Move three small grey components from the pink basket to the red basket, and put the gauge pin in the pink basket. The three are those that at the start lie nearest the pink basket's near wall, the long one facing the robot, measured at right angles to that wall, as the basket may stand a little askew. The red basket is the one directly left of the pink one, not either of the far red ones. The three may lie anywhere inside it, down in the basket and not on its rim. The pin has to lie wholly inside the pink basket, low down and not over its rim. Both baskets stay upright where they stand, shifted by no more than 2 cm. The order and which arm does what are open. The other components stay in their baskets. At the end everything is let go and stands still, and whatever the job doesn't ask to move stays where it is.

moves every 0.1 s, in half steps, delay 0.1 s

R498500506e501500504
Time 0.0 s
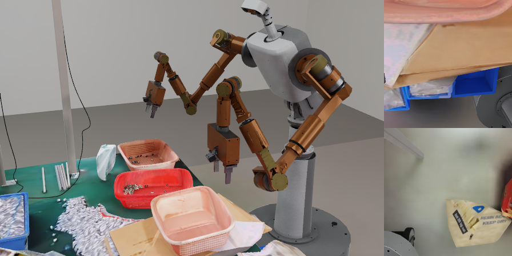C520 R447682797473596490465500594083e500684834 L525665582500600500466501594083e566664573

R497506514500502500500e503500516
R492510533504508499500e504496536
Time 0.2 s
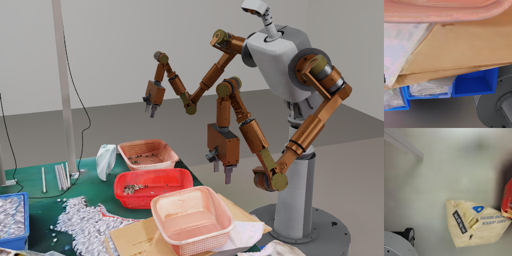C520 R446682800473596491467499594083e500683837 L525665582500600500466501594083e566664573

R487512555506510500500e504492554
R480510574506512500500e505486574
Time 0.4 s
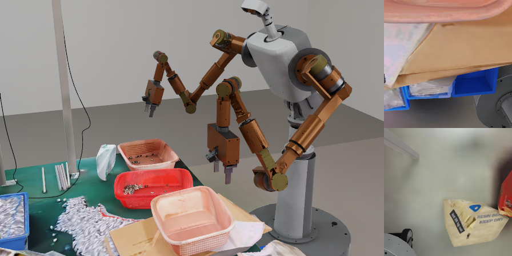C520 R444682805472596494469497595083e500682842 L525665582500600500466501594083e566664573

R476506591508516501500e506478591
R472500609509518503500e507468605
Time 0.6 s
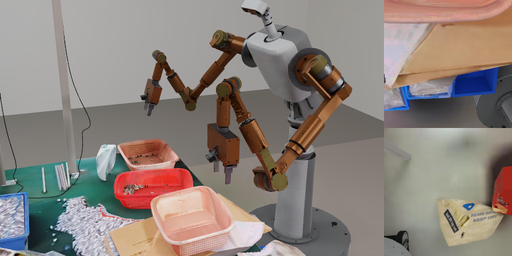C520 R441683815471596498475494597083e500680851 L525665582500600500466501594083e566664573

R470494619511520504500e510458614
R469484629513522507500e509444622
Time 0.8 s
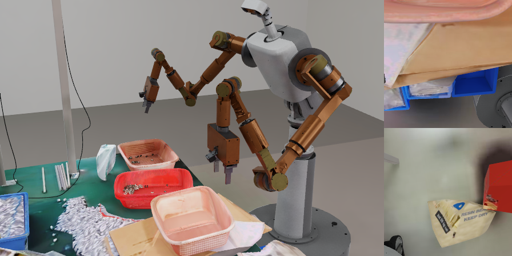C520 R438682828470595504483490598083e501675863 L525665582500600500466501594083e566664573

R467468635513520507500e512428627
R466452641514520509500e510408631
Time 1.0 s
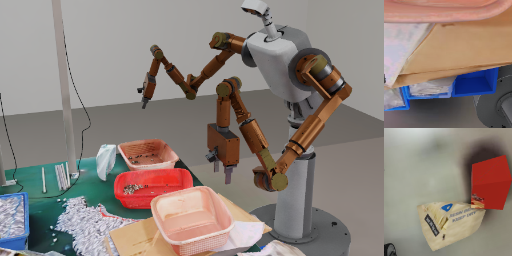C520 R434678843467594511491485599083e502667877 L525665582500600500466501594083e566664573

R463434638515520512500e511390629
R463418627517518512500e506370619
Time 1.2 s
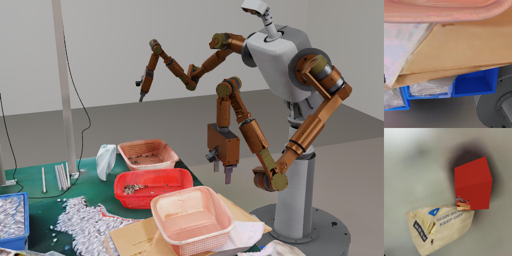C520 R428668861463591521502479598083e502652894 L525665582500600500466501594083e566664573

R458398610514516514500e502352607
R454382588514512515500e496338588
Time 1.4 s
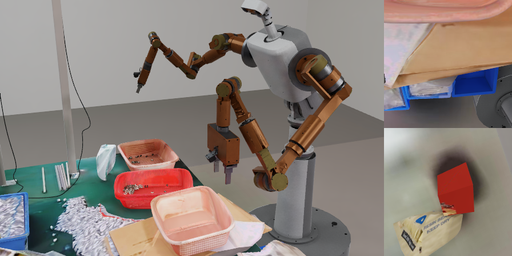C520 R423655873459587527509474596083e502635905 L525665582500600500466501594083e566664573

R449372560513510517500e488326568
R444362531513506517500e481314546
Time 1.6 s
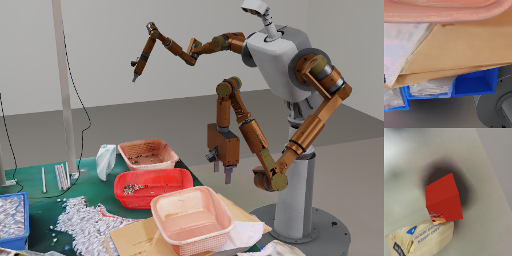C520 R419644877455584531514472595083e501621910 L525665582500600500466501594083e566664573

R442360496511500517500e472312520
R439364457509496516500e465310492
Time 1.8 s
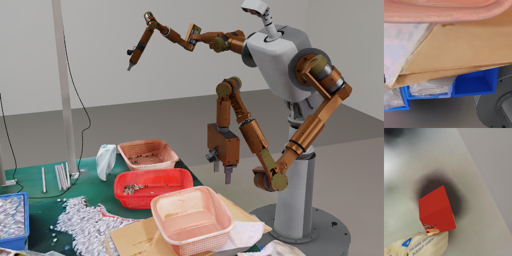C520 R410624876448578535517469594084e497595912 L525665582500600500466501594083e566664573

R440378419508492513500e454316462
R443400382505488510500e445328435
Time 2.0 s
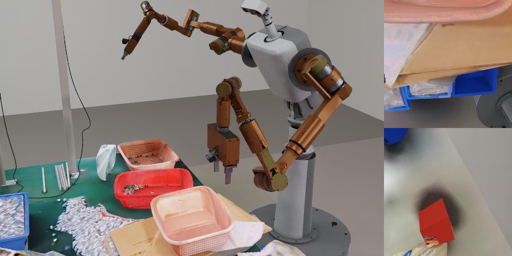C520 R405614869444575535515467593084e493581909 L525665582500600499466501594083e566664573

R448412348501486509500e439338410
R457438317499482504500e433356385
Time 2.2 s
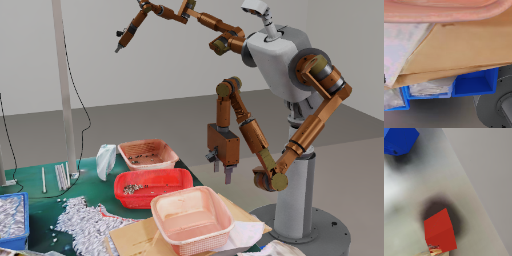C520 R399603853439572532512468594084e487563900 L525665582500600500466501594083e566664573

R472474293496480499500e431382367
R489502275495480496500e431402350
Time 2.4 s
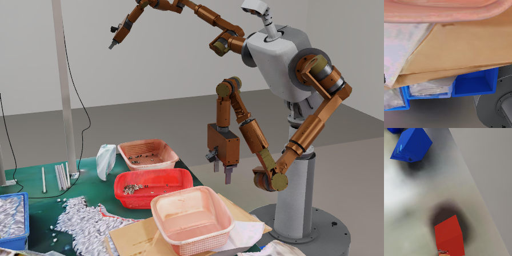C520 R396598824436573524503471596084e478546882 L525665582500600500466501594083e566664573

R509532263493478491500e433426338
R531558267492478487500e438452335
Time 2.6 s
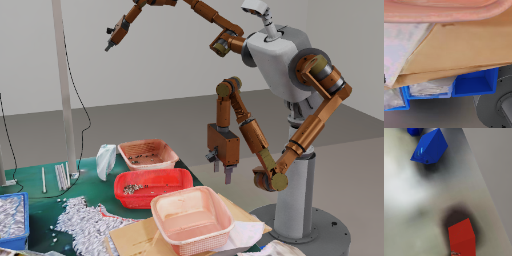C520 R396600804436575518496473596084e473541869 L525665582500600500466501594083e566664573

R552580272492480482500e445474334
R573598278491482478500e452492332
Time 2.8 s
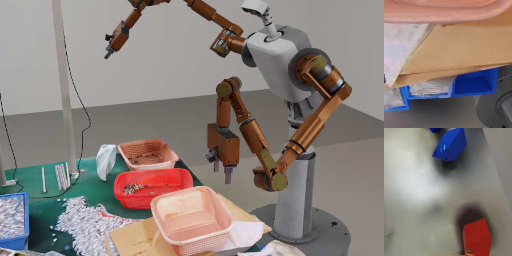C520 R401607778440579510486477596084e467537851 L525665582500600500466501594083e566664573

R591604293492484476500e463508338
R607612313492486474500e469522349
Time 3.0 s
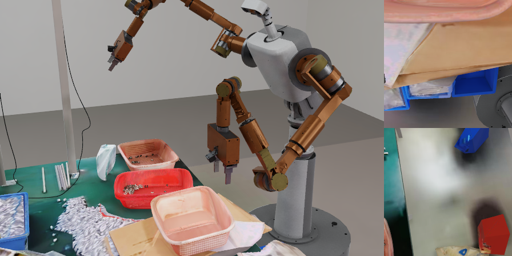C520 R414621750448586502477484596084e462538829 L525665582500600500466501594083e566664573

R614608335492488474500e479532363
R619604358492490474500e487538376
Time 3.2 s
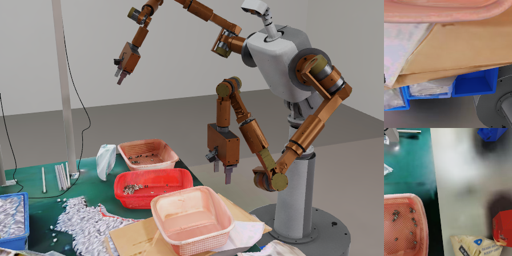C520 R423629736455589498472488595084e461540818 L525665582500600500466501594083e566664573

R617596382494494475500e494540394
R609584403495494477500e499538408
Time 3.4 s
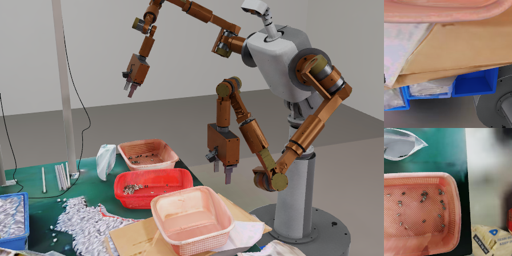C520 R436639722463593495468493595084e460544806 L525665582500600500466501594083e566664573

R597570426497496480500e501536426
R581556446498498482500e501532443
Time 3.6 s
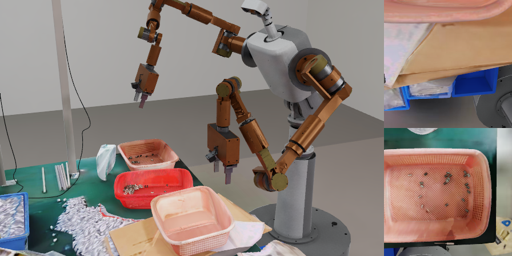C520 R450648711472596492465498594084e460548795 L525665582500600500466501594083e566664573

R555540465498500489500e502524460
R529526483500500494500e501514479
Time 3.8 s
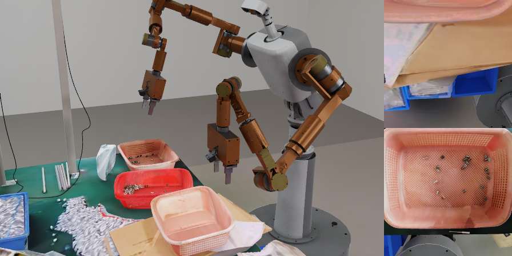C520 R456651707476597491464499593084e461550791 L525665582500600500466501594083e566664573

R509512499e500506494
R498504506
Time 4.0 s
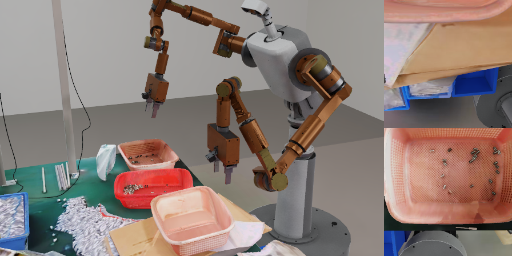C520 R457652707476597491464500593084e461551790 L525665582500600500466501594083e566664573

R494504506
R495504507
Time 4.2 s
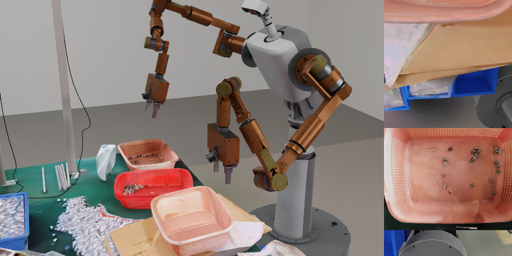C520 R456652707476597491464500593084e461551790 L525665582500600500466501594083e566664573

R495502507
R495504507
R497502503
hold
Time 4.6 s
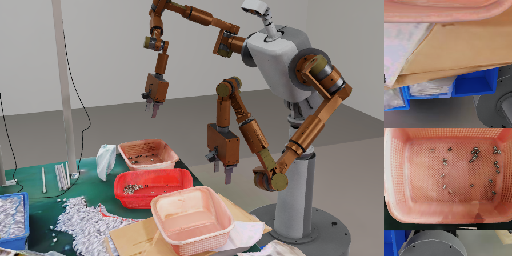C520 R456652707477597492465500594084e460552791 L525665582500600500466501594083e566664573

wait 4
R502520501501504496500
R506540500501508492500
R508562501501510490485
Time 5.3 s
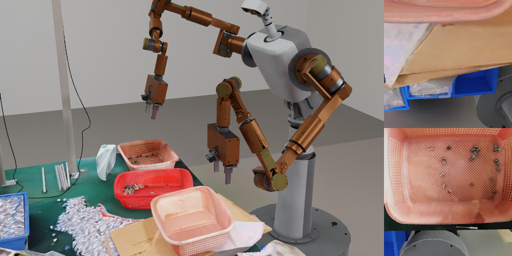C520 R456656708479598492467500595084e460554790 L525665582500600500466501594083e566664573

R511574500504512489485
R513580500504512489479
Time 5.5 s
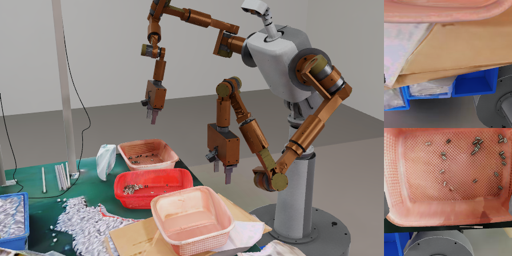C520 R457665708484599495473501596064e458560787 L525665582500600500466501594083e566664573

R511580500502510488483
R511582500502510488478
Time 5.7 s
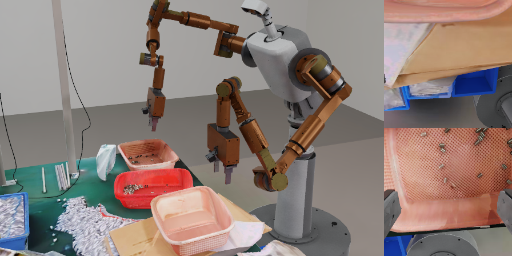C520 R458672707487599496476501597054e457565786 L525665582500600500466501594083e566664573

R511584500504510489483
R513594500504510489479
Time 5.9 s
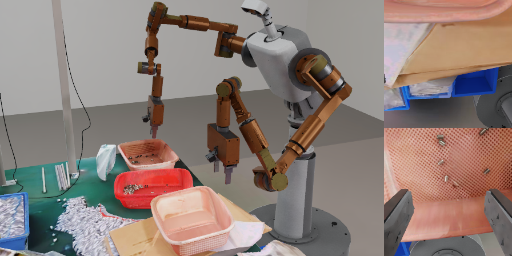C520 R459683707492600498480501598033e456573783 L525665582500600500466501594083e566664573

R513600500502512488483
R510594501501510490493
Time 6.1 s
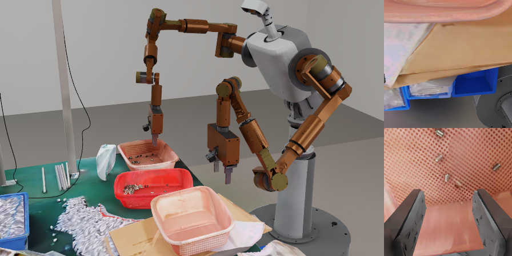C520 R460691707495600498484501599023e455579782 L525665582500600500466501594083e566664573

R508584501503508492500
R506560502502504494500
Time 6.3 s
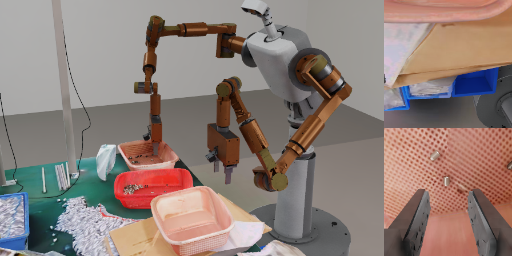C520 R461701707499600499488501599021e455586780 L525665582500600500466501594083e566664573

R504542501
R502520501
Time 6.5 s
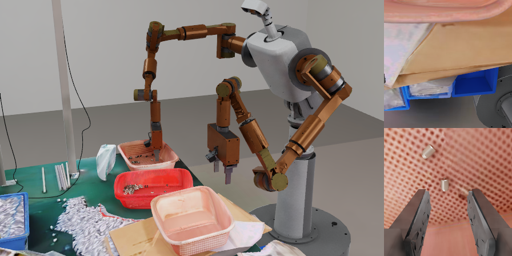C520 R461706708500600500488500599021e455590780 L525665582500600499466501594083e566664573

R502504501
hold
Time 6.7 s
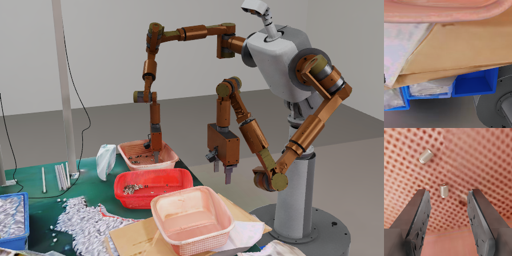C520 R461706708500600500488500599021e455590779 L525665582500600499466501594083e566664573

hold
R501510498
R503518497499498502500
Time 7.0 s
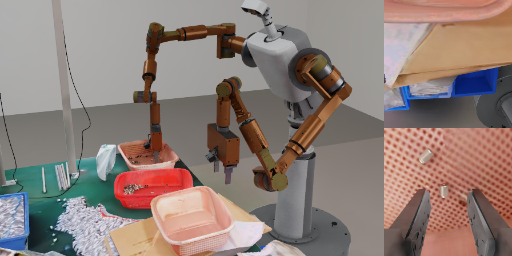C520 R462707707500600499488500599021e456591779 L525665582500600499466501594083e566664573

R505524498
R505524498
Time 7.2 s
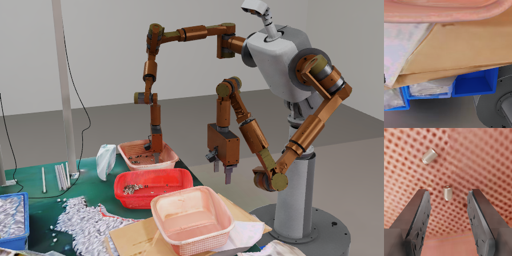C520 R462709707499600499487501599021e456592778 L525665582500600499466501594083e566664573

R504522499
R502518501
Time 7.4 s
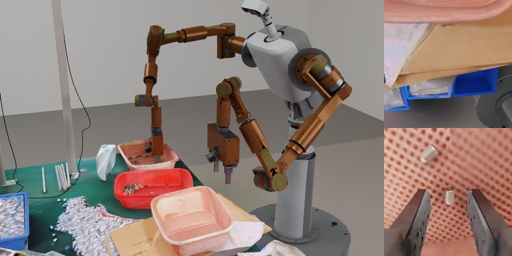C520 R463712707499600499487501599021e456594778 L525665582500600499466501594083e566664573

R500512500
R500508500
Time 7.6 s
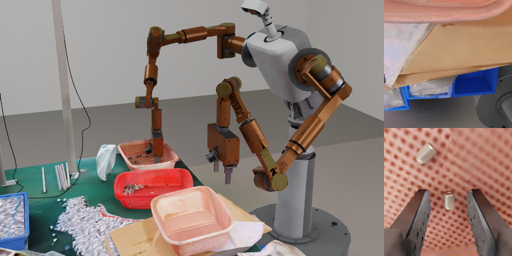C520 R463713707499600499487501599021e456594778 L525665582500600499466501594083e566664573

R500504500500498500486
R501502498500498500486
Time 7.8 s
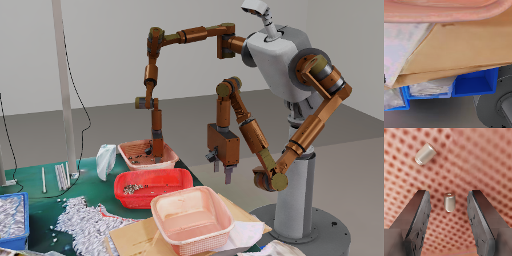C520 R462713707499600500486500599008e456594778 L525665582500600499466501594084e566664573

hold
R498502495
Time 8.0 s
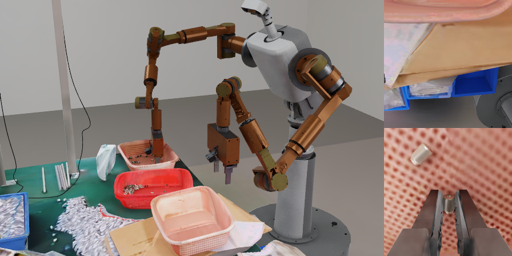C520 R462713707499600500486500599006e456595778 L525665582500600499466501594084e566664573

R500496500
hold
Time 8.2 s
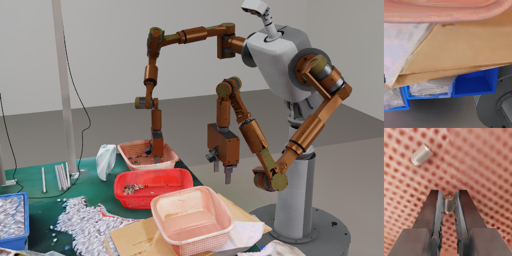C520 R462713707499600500486500599006e456595778 L525665582500600499466501594084e566664573

hold
hold
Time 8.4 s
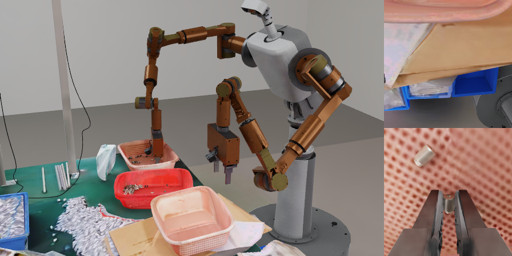C520 R462712707499600500486500599006e456594778 L525665582500600499466501594084e566664573

R499478496500498500500
R501458490500494500500
R504432459496474505500
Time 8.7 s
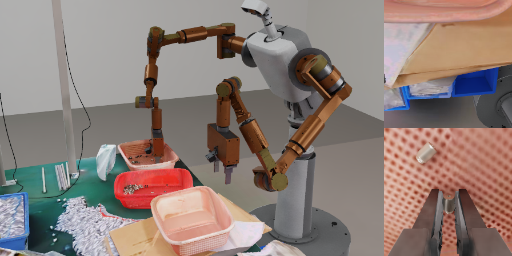C520 R463709706499600499484500599006e457592777 L525665582500600499466501594084e566664573

R508416435495454509500
R513418411493442513500
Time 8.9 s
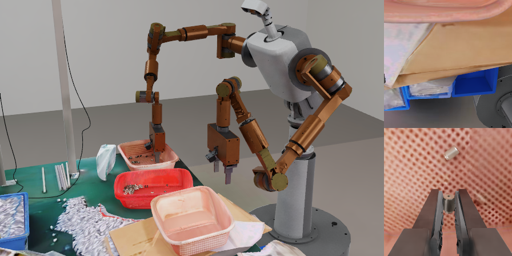C520 R464698697495600497461501592006e459586773 L525665582500600499466501594084e566664573

R516428395493436514500
R519444388493436513500
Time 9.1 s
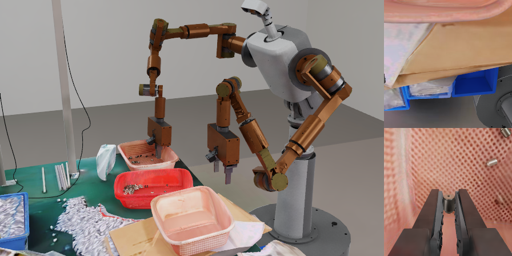C520 R466691685492599492440501580006e463584767 L525665582500600499466501594084e566664573

R518458385493436513500
R520480384491436514500
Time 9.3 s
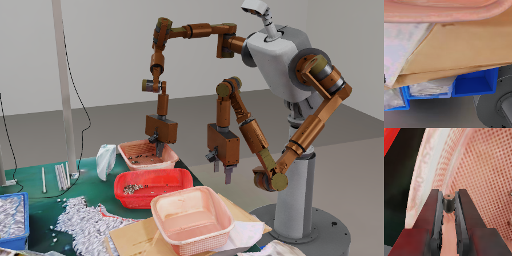C520 R467687673489599487422500562005e468584760 L525665582500600499466501594084e566664573

R521500388492436512500
R518534396494440511500
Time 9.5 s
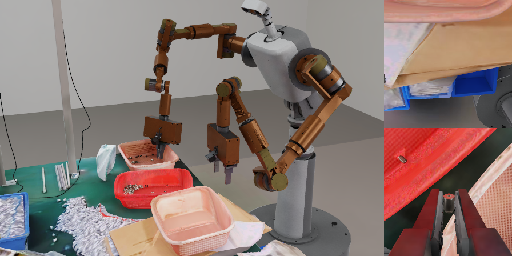C520 R469688661488597481409497541005e474589754 L525665582500600499466501594084e566664573

R520564403494444511500
R514580437495466507500
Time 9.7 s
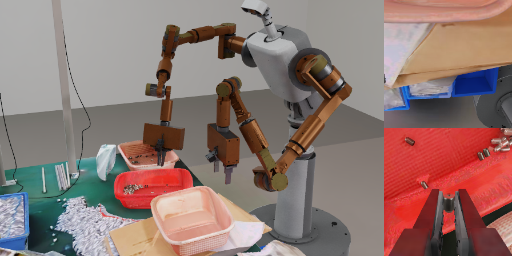C520 R470695651488597477403494523005e480597748 L525665582500600499466501594084e566664573

R511584470499486504500
R508564488500494500500
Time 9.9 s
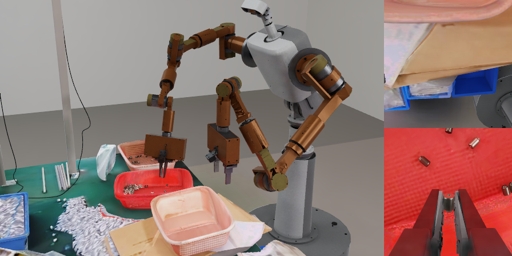C520 R472702649488596476402493519005e483602745 L525665582500600499466501594084e566664573

R505544498
R503520499500500500515
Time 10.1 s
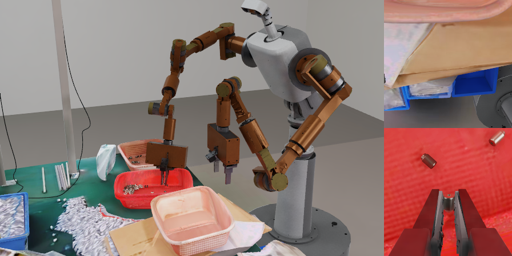C520 R472707649489597476402494519005e485606744 L525665582500600499466501594084e566664573

R501504498500500500515
Re499510504
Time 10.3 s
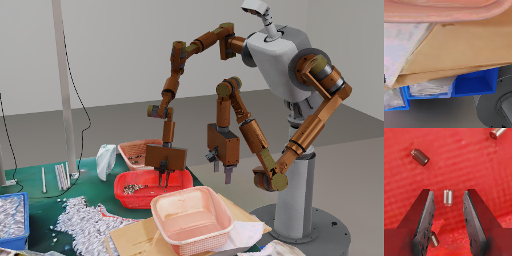C520 R471708649489596476402494520020e485607744 L525665582500600499466501594084e566664573

Re497510503
hold
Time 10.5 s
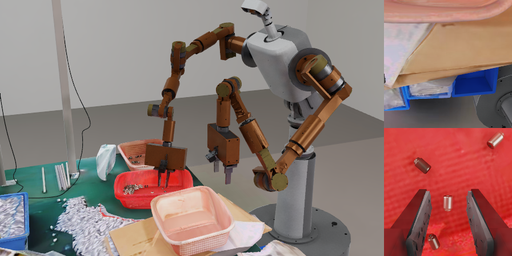C520 R472707648489596475402494519020e485607744 L525665582500600499466501594084e566664573

hold
hold
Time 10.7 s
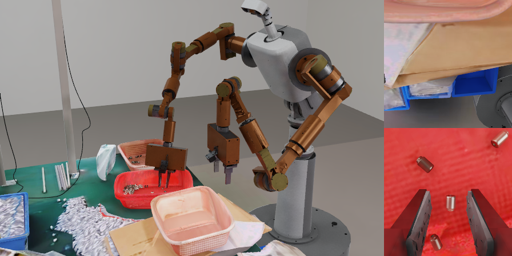C520 R472707648489596475402494519020e485607744 L525665582500600499466501594084e566664573

hold
hold
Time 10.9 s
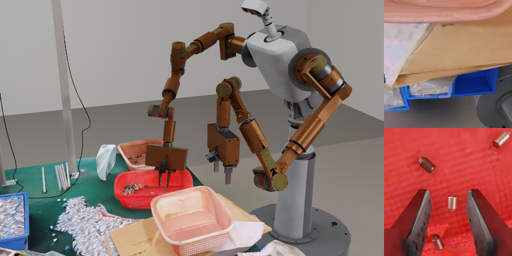C520 R472707648489596475402494519020e485607744 L525665582500600499466501594084e566664573

hold
hold
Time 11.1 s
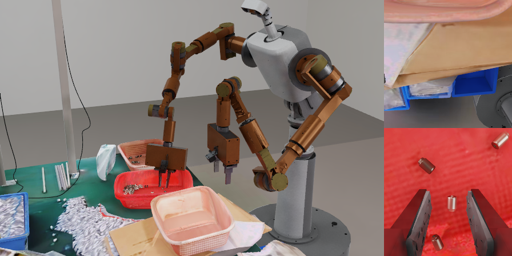C520 R472707648489596475402494519020e485607744 L525665582500600499466501594084e566664573

hold
R501480503
R501460504
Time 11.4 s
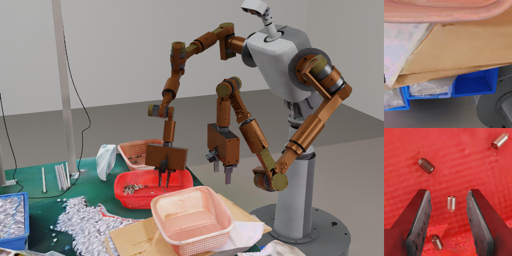C520 R472705649489596476402494519020e484606745 L525665582500600499466501594084e566664573

R492432523504486501500
R489412543506474502500
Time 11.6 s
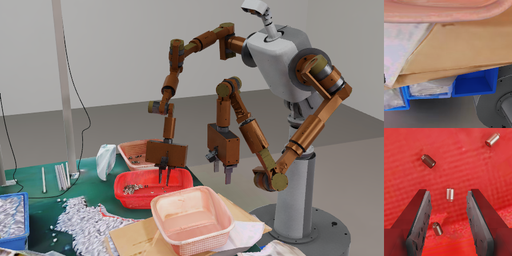C520 R473700651490597477401493514020e481601748 L525665582500600499466501594084e566664573

R478420573508464503500
R475442599510454501500
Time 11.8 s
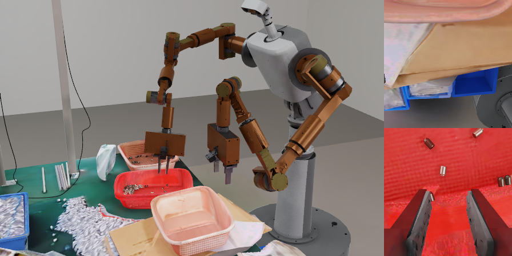C520 R470689660493597478400492495020e471593756 L525665582500600499466501594084e566664573

R472466613512452502500
R471484617512452502500
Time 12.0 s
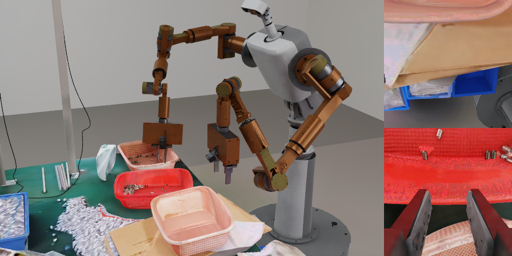C520 R468687670495598481402491481020e466590763 L525665582500600499466501594084e566664573

R473502618513452500500
R472516620513454500500
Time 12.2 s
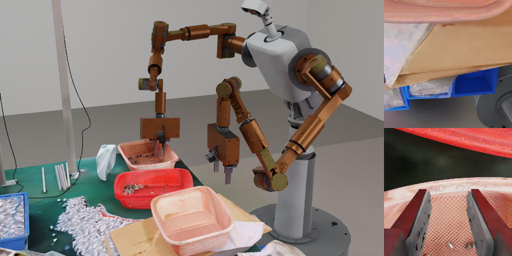C520 R465688686498599486410493457020e459588774 L525665582500600499466501594084e566664573

R473526618512454502500
R473532616512454502500
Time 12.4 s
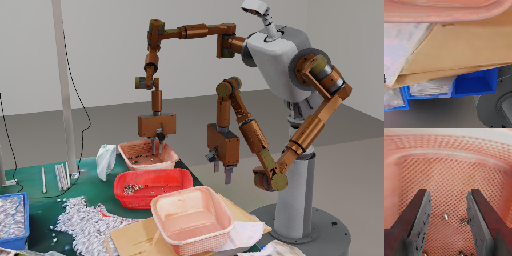C520 R462689695499599490417494445020e455587780 L525665582500600499466501594084e566664573

R475540612510456501500
R474550608510456501500
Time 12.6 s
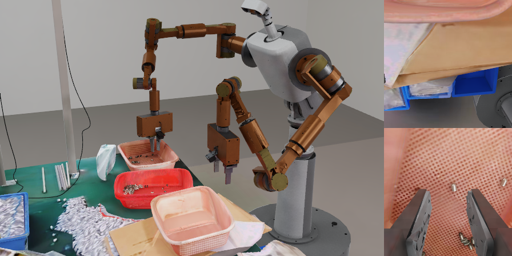C520 R460693707500600494428496431020e452587788 L525665582500600499466501594084e566664573

R482552585508464501500
R486550567508472501500
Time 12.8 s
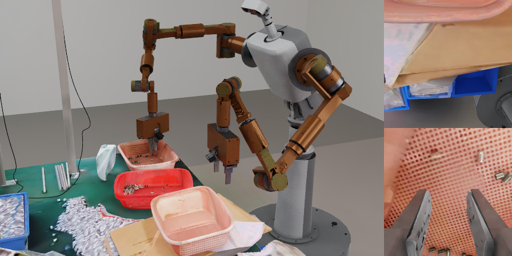C520 R457699717500600497438498421020e450589793 L525665582500600499466501594084e566664573

R492540540504486499500
R496530518
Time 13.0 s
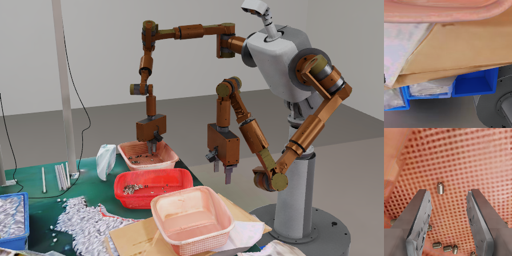C520 R456704722500600499443500418020e449591796 L525665582500600499466501594084e566664573

R500516506
R499506502
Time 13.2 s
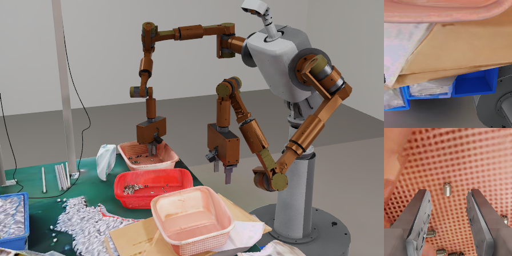C520 R456705723501600499443500418020e449592796 L525665582500600499466501594084e566664573

hold
hold
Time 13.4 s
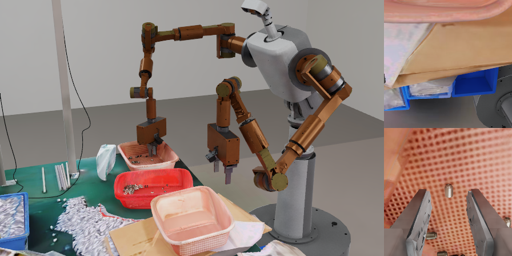C520 R456706723501600499443500418020e449593797 L525665582500600499466501594084e566664573

R498508499
R496516501
R497522503
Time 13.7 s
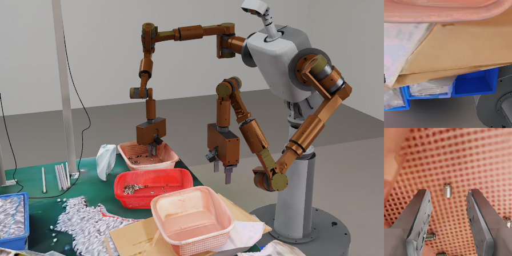C520 R455707723500600499443500418020e449593797 L525665582500600499466501594084e566664573

R497524503
R497522501
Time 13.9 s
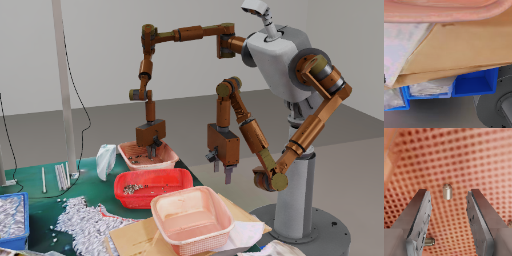C520 R455710723500600499443500418020e449595796 L525665582500600499466501594084e566664573

R498518499
R500512500
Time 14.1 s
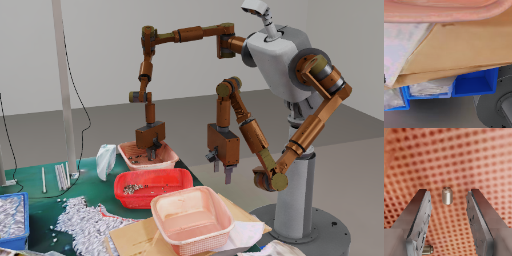C520 R455712723500600499443500418020e449597796 L525665582500600499466501594084e566664573

R500508500
R500504500500500500487
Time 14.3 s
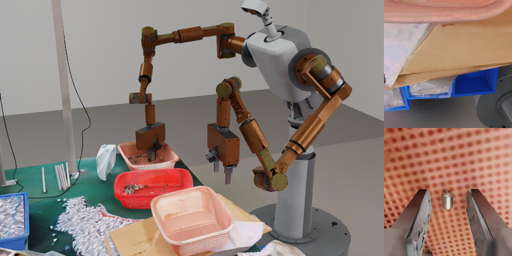C520 R455713723500600499443500418020e449597796 L525665582500600499466501594084e566664573

R502502501500500500487
R501500498
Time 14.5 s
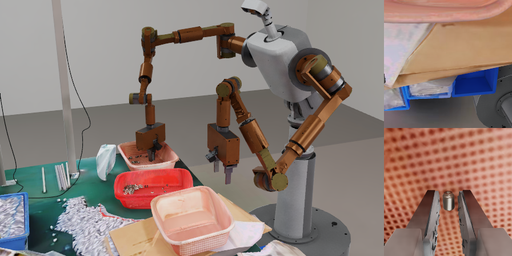C520 R455713723501600499443500418006e449597796 L525665582500600499466501594084e566664573

hold
hold
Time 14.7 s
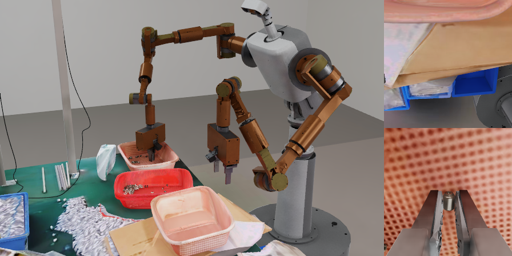C520 R455713723500600499443500418006e449597796 L525665582500600499466501594084e566664573

hold
R500480494
R500460487497504501500
R504438459493518502500
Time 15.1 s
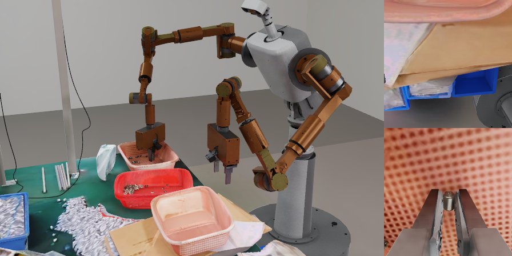C520 R455710722500600499443499418006e449595796 L525665582500600499466501594084e566664573

R508424431489528500500
R508424405485532499500
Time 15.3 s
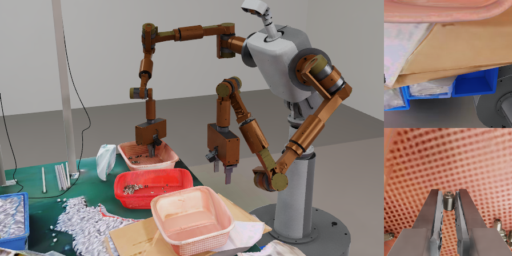C520 R456700712500600493431495428006e450591793 L525665582500600499466501594084e566664573

R510434395485534499500
R511448387485536501500
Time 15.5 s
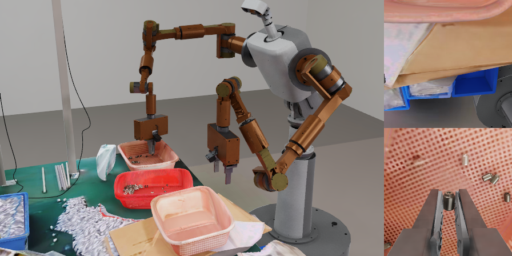C520 R457694704499599489424492435006e452589788 L525665582500600499466501594084e566664573

R513456381485536501500
R516466378483536500500
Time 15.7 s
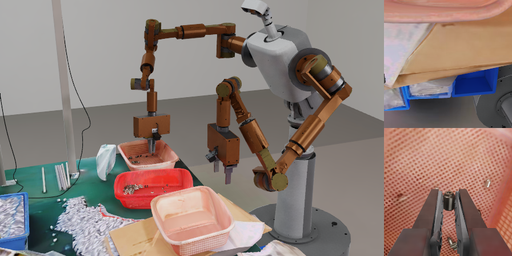C520 R458690692497599484416489448006e455588781 L525665582500600499466501594084e566664573

R515474374483538500500
R515494376485538499500
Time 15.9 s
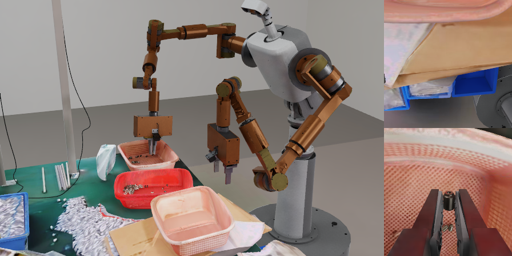C520 R460686674493597477407485466006e461589771 L525665582500600499466501594084e566664573

R515508374485538501500
R517538387485536501500
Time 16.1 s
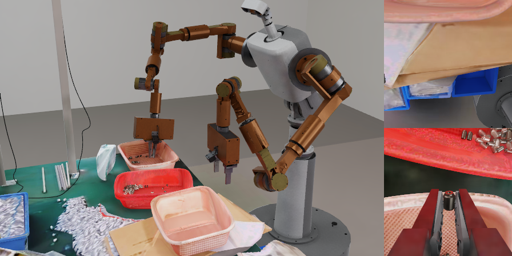C520 R460686664490596473404483477006e465591764 L525665582500600499466501594084e566664573

R517562400485532499500
R514574433492520499500
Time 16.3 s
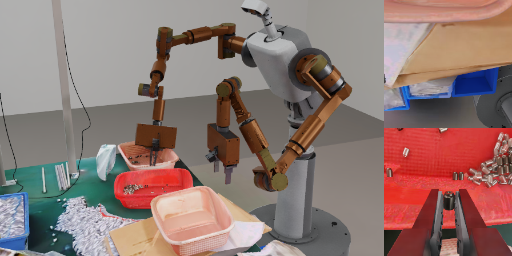C520 R462695652486594469402483492006e474599754 L525665582500600499466501594084e566664573

R509580463496510499500
R505562485
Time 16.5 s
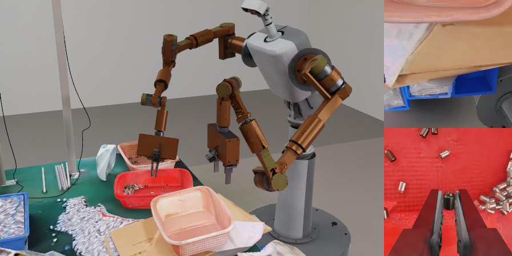C520 R463701648486594468402483494006e477604751 L525665582500600499466501594084e566664573

R505542498
R503520499500500500509
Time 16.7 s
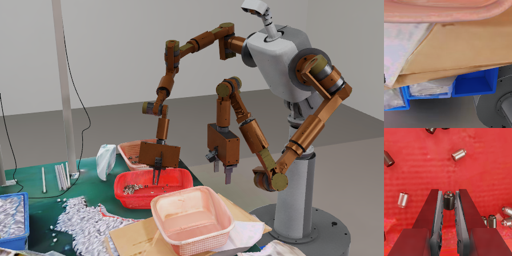C520 R463706648486594468402483495009e479607750 L525665582500600499466501594084e566664573

R500504500500500500509
hold
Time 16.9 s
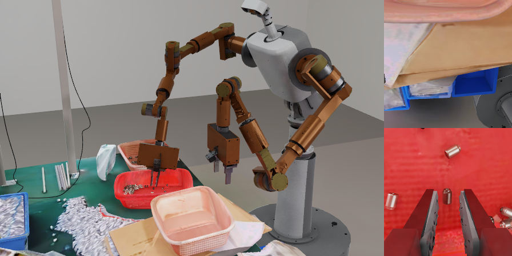C520 R463706648485594468402483496015e479608750 L525665582500600499466501594084e566664573

hold
hold
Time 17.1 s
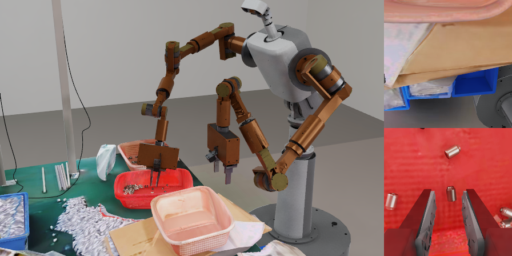C520 R463706648485594468402483495015e479608750 L525665582500600499466501594084e566664573

hold
R501480503
R501462504
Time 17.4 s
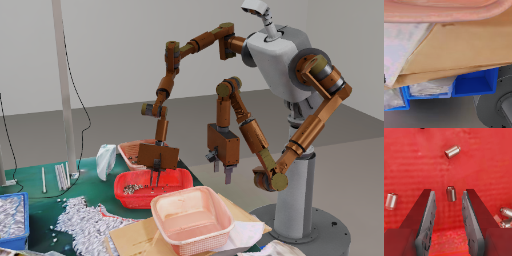C520 R464706649486594469402483495015e479607750 L525665582500600499466501594084e566664573

R495436526504502499500
R494414547510504497500
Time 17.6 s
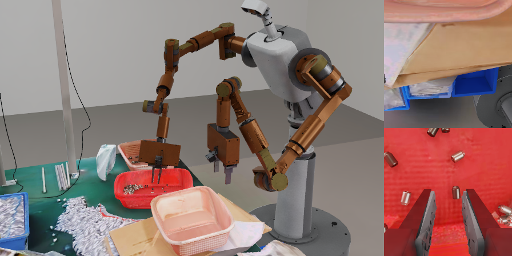C520 R464699650486594470401484495015e476602752 L525665582500600499466501594084e566664573

R488424576512506496500
R485442601513506494500
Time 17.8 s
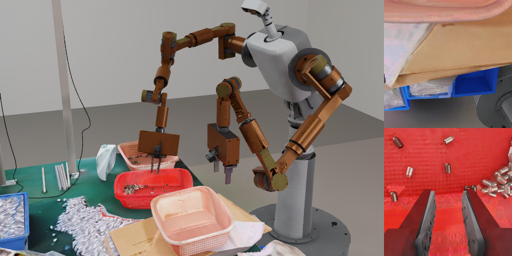C520 R463690657487596474401485496015e471595757 L525665582500600499466501594084e566664573

R483464613515506495500
R483480619515508495500
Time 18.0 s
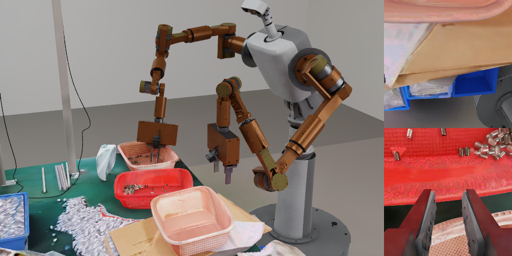C520 R462687670489597480401488498015e465589764 L525665582500600499466501594084e566664573

R482496621515508493500
R483504624515508493500
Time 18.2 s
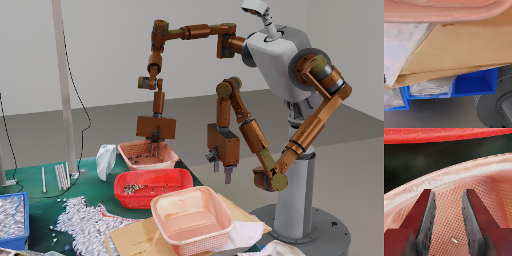C520 R460686686492599487400492500015e459585774 L525665582500600499466501594084e566664573

R486514622515508495500
R486520622515508495500
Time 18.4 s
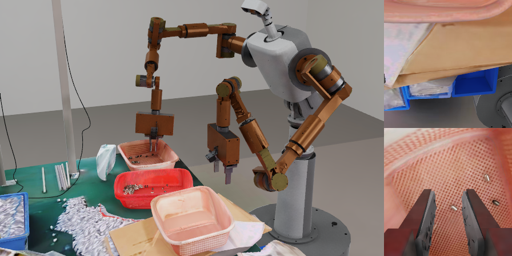C520 R459688696493599491400493502015e456584780 L525665582500600499466501594084e566664573

R485526618515508493500
R486532616515508493500
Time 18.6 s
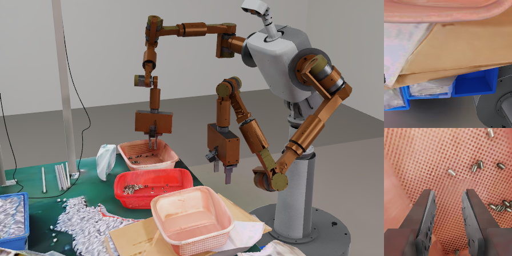C520 R457691712495600499400496505015e452583789 L525665582500600499466501594084e566664573

R487538612513508494500
R489544609513506494500
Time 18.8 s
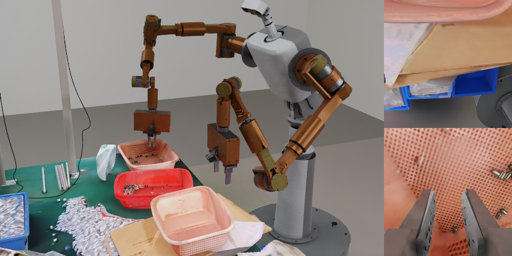C520 R456694721497600503400497507015e450584794 L525665582500600499466501594084e566664573

R492546588512506496500
R492546569510506495500
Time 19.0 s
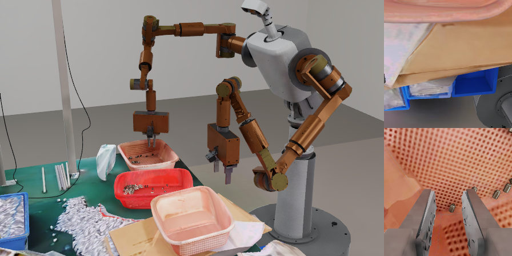C520 R454700733500600508401499510015e448586799 L525665582500600499466501594084e566664573

R495538545505502498500
R499530521
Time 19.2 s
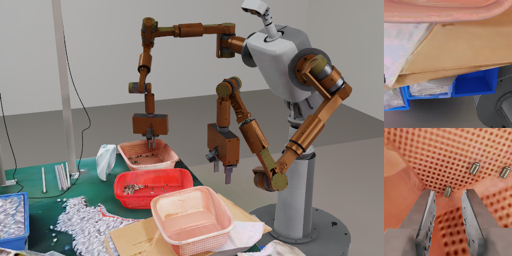C520 R454703736501600510401499510015e448587801 L525665582500600499466501594084e566664573

R501516509
R501504503
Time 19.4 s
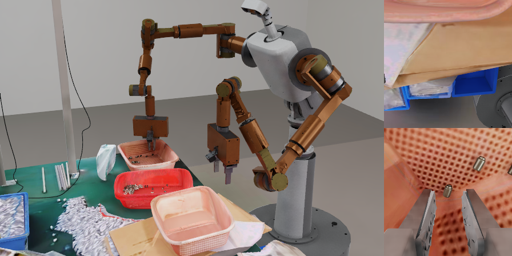C520 R455705737500600510400499510015e448588801 L525665582500600499466501594084e566664573

hold
hold
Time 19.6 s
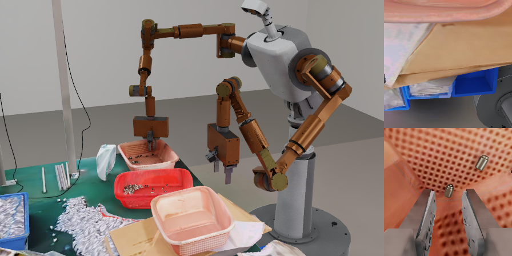C520 R455705737500600510401499510015e448589801 L525665582500600499466501594084e566664573

R499510502500502500500
R499518502
R499522502500502500500
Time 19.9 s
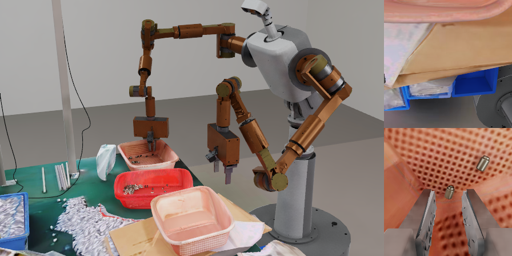C520 R455707737501600510401500511015e448590801 L525665582500600499466501594084e566664573

R499524502500504500500
R501522503
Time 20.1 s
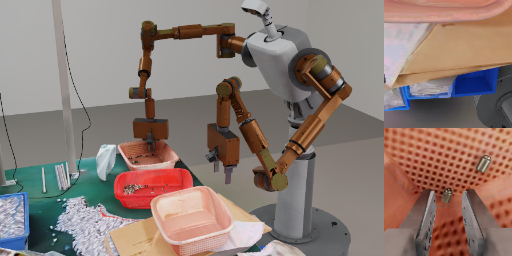C520 R454710738501600509401499513015e448592801 L525665582500600499466501594084e566664573

R502518501
R500512500
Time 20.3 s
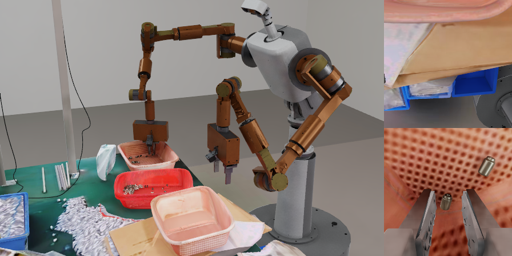C520 R454711737501600509401500513015e448592801 L525665582500600499466501594084e566664573

R500508500
R500504500500500500492
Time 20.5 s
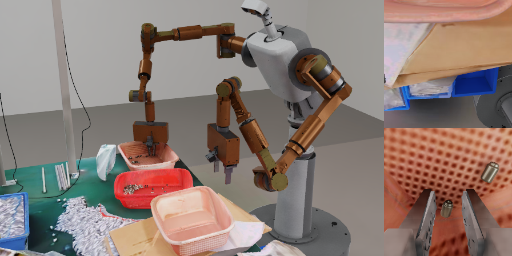C520 R454712737501600509401500513015e448593801 L525665582500600499466501594084e566664573

R500502500500500500492
hold
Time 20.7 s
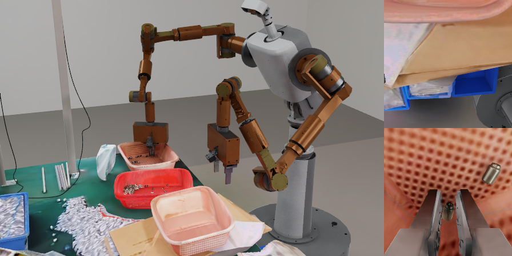C520 R454712737501600509401500513006e448593801 L525665582500600499466501594084e566664573

hold
hold
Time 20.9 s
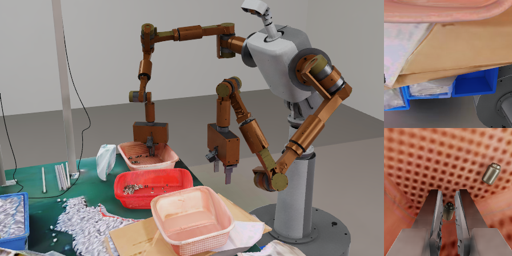C520 R454712737501600509401500513006e448593801 L525665582500600499466501594084e566664573

hold
R503482491500500500508
R505462480
R514446450495500502500
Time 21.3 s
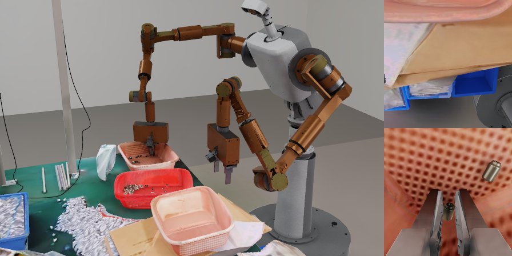C520 R454709736500600510401499513006e448592799 L525665582500600499466501594084e566664573

R525434420490502503500
R529434400489502502500
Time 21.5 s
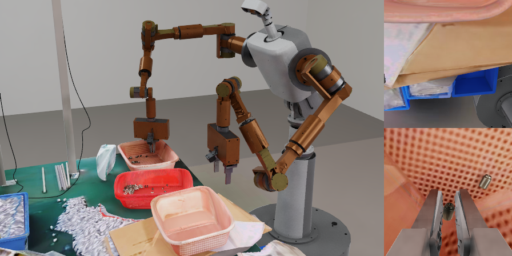C520 R457702728499600506401499514006e449588796 L525665582500600499466501594084e566664573

R532438393490500503500
R534446387490500503500
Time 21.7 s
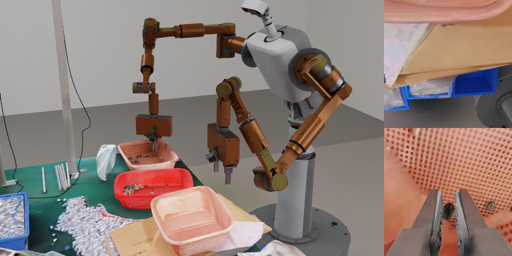C520 R461694713498600501401498514006e452585787 L525665582500600499466501594084e566664573

R535450385490502503500
R537458384490502503500
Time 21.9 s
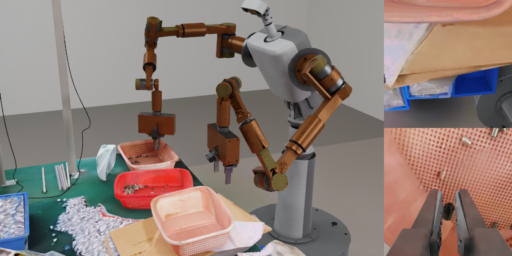C520 R464690704497600499401498515006e455585781 L525665582500600499466501594084e566664573

R539464380490500503500
R539476378490500503500
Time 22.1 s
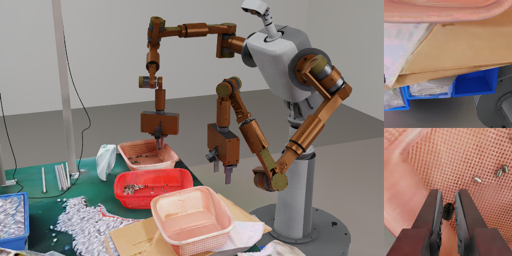C520 R469686688496600494401497516006e461584770 L525665582500600499466501594084e566664573

R539484378490502503500
R541502379490502503500
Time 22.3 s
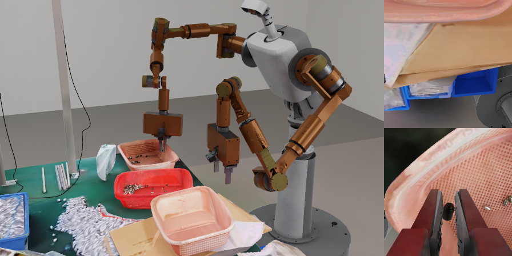C520 R472684678495599491402497517006e466586763 L525665582500600499466501594084e566664573

R538518377490502503500
R537550392490500503500
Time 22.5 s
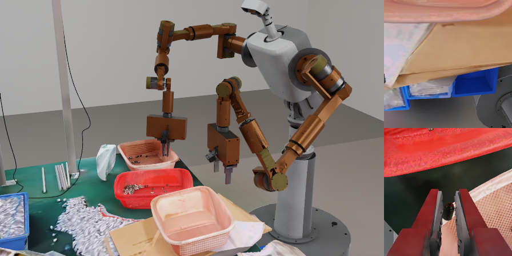C520 R476687662493599487402496518006e475591752 L525665582500600499466501594084e566664573

R536574407490500503500
R527582444
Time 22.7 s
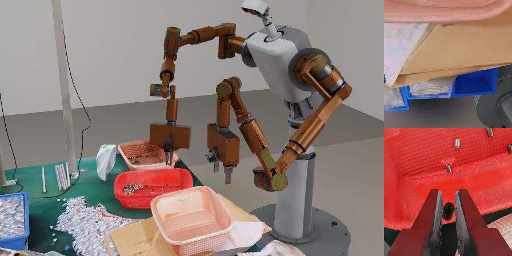C520 R478693655492598484402495519006e481596747 L525665582500600499466501594084e566664573

R515584469
R509564486
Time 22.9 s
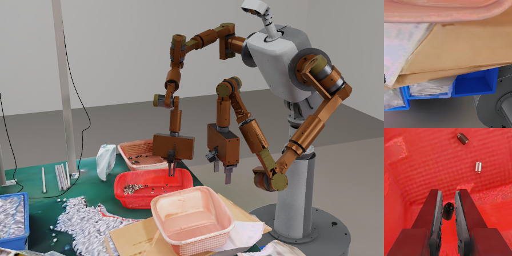C520 R481702651493598484402495518006e487603743 L525665582500600499466501594084e566664573

R508542496
R504520499500500500514
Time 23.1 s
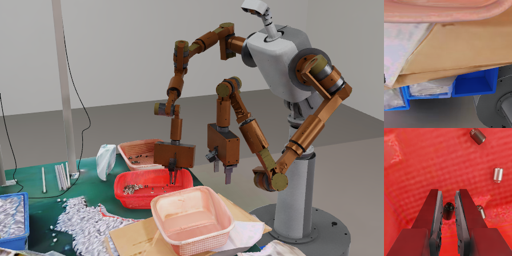C520 R481707651493598484402496519006e489606742 L525665582500600499466501594084e566664573

R500506500500500500510
Re496512505
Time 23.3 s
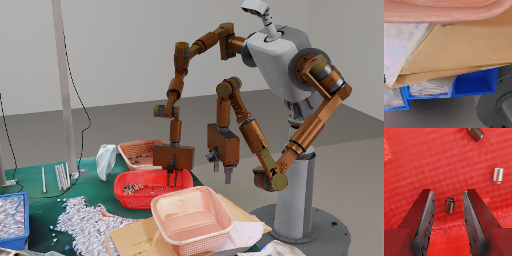C520 R480707651492598484402495519017e489608742 L525665582500600499466501594084e566664573

Re496510505
hold
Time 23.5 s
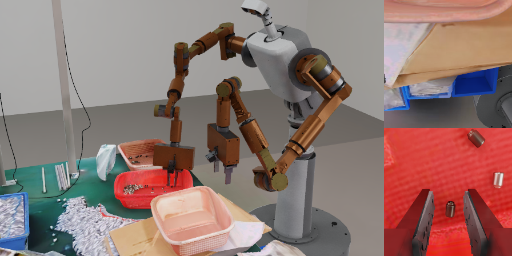C520 R481707650492598483402495518017e489608742 L525665582500600499466501594084e566664573

hold
hold
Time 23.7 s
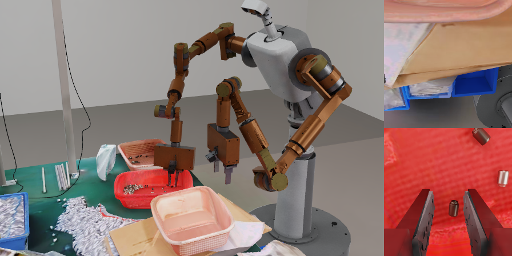C520 R481708650492598484402495518017e489608742 L525665582500600499466501594084e566664573

hold
hold
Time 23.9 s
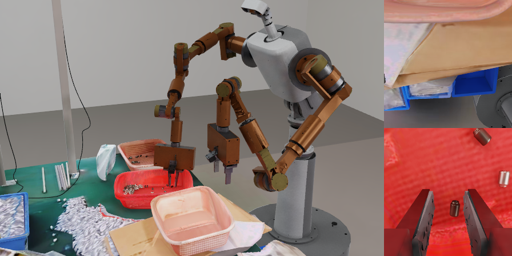C520 R481707650492598484402496518017e489608742 L525665582500600499466501594084e566664573

hold
hold
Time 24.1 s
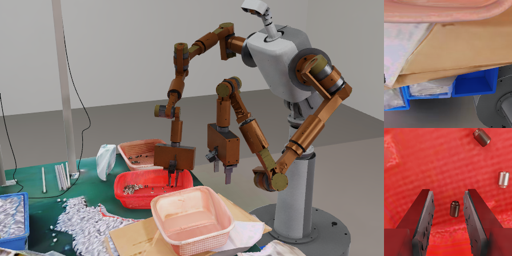C520 R481707650492598483402495518017e489608742 L525665582500600499466501594084e566664573

R501480503
R501460503
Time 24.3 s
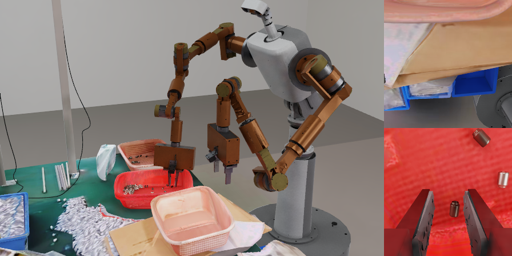C520 R482707651493598484402496518017e488607742 L525665582500600499466501594084e566664573

R501434522500496500500
R500414542501492503500
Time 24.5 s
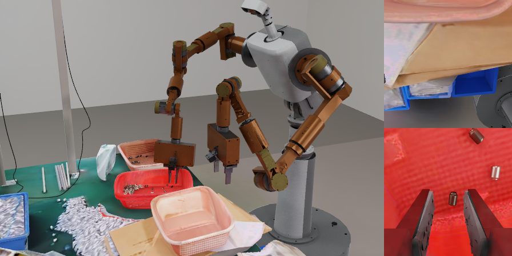C520 R482697654493598484401496516017e483601746 L525665582500600499466501594084e566664573

R498420571505488504500
R500432596507484505500
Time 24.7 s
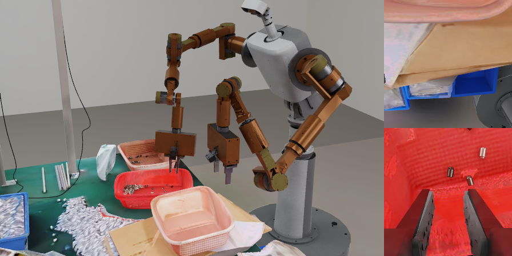C520 R483689662492599486401494510017e475593752 L525665582500600499466501594084e566664573

R499452610505482504500
R502472618507482505500e434458585
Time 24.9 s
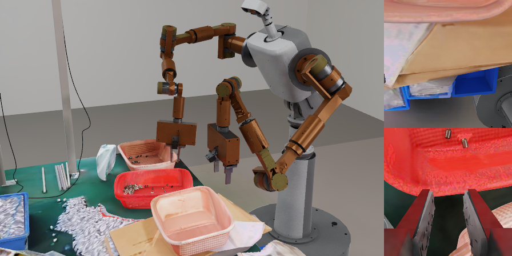C520 R483685671492599487400492504017e469589759 L525665582500600499466501594084e566664573

R500486619506484506500
R502498620505484504500
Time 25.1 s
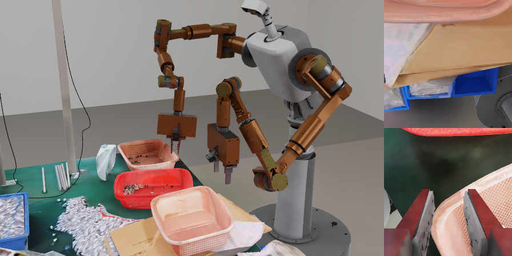C520 R484684688491599490401490496017e462584769 L525665582500600499466501594084e566664573

R508510620506482502500
R504516620507482505500
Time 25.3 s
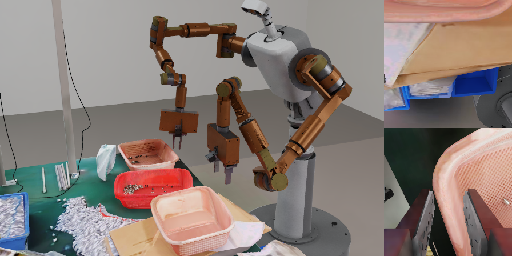C520 R484685698490599491401490491017e459582775 L525665582500600499466501594084e566664573

R502526618507484505500
R503532616505484504500
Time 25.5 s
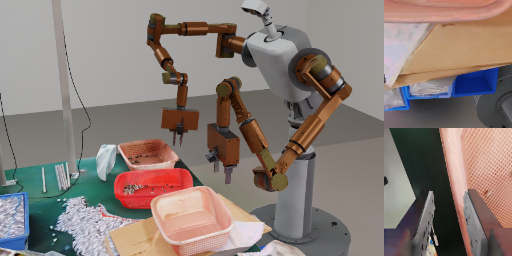C520 R485689713489599493402488483017e454580784 L525665582500600499466501594084e566664573

R502542607505484504500
R501550603505484504500
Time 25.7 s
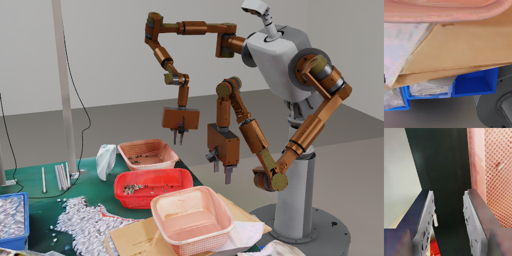C520 R484693725487599494404486476017e452580790 L525665582500600499466501594084e566664573

R501556579506488502500
R499556555504492501500
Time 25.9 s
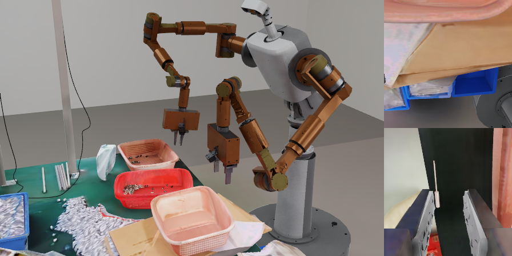C520 R484698732487599495405486473017e451582792 L525665582500600499466501594084e566664573

R497546531
R498534512e499514496
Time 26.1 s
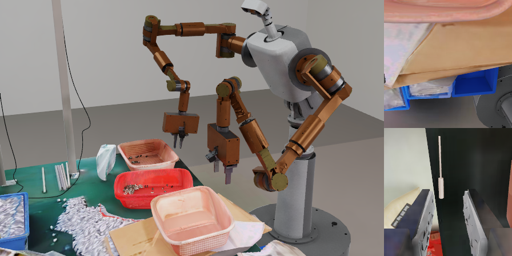C520 R484704735487599495405486471017e450585793 L525665582500600499466501594084e566664573

R499518502e503504492
R500504500
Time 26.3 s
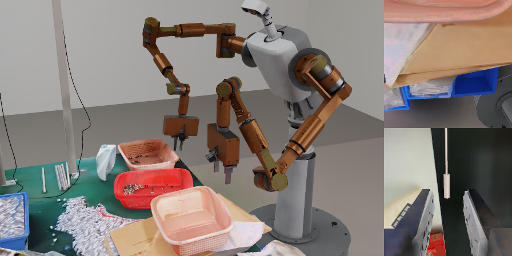C520 R484705736487599496405486471017e450585793 L525665582500600499466501594084e566664573

hold
hold
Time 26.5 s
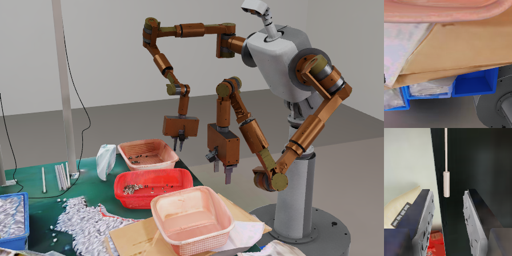C520 R484706736486599495405486471017e450586793 L525665582500600499466501594084e566664573

hold
R498510499
R498520499
R498524499
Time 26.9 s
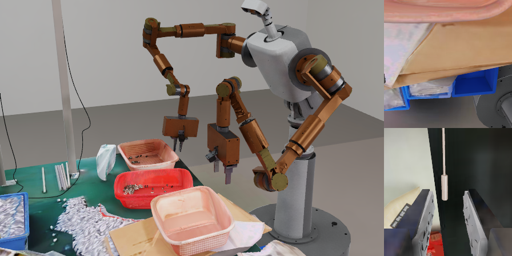C520 R484707735486599495405486471017e450587793 L525665582500600499466501594084e566664573

R498528499
R498524499
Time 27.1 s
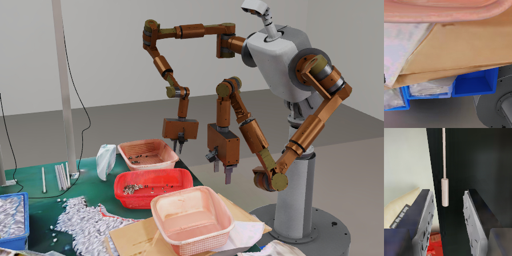C520 R483710735486599495405486471017e450589792 L525665582500600499466501594084e566664573

R500520500
R500514500
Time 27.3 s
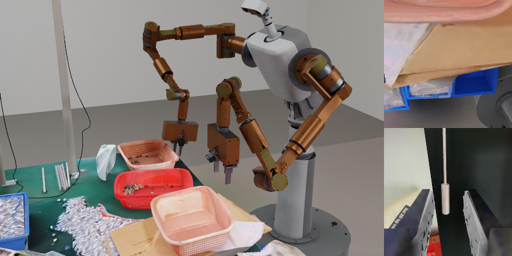C520 R483712735486599495405486471017e450590792 L525665582500600499466501594084e566664573

R500508500
R500504500500500500489
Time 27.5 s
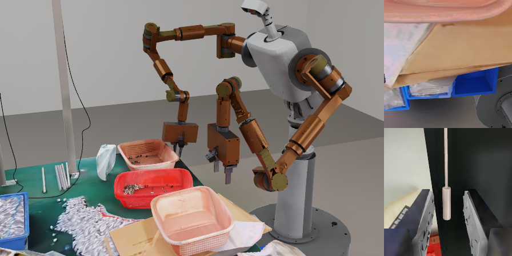C520 R483713735486599495405486471017e450591792 L525665582500600499466501594084e566664573

R500502500500500500489
hold
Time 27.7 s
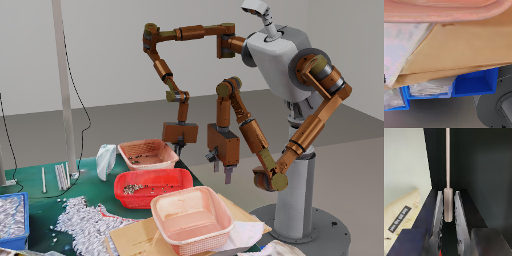C520 R483713735486599495405486471004e450591792 L525665582500600499466501594084e566664573

hold
hold
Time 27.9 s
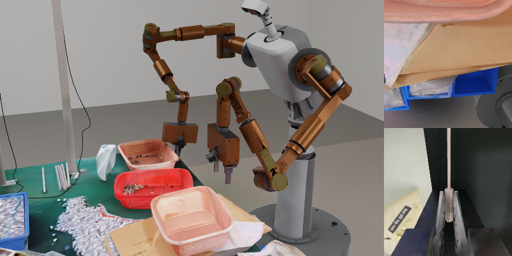C520 R483713735486599495405486471004e450591792 L525665582500600499466501594084e566664573

hold
R500480500
R500460500
R491430497501500498500
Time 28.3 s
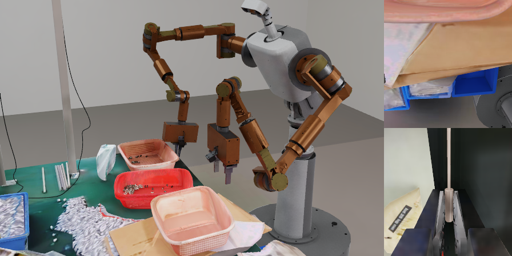C520 R484708735487599495405486471004e450587793 L525665582500600499466501594084e566664573

R481404493
R456400480502500494500
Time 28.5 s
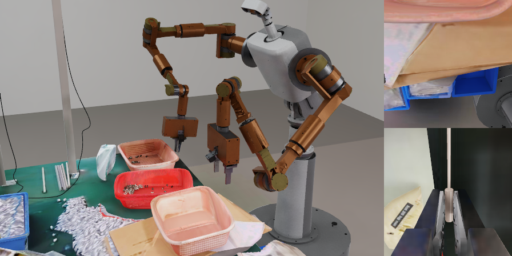C520 R482700735488599496405487471004e450582795 L525665582500600499466501594084e566664573

R435408473503500491500
R414456467502504488500
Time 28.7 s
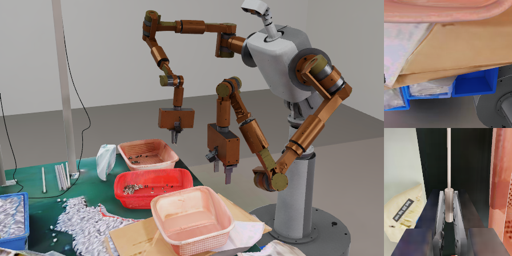C520 R476690732491600497405491470004e450577799 L525665582500600499466501594084e566664573

R403502461503502486500
R423556470502502488500
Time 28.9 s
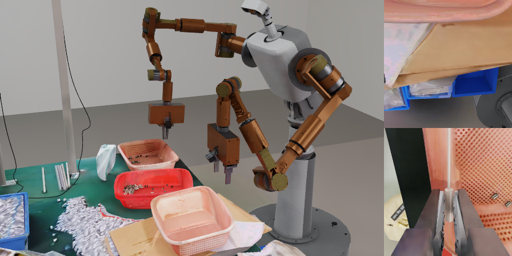C520 R462691726497600498404496471004e449580801 L525665582500600499466501594084e566664573

R449592482503502492500
R473592492
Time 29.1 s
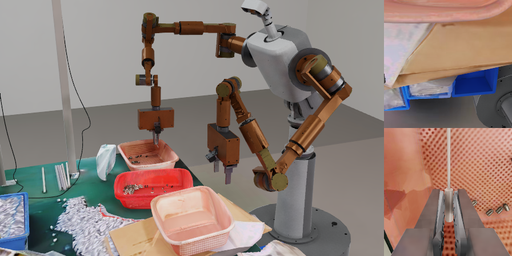C520 R458698726499600499404499471004e448586800 L525665582500600499466501594084e566664573

R489582494
R496558499
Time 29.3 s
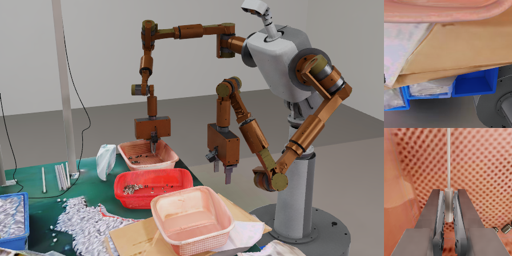C520 R457708725500600499404500472004e449593797 L525665582500600499466501594084e566664573

R500538500
R502520501500500500514
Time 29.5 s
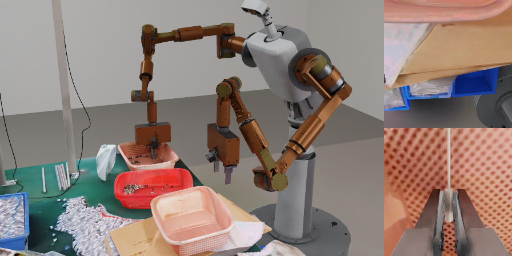C520 R457712725500600500404500472009e449595797 L525665582500600499466501594084e566664573

R502504501500500500514
hold
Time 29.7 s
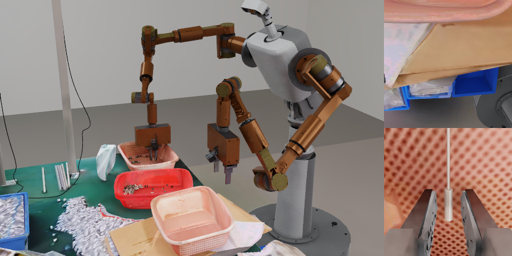C520 R457712725500600499404500471018e449596796 L525665582500600499466501594084e566664573

hold
hold
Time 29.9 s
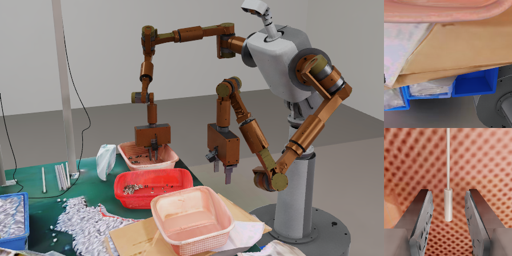C520 R457712725500600499404500471018e449595796 L525665582500600499466501594084e566664573

hold
R500480500
R498460499
R498428499
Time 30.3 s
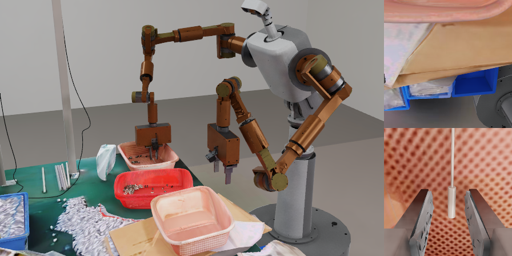C520 R457708724500600499404500471018e449593797 L525665582500600499466501594084e566664573

R498400499
R498394499500500500518
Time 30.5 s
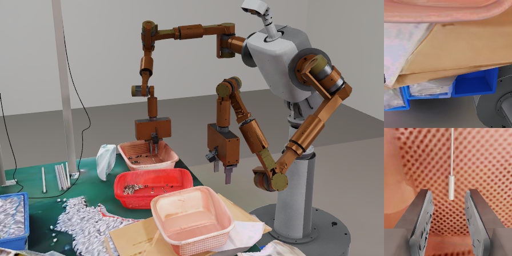C520 R457695724500600500404500471025e449585799 L525665582500600499466501594084e566664573

R498398499500500500518
R498414499499500502514
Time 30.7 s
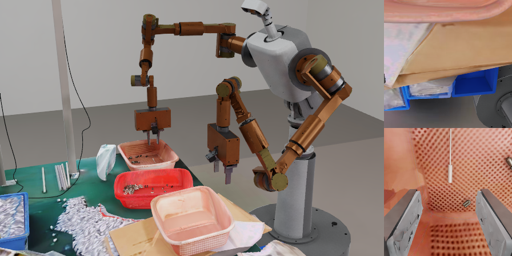C520 R457685724500600500404500471040e449579801 L525665582500600499466501594084e566664573

R498428499497500501510
R498450499500500500506
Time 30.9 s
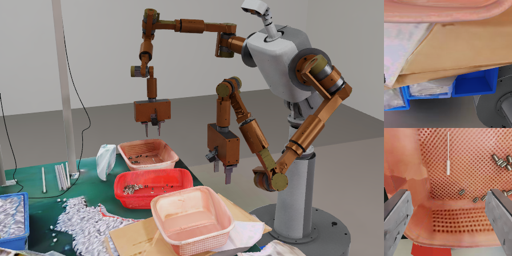C520 R457679724500600499404499471046e449576802 L525665582500600499466501594084e566664573

R498466499
R501484498
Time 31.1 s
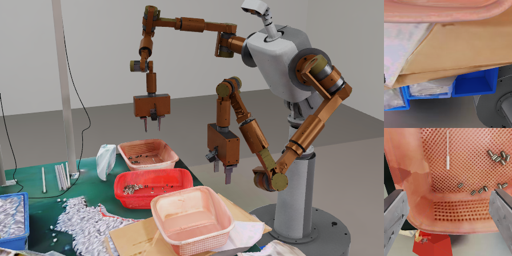C520 R457676725500600500404500471049e449574803 L525665582500600499466501594084e566664573

hold
hold
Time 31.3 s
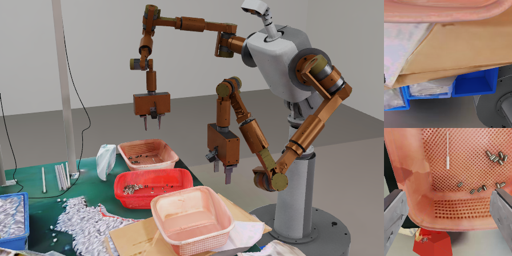C520 R457675724500600499404499471049e449573803 L525665582500600499466501594084e566664573

hold
hold
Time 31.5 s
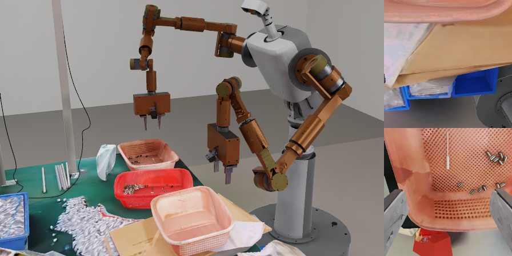C520 R457675724500600499404499471049e449573803 L525665582500600499466501594084e566664573

hold
hold
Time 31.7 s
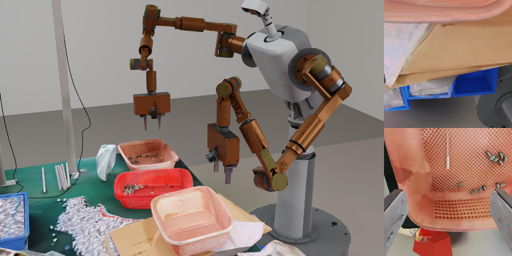C520 R457675724500600499404499471049e449573803 L525665582500600499466501594084e566664573

hold
hold
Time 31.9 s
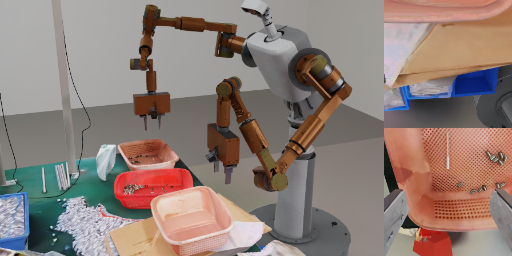C520 R457675724500600499404499471049e449573803 L525665582500600499466501594084e566664573

hold
hold
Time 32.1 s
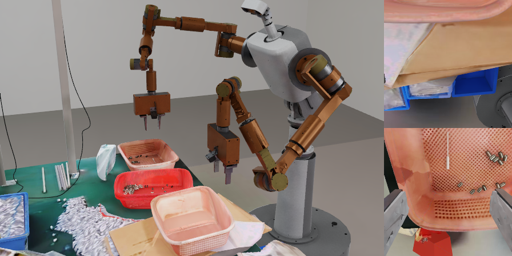C520 R457675724500600499404499471049e449573803 L525665582500600499466501594084e566664573

hold
hold
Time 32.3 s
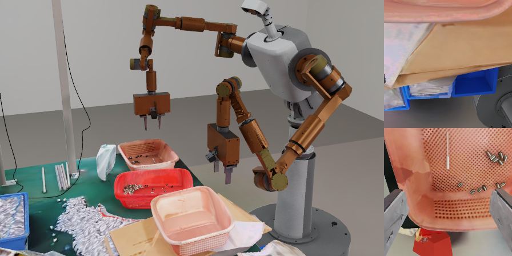C520 R457675724500600499404499471049e449573803 L525665582500600499466501594084e566664573

hold
hold
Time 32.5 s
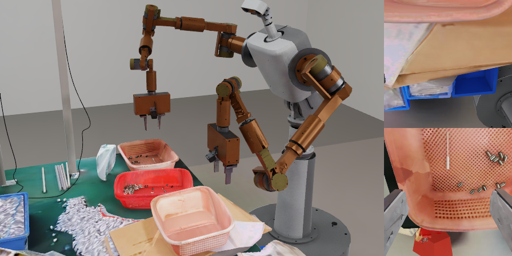C520 R457675724500600499404499471049e449573803 L525665582500600499466501594084e566664573

done
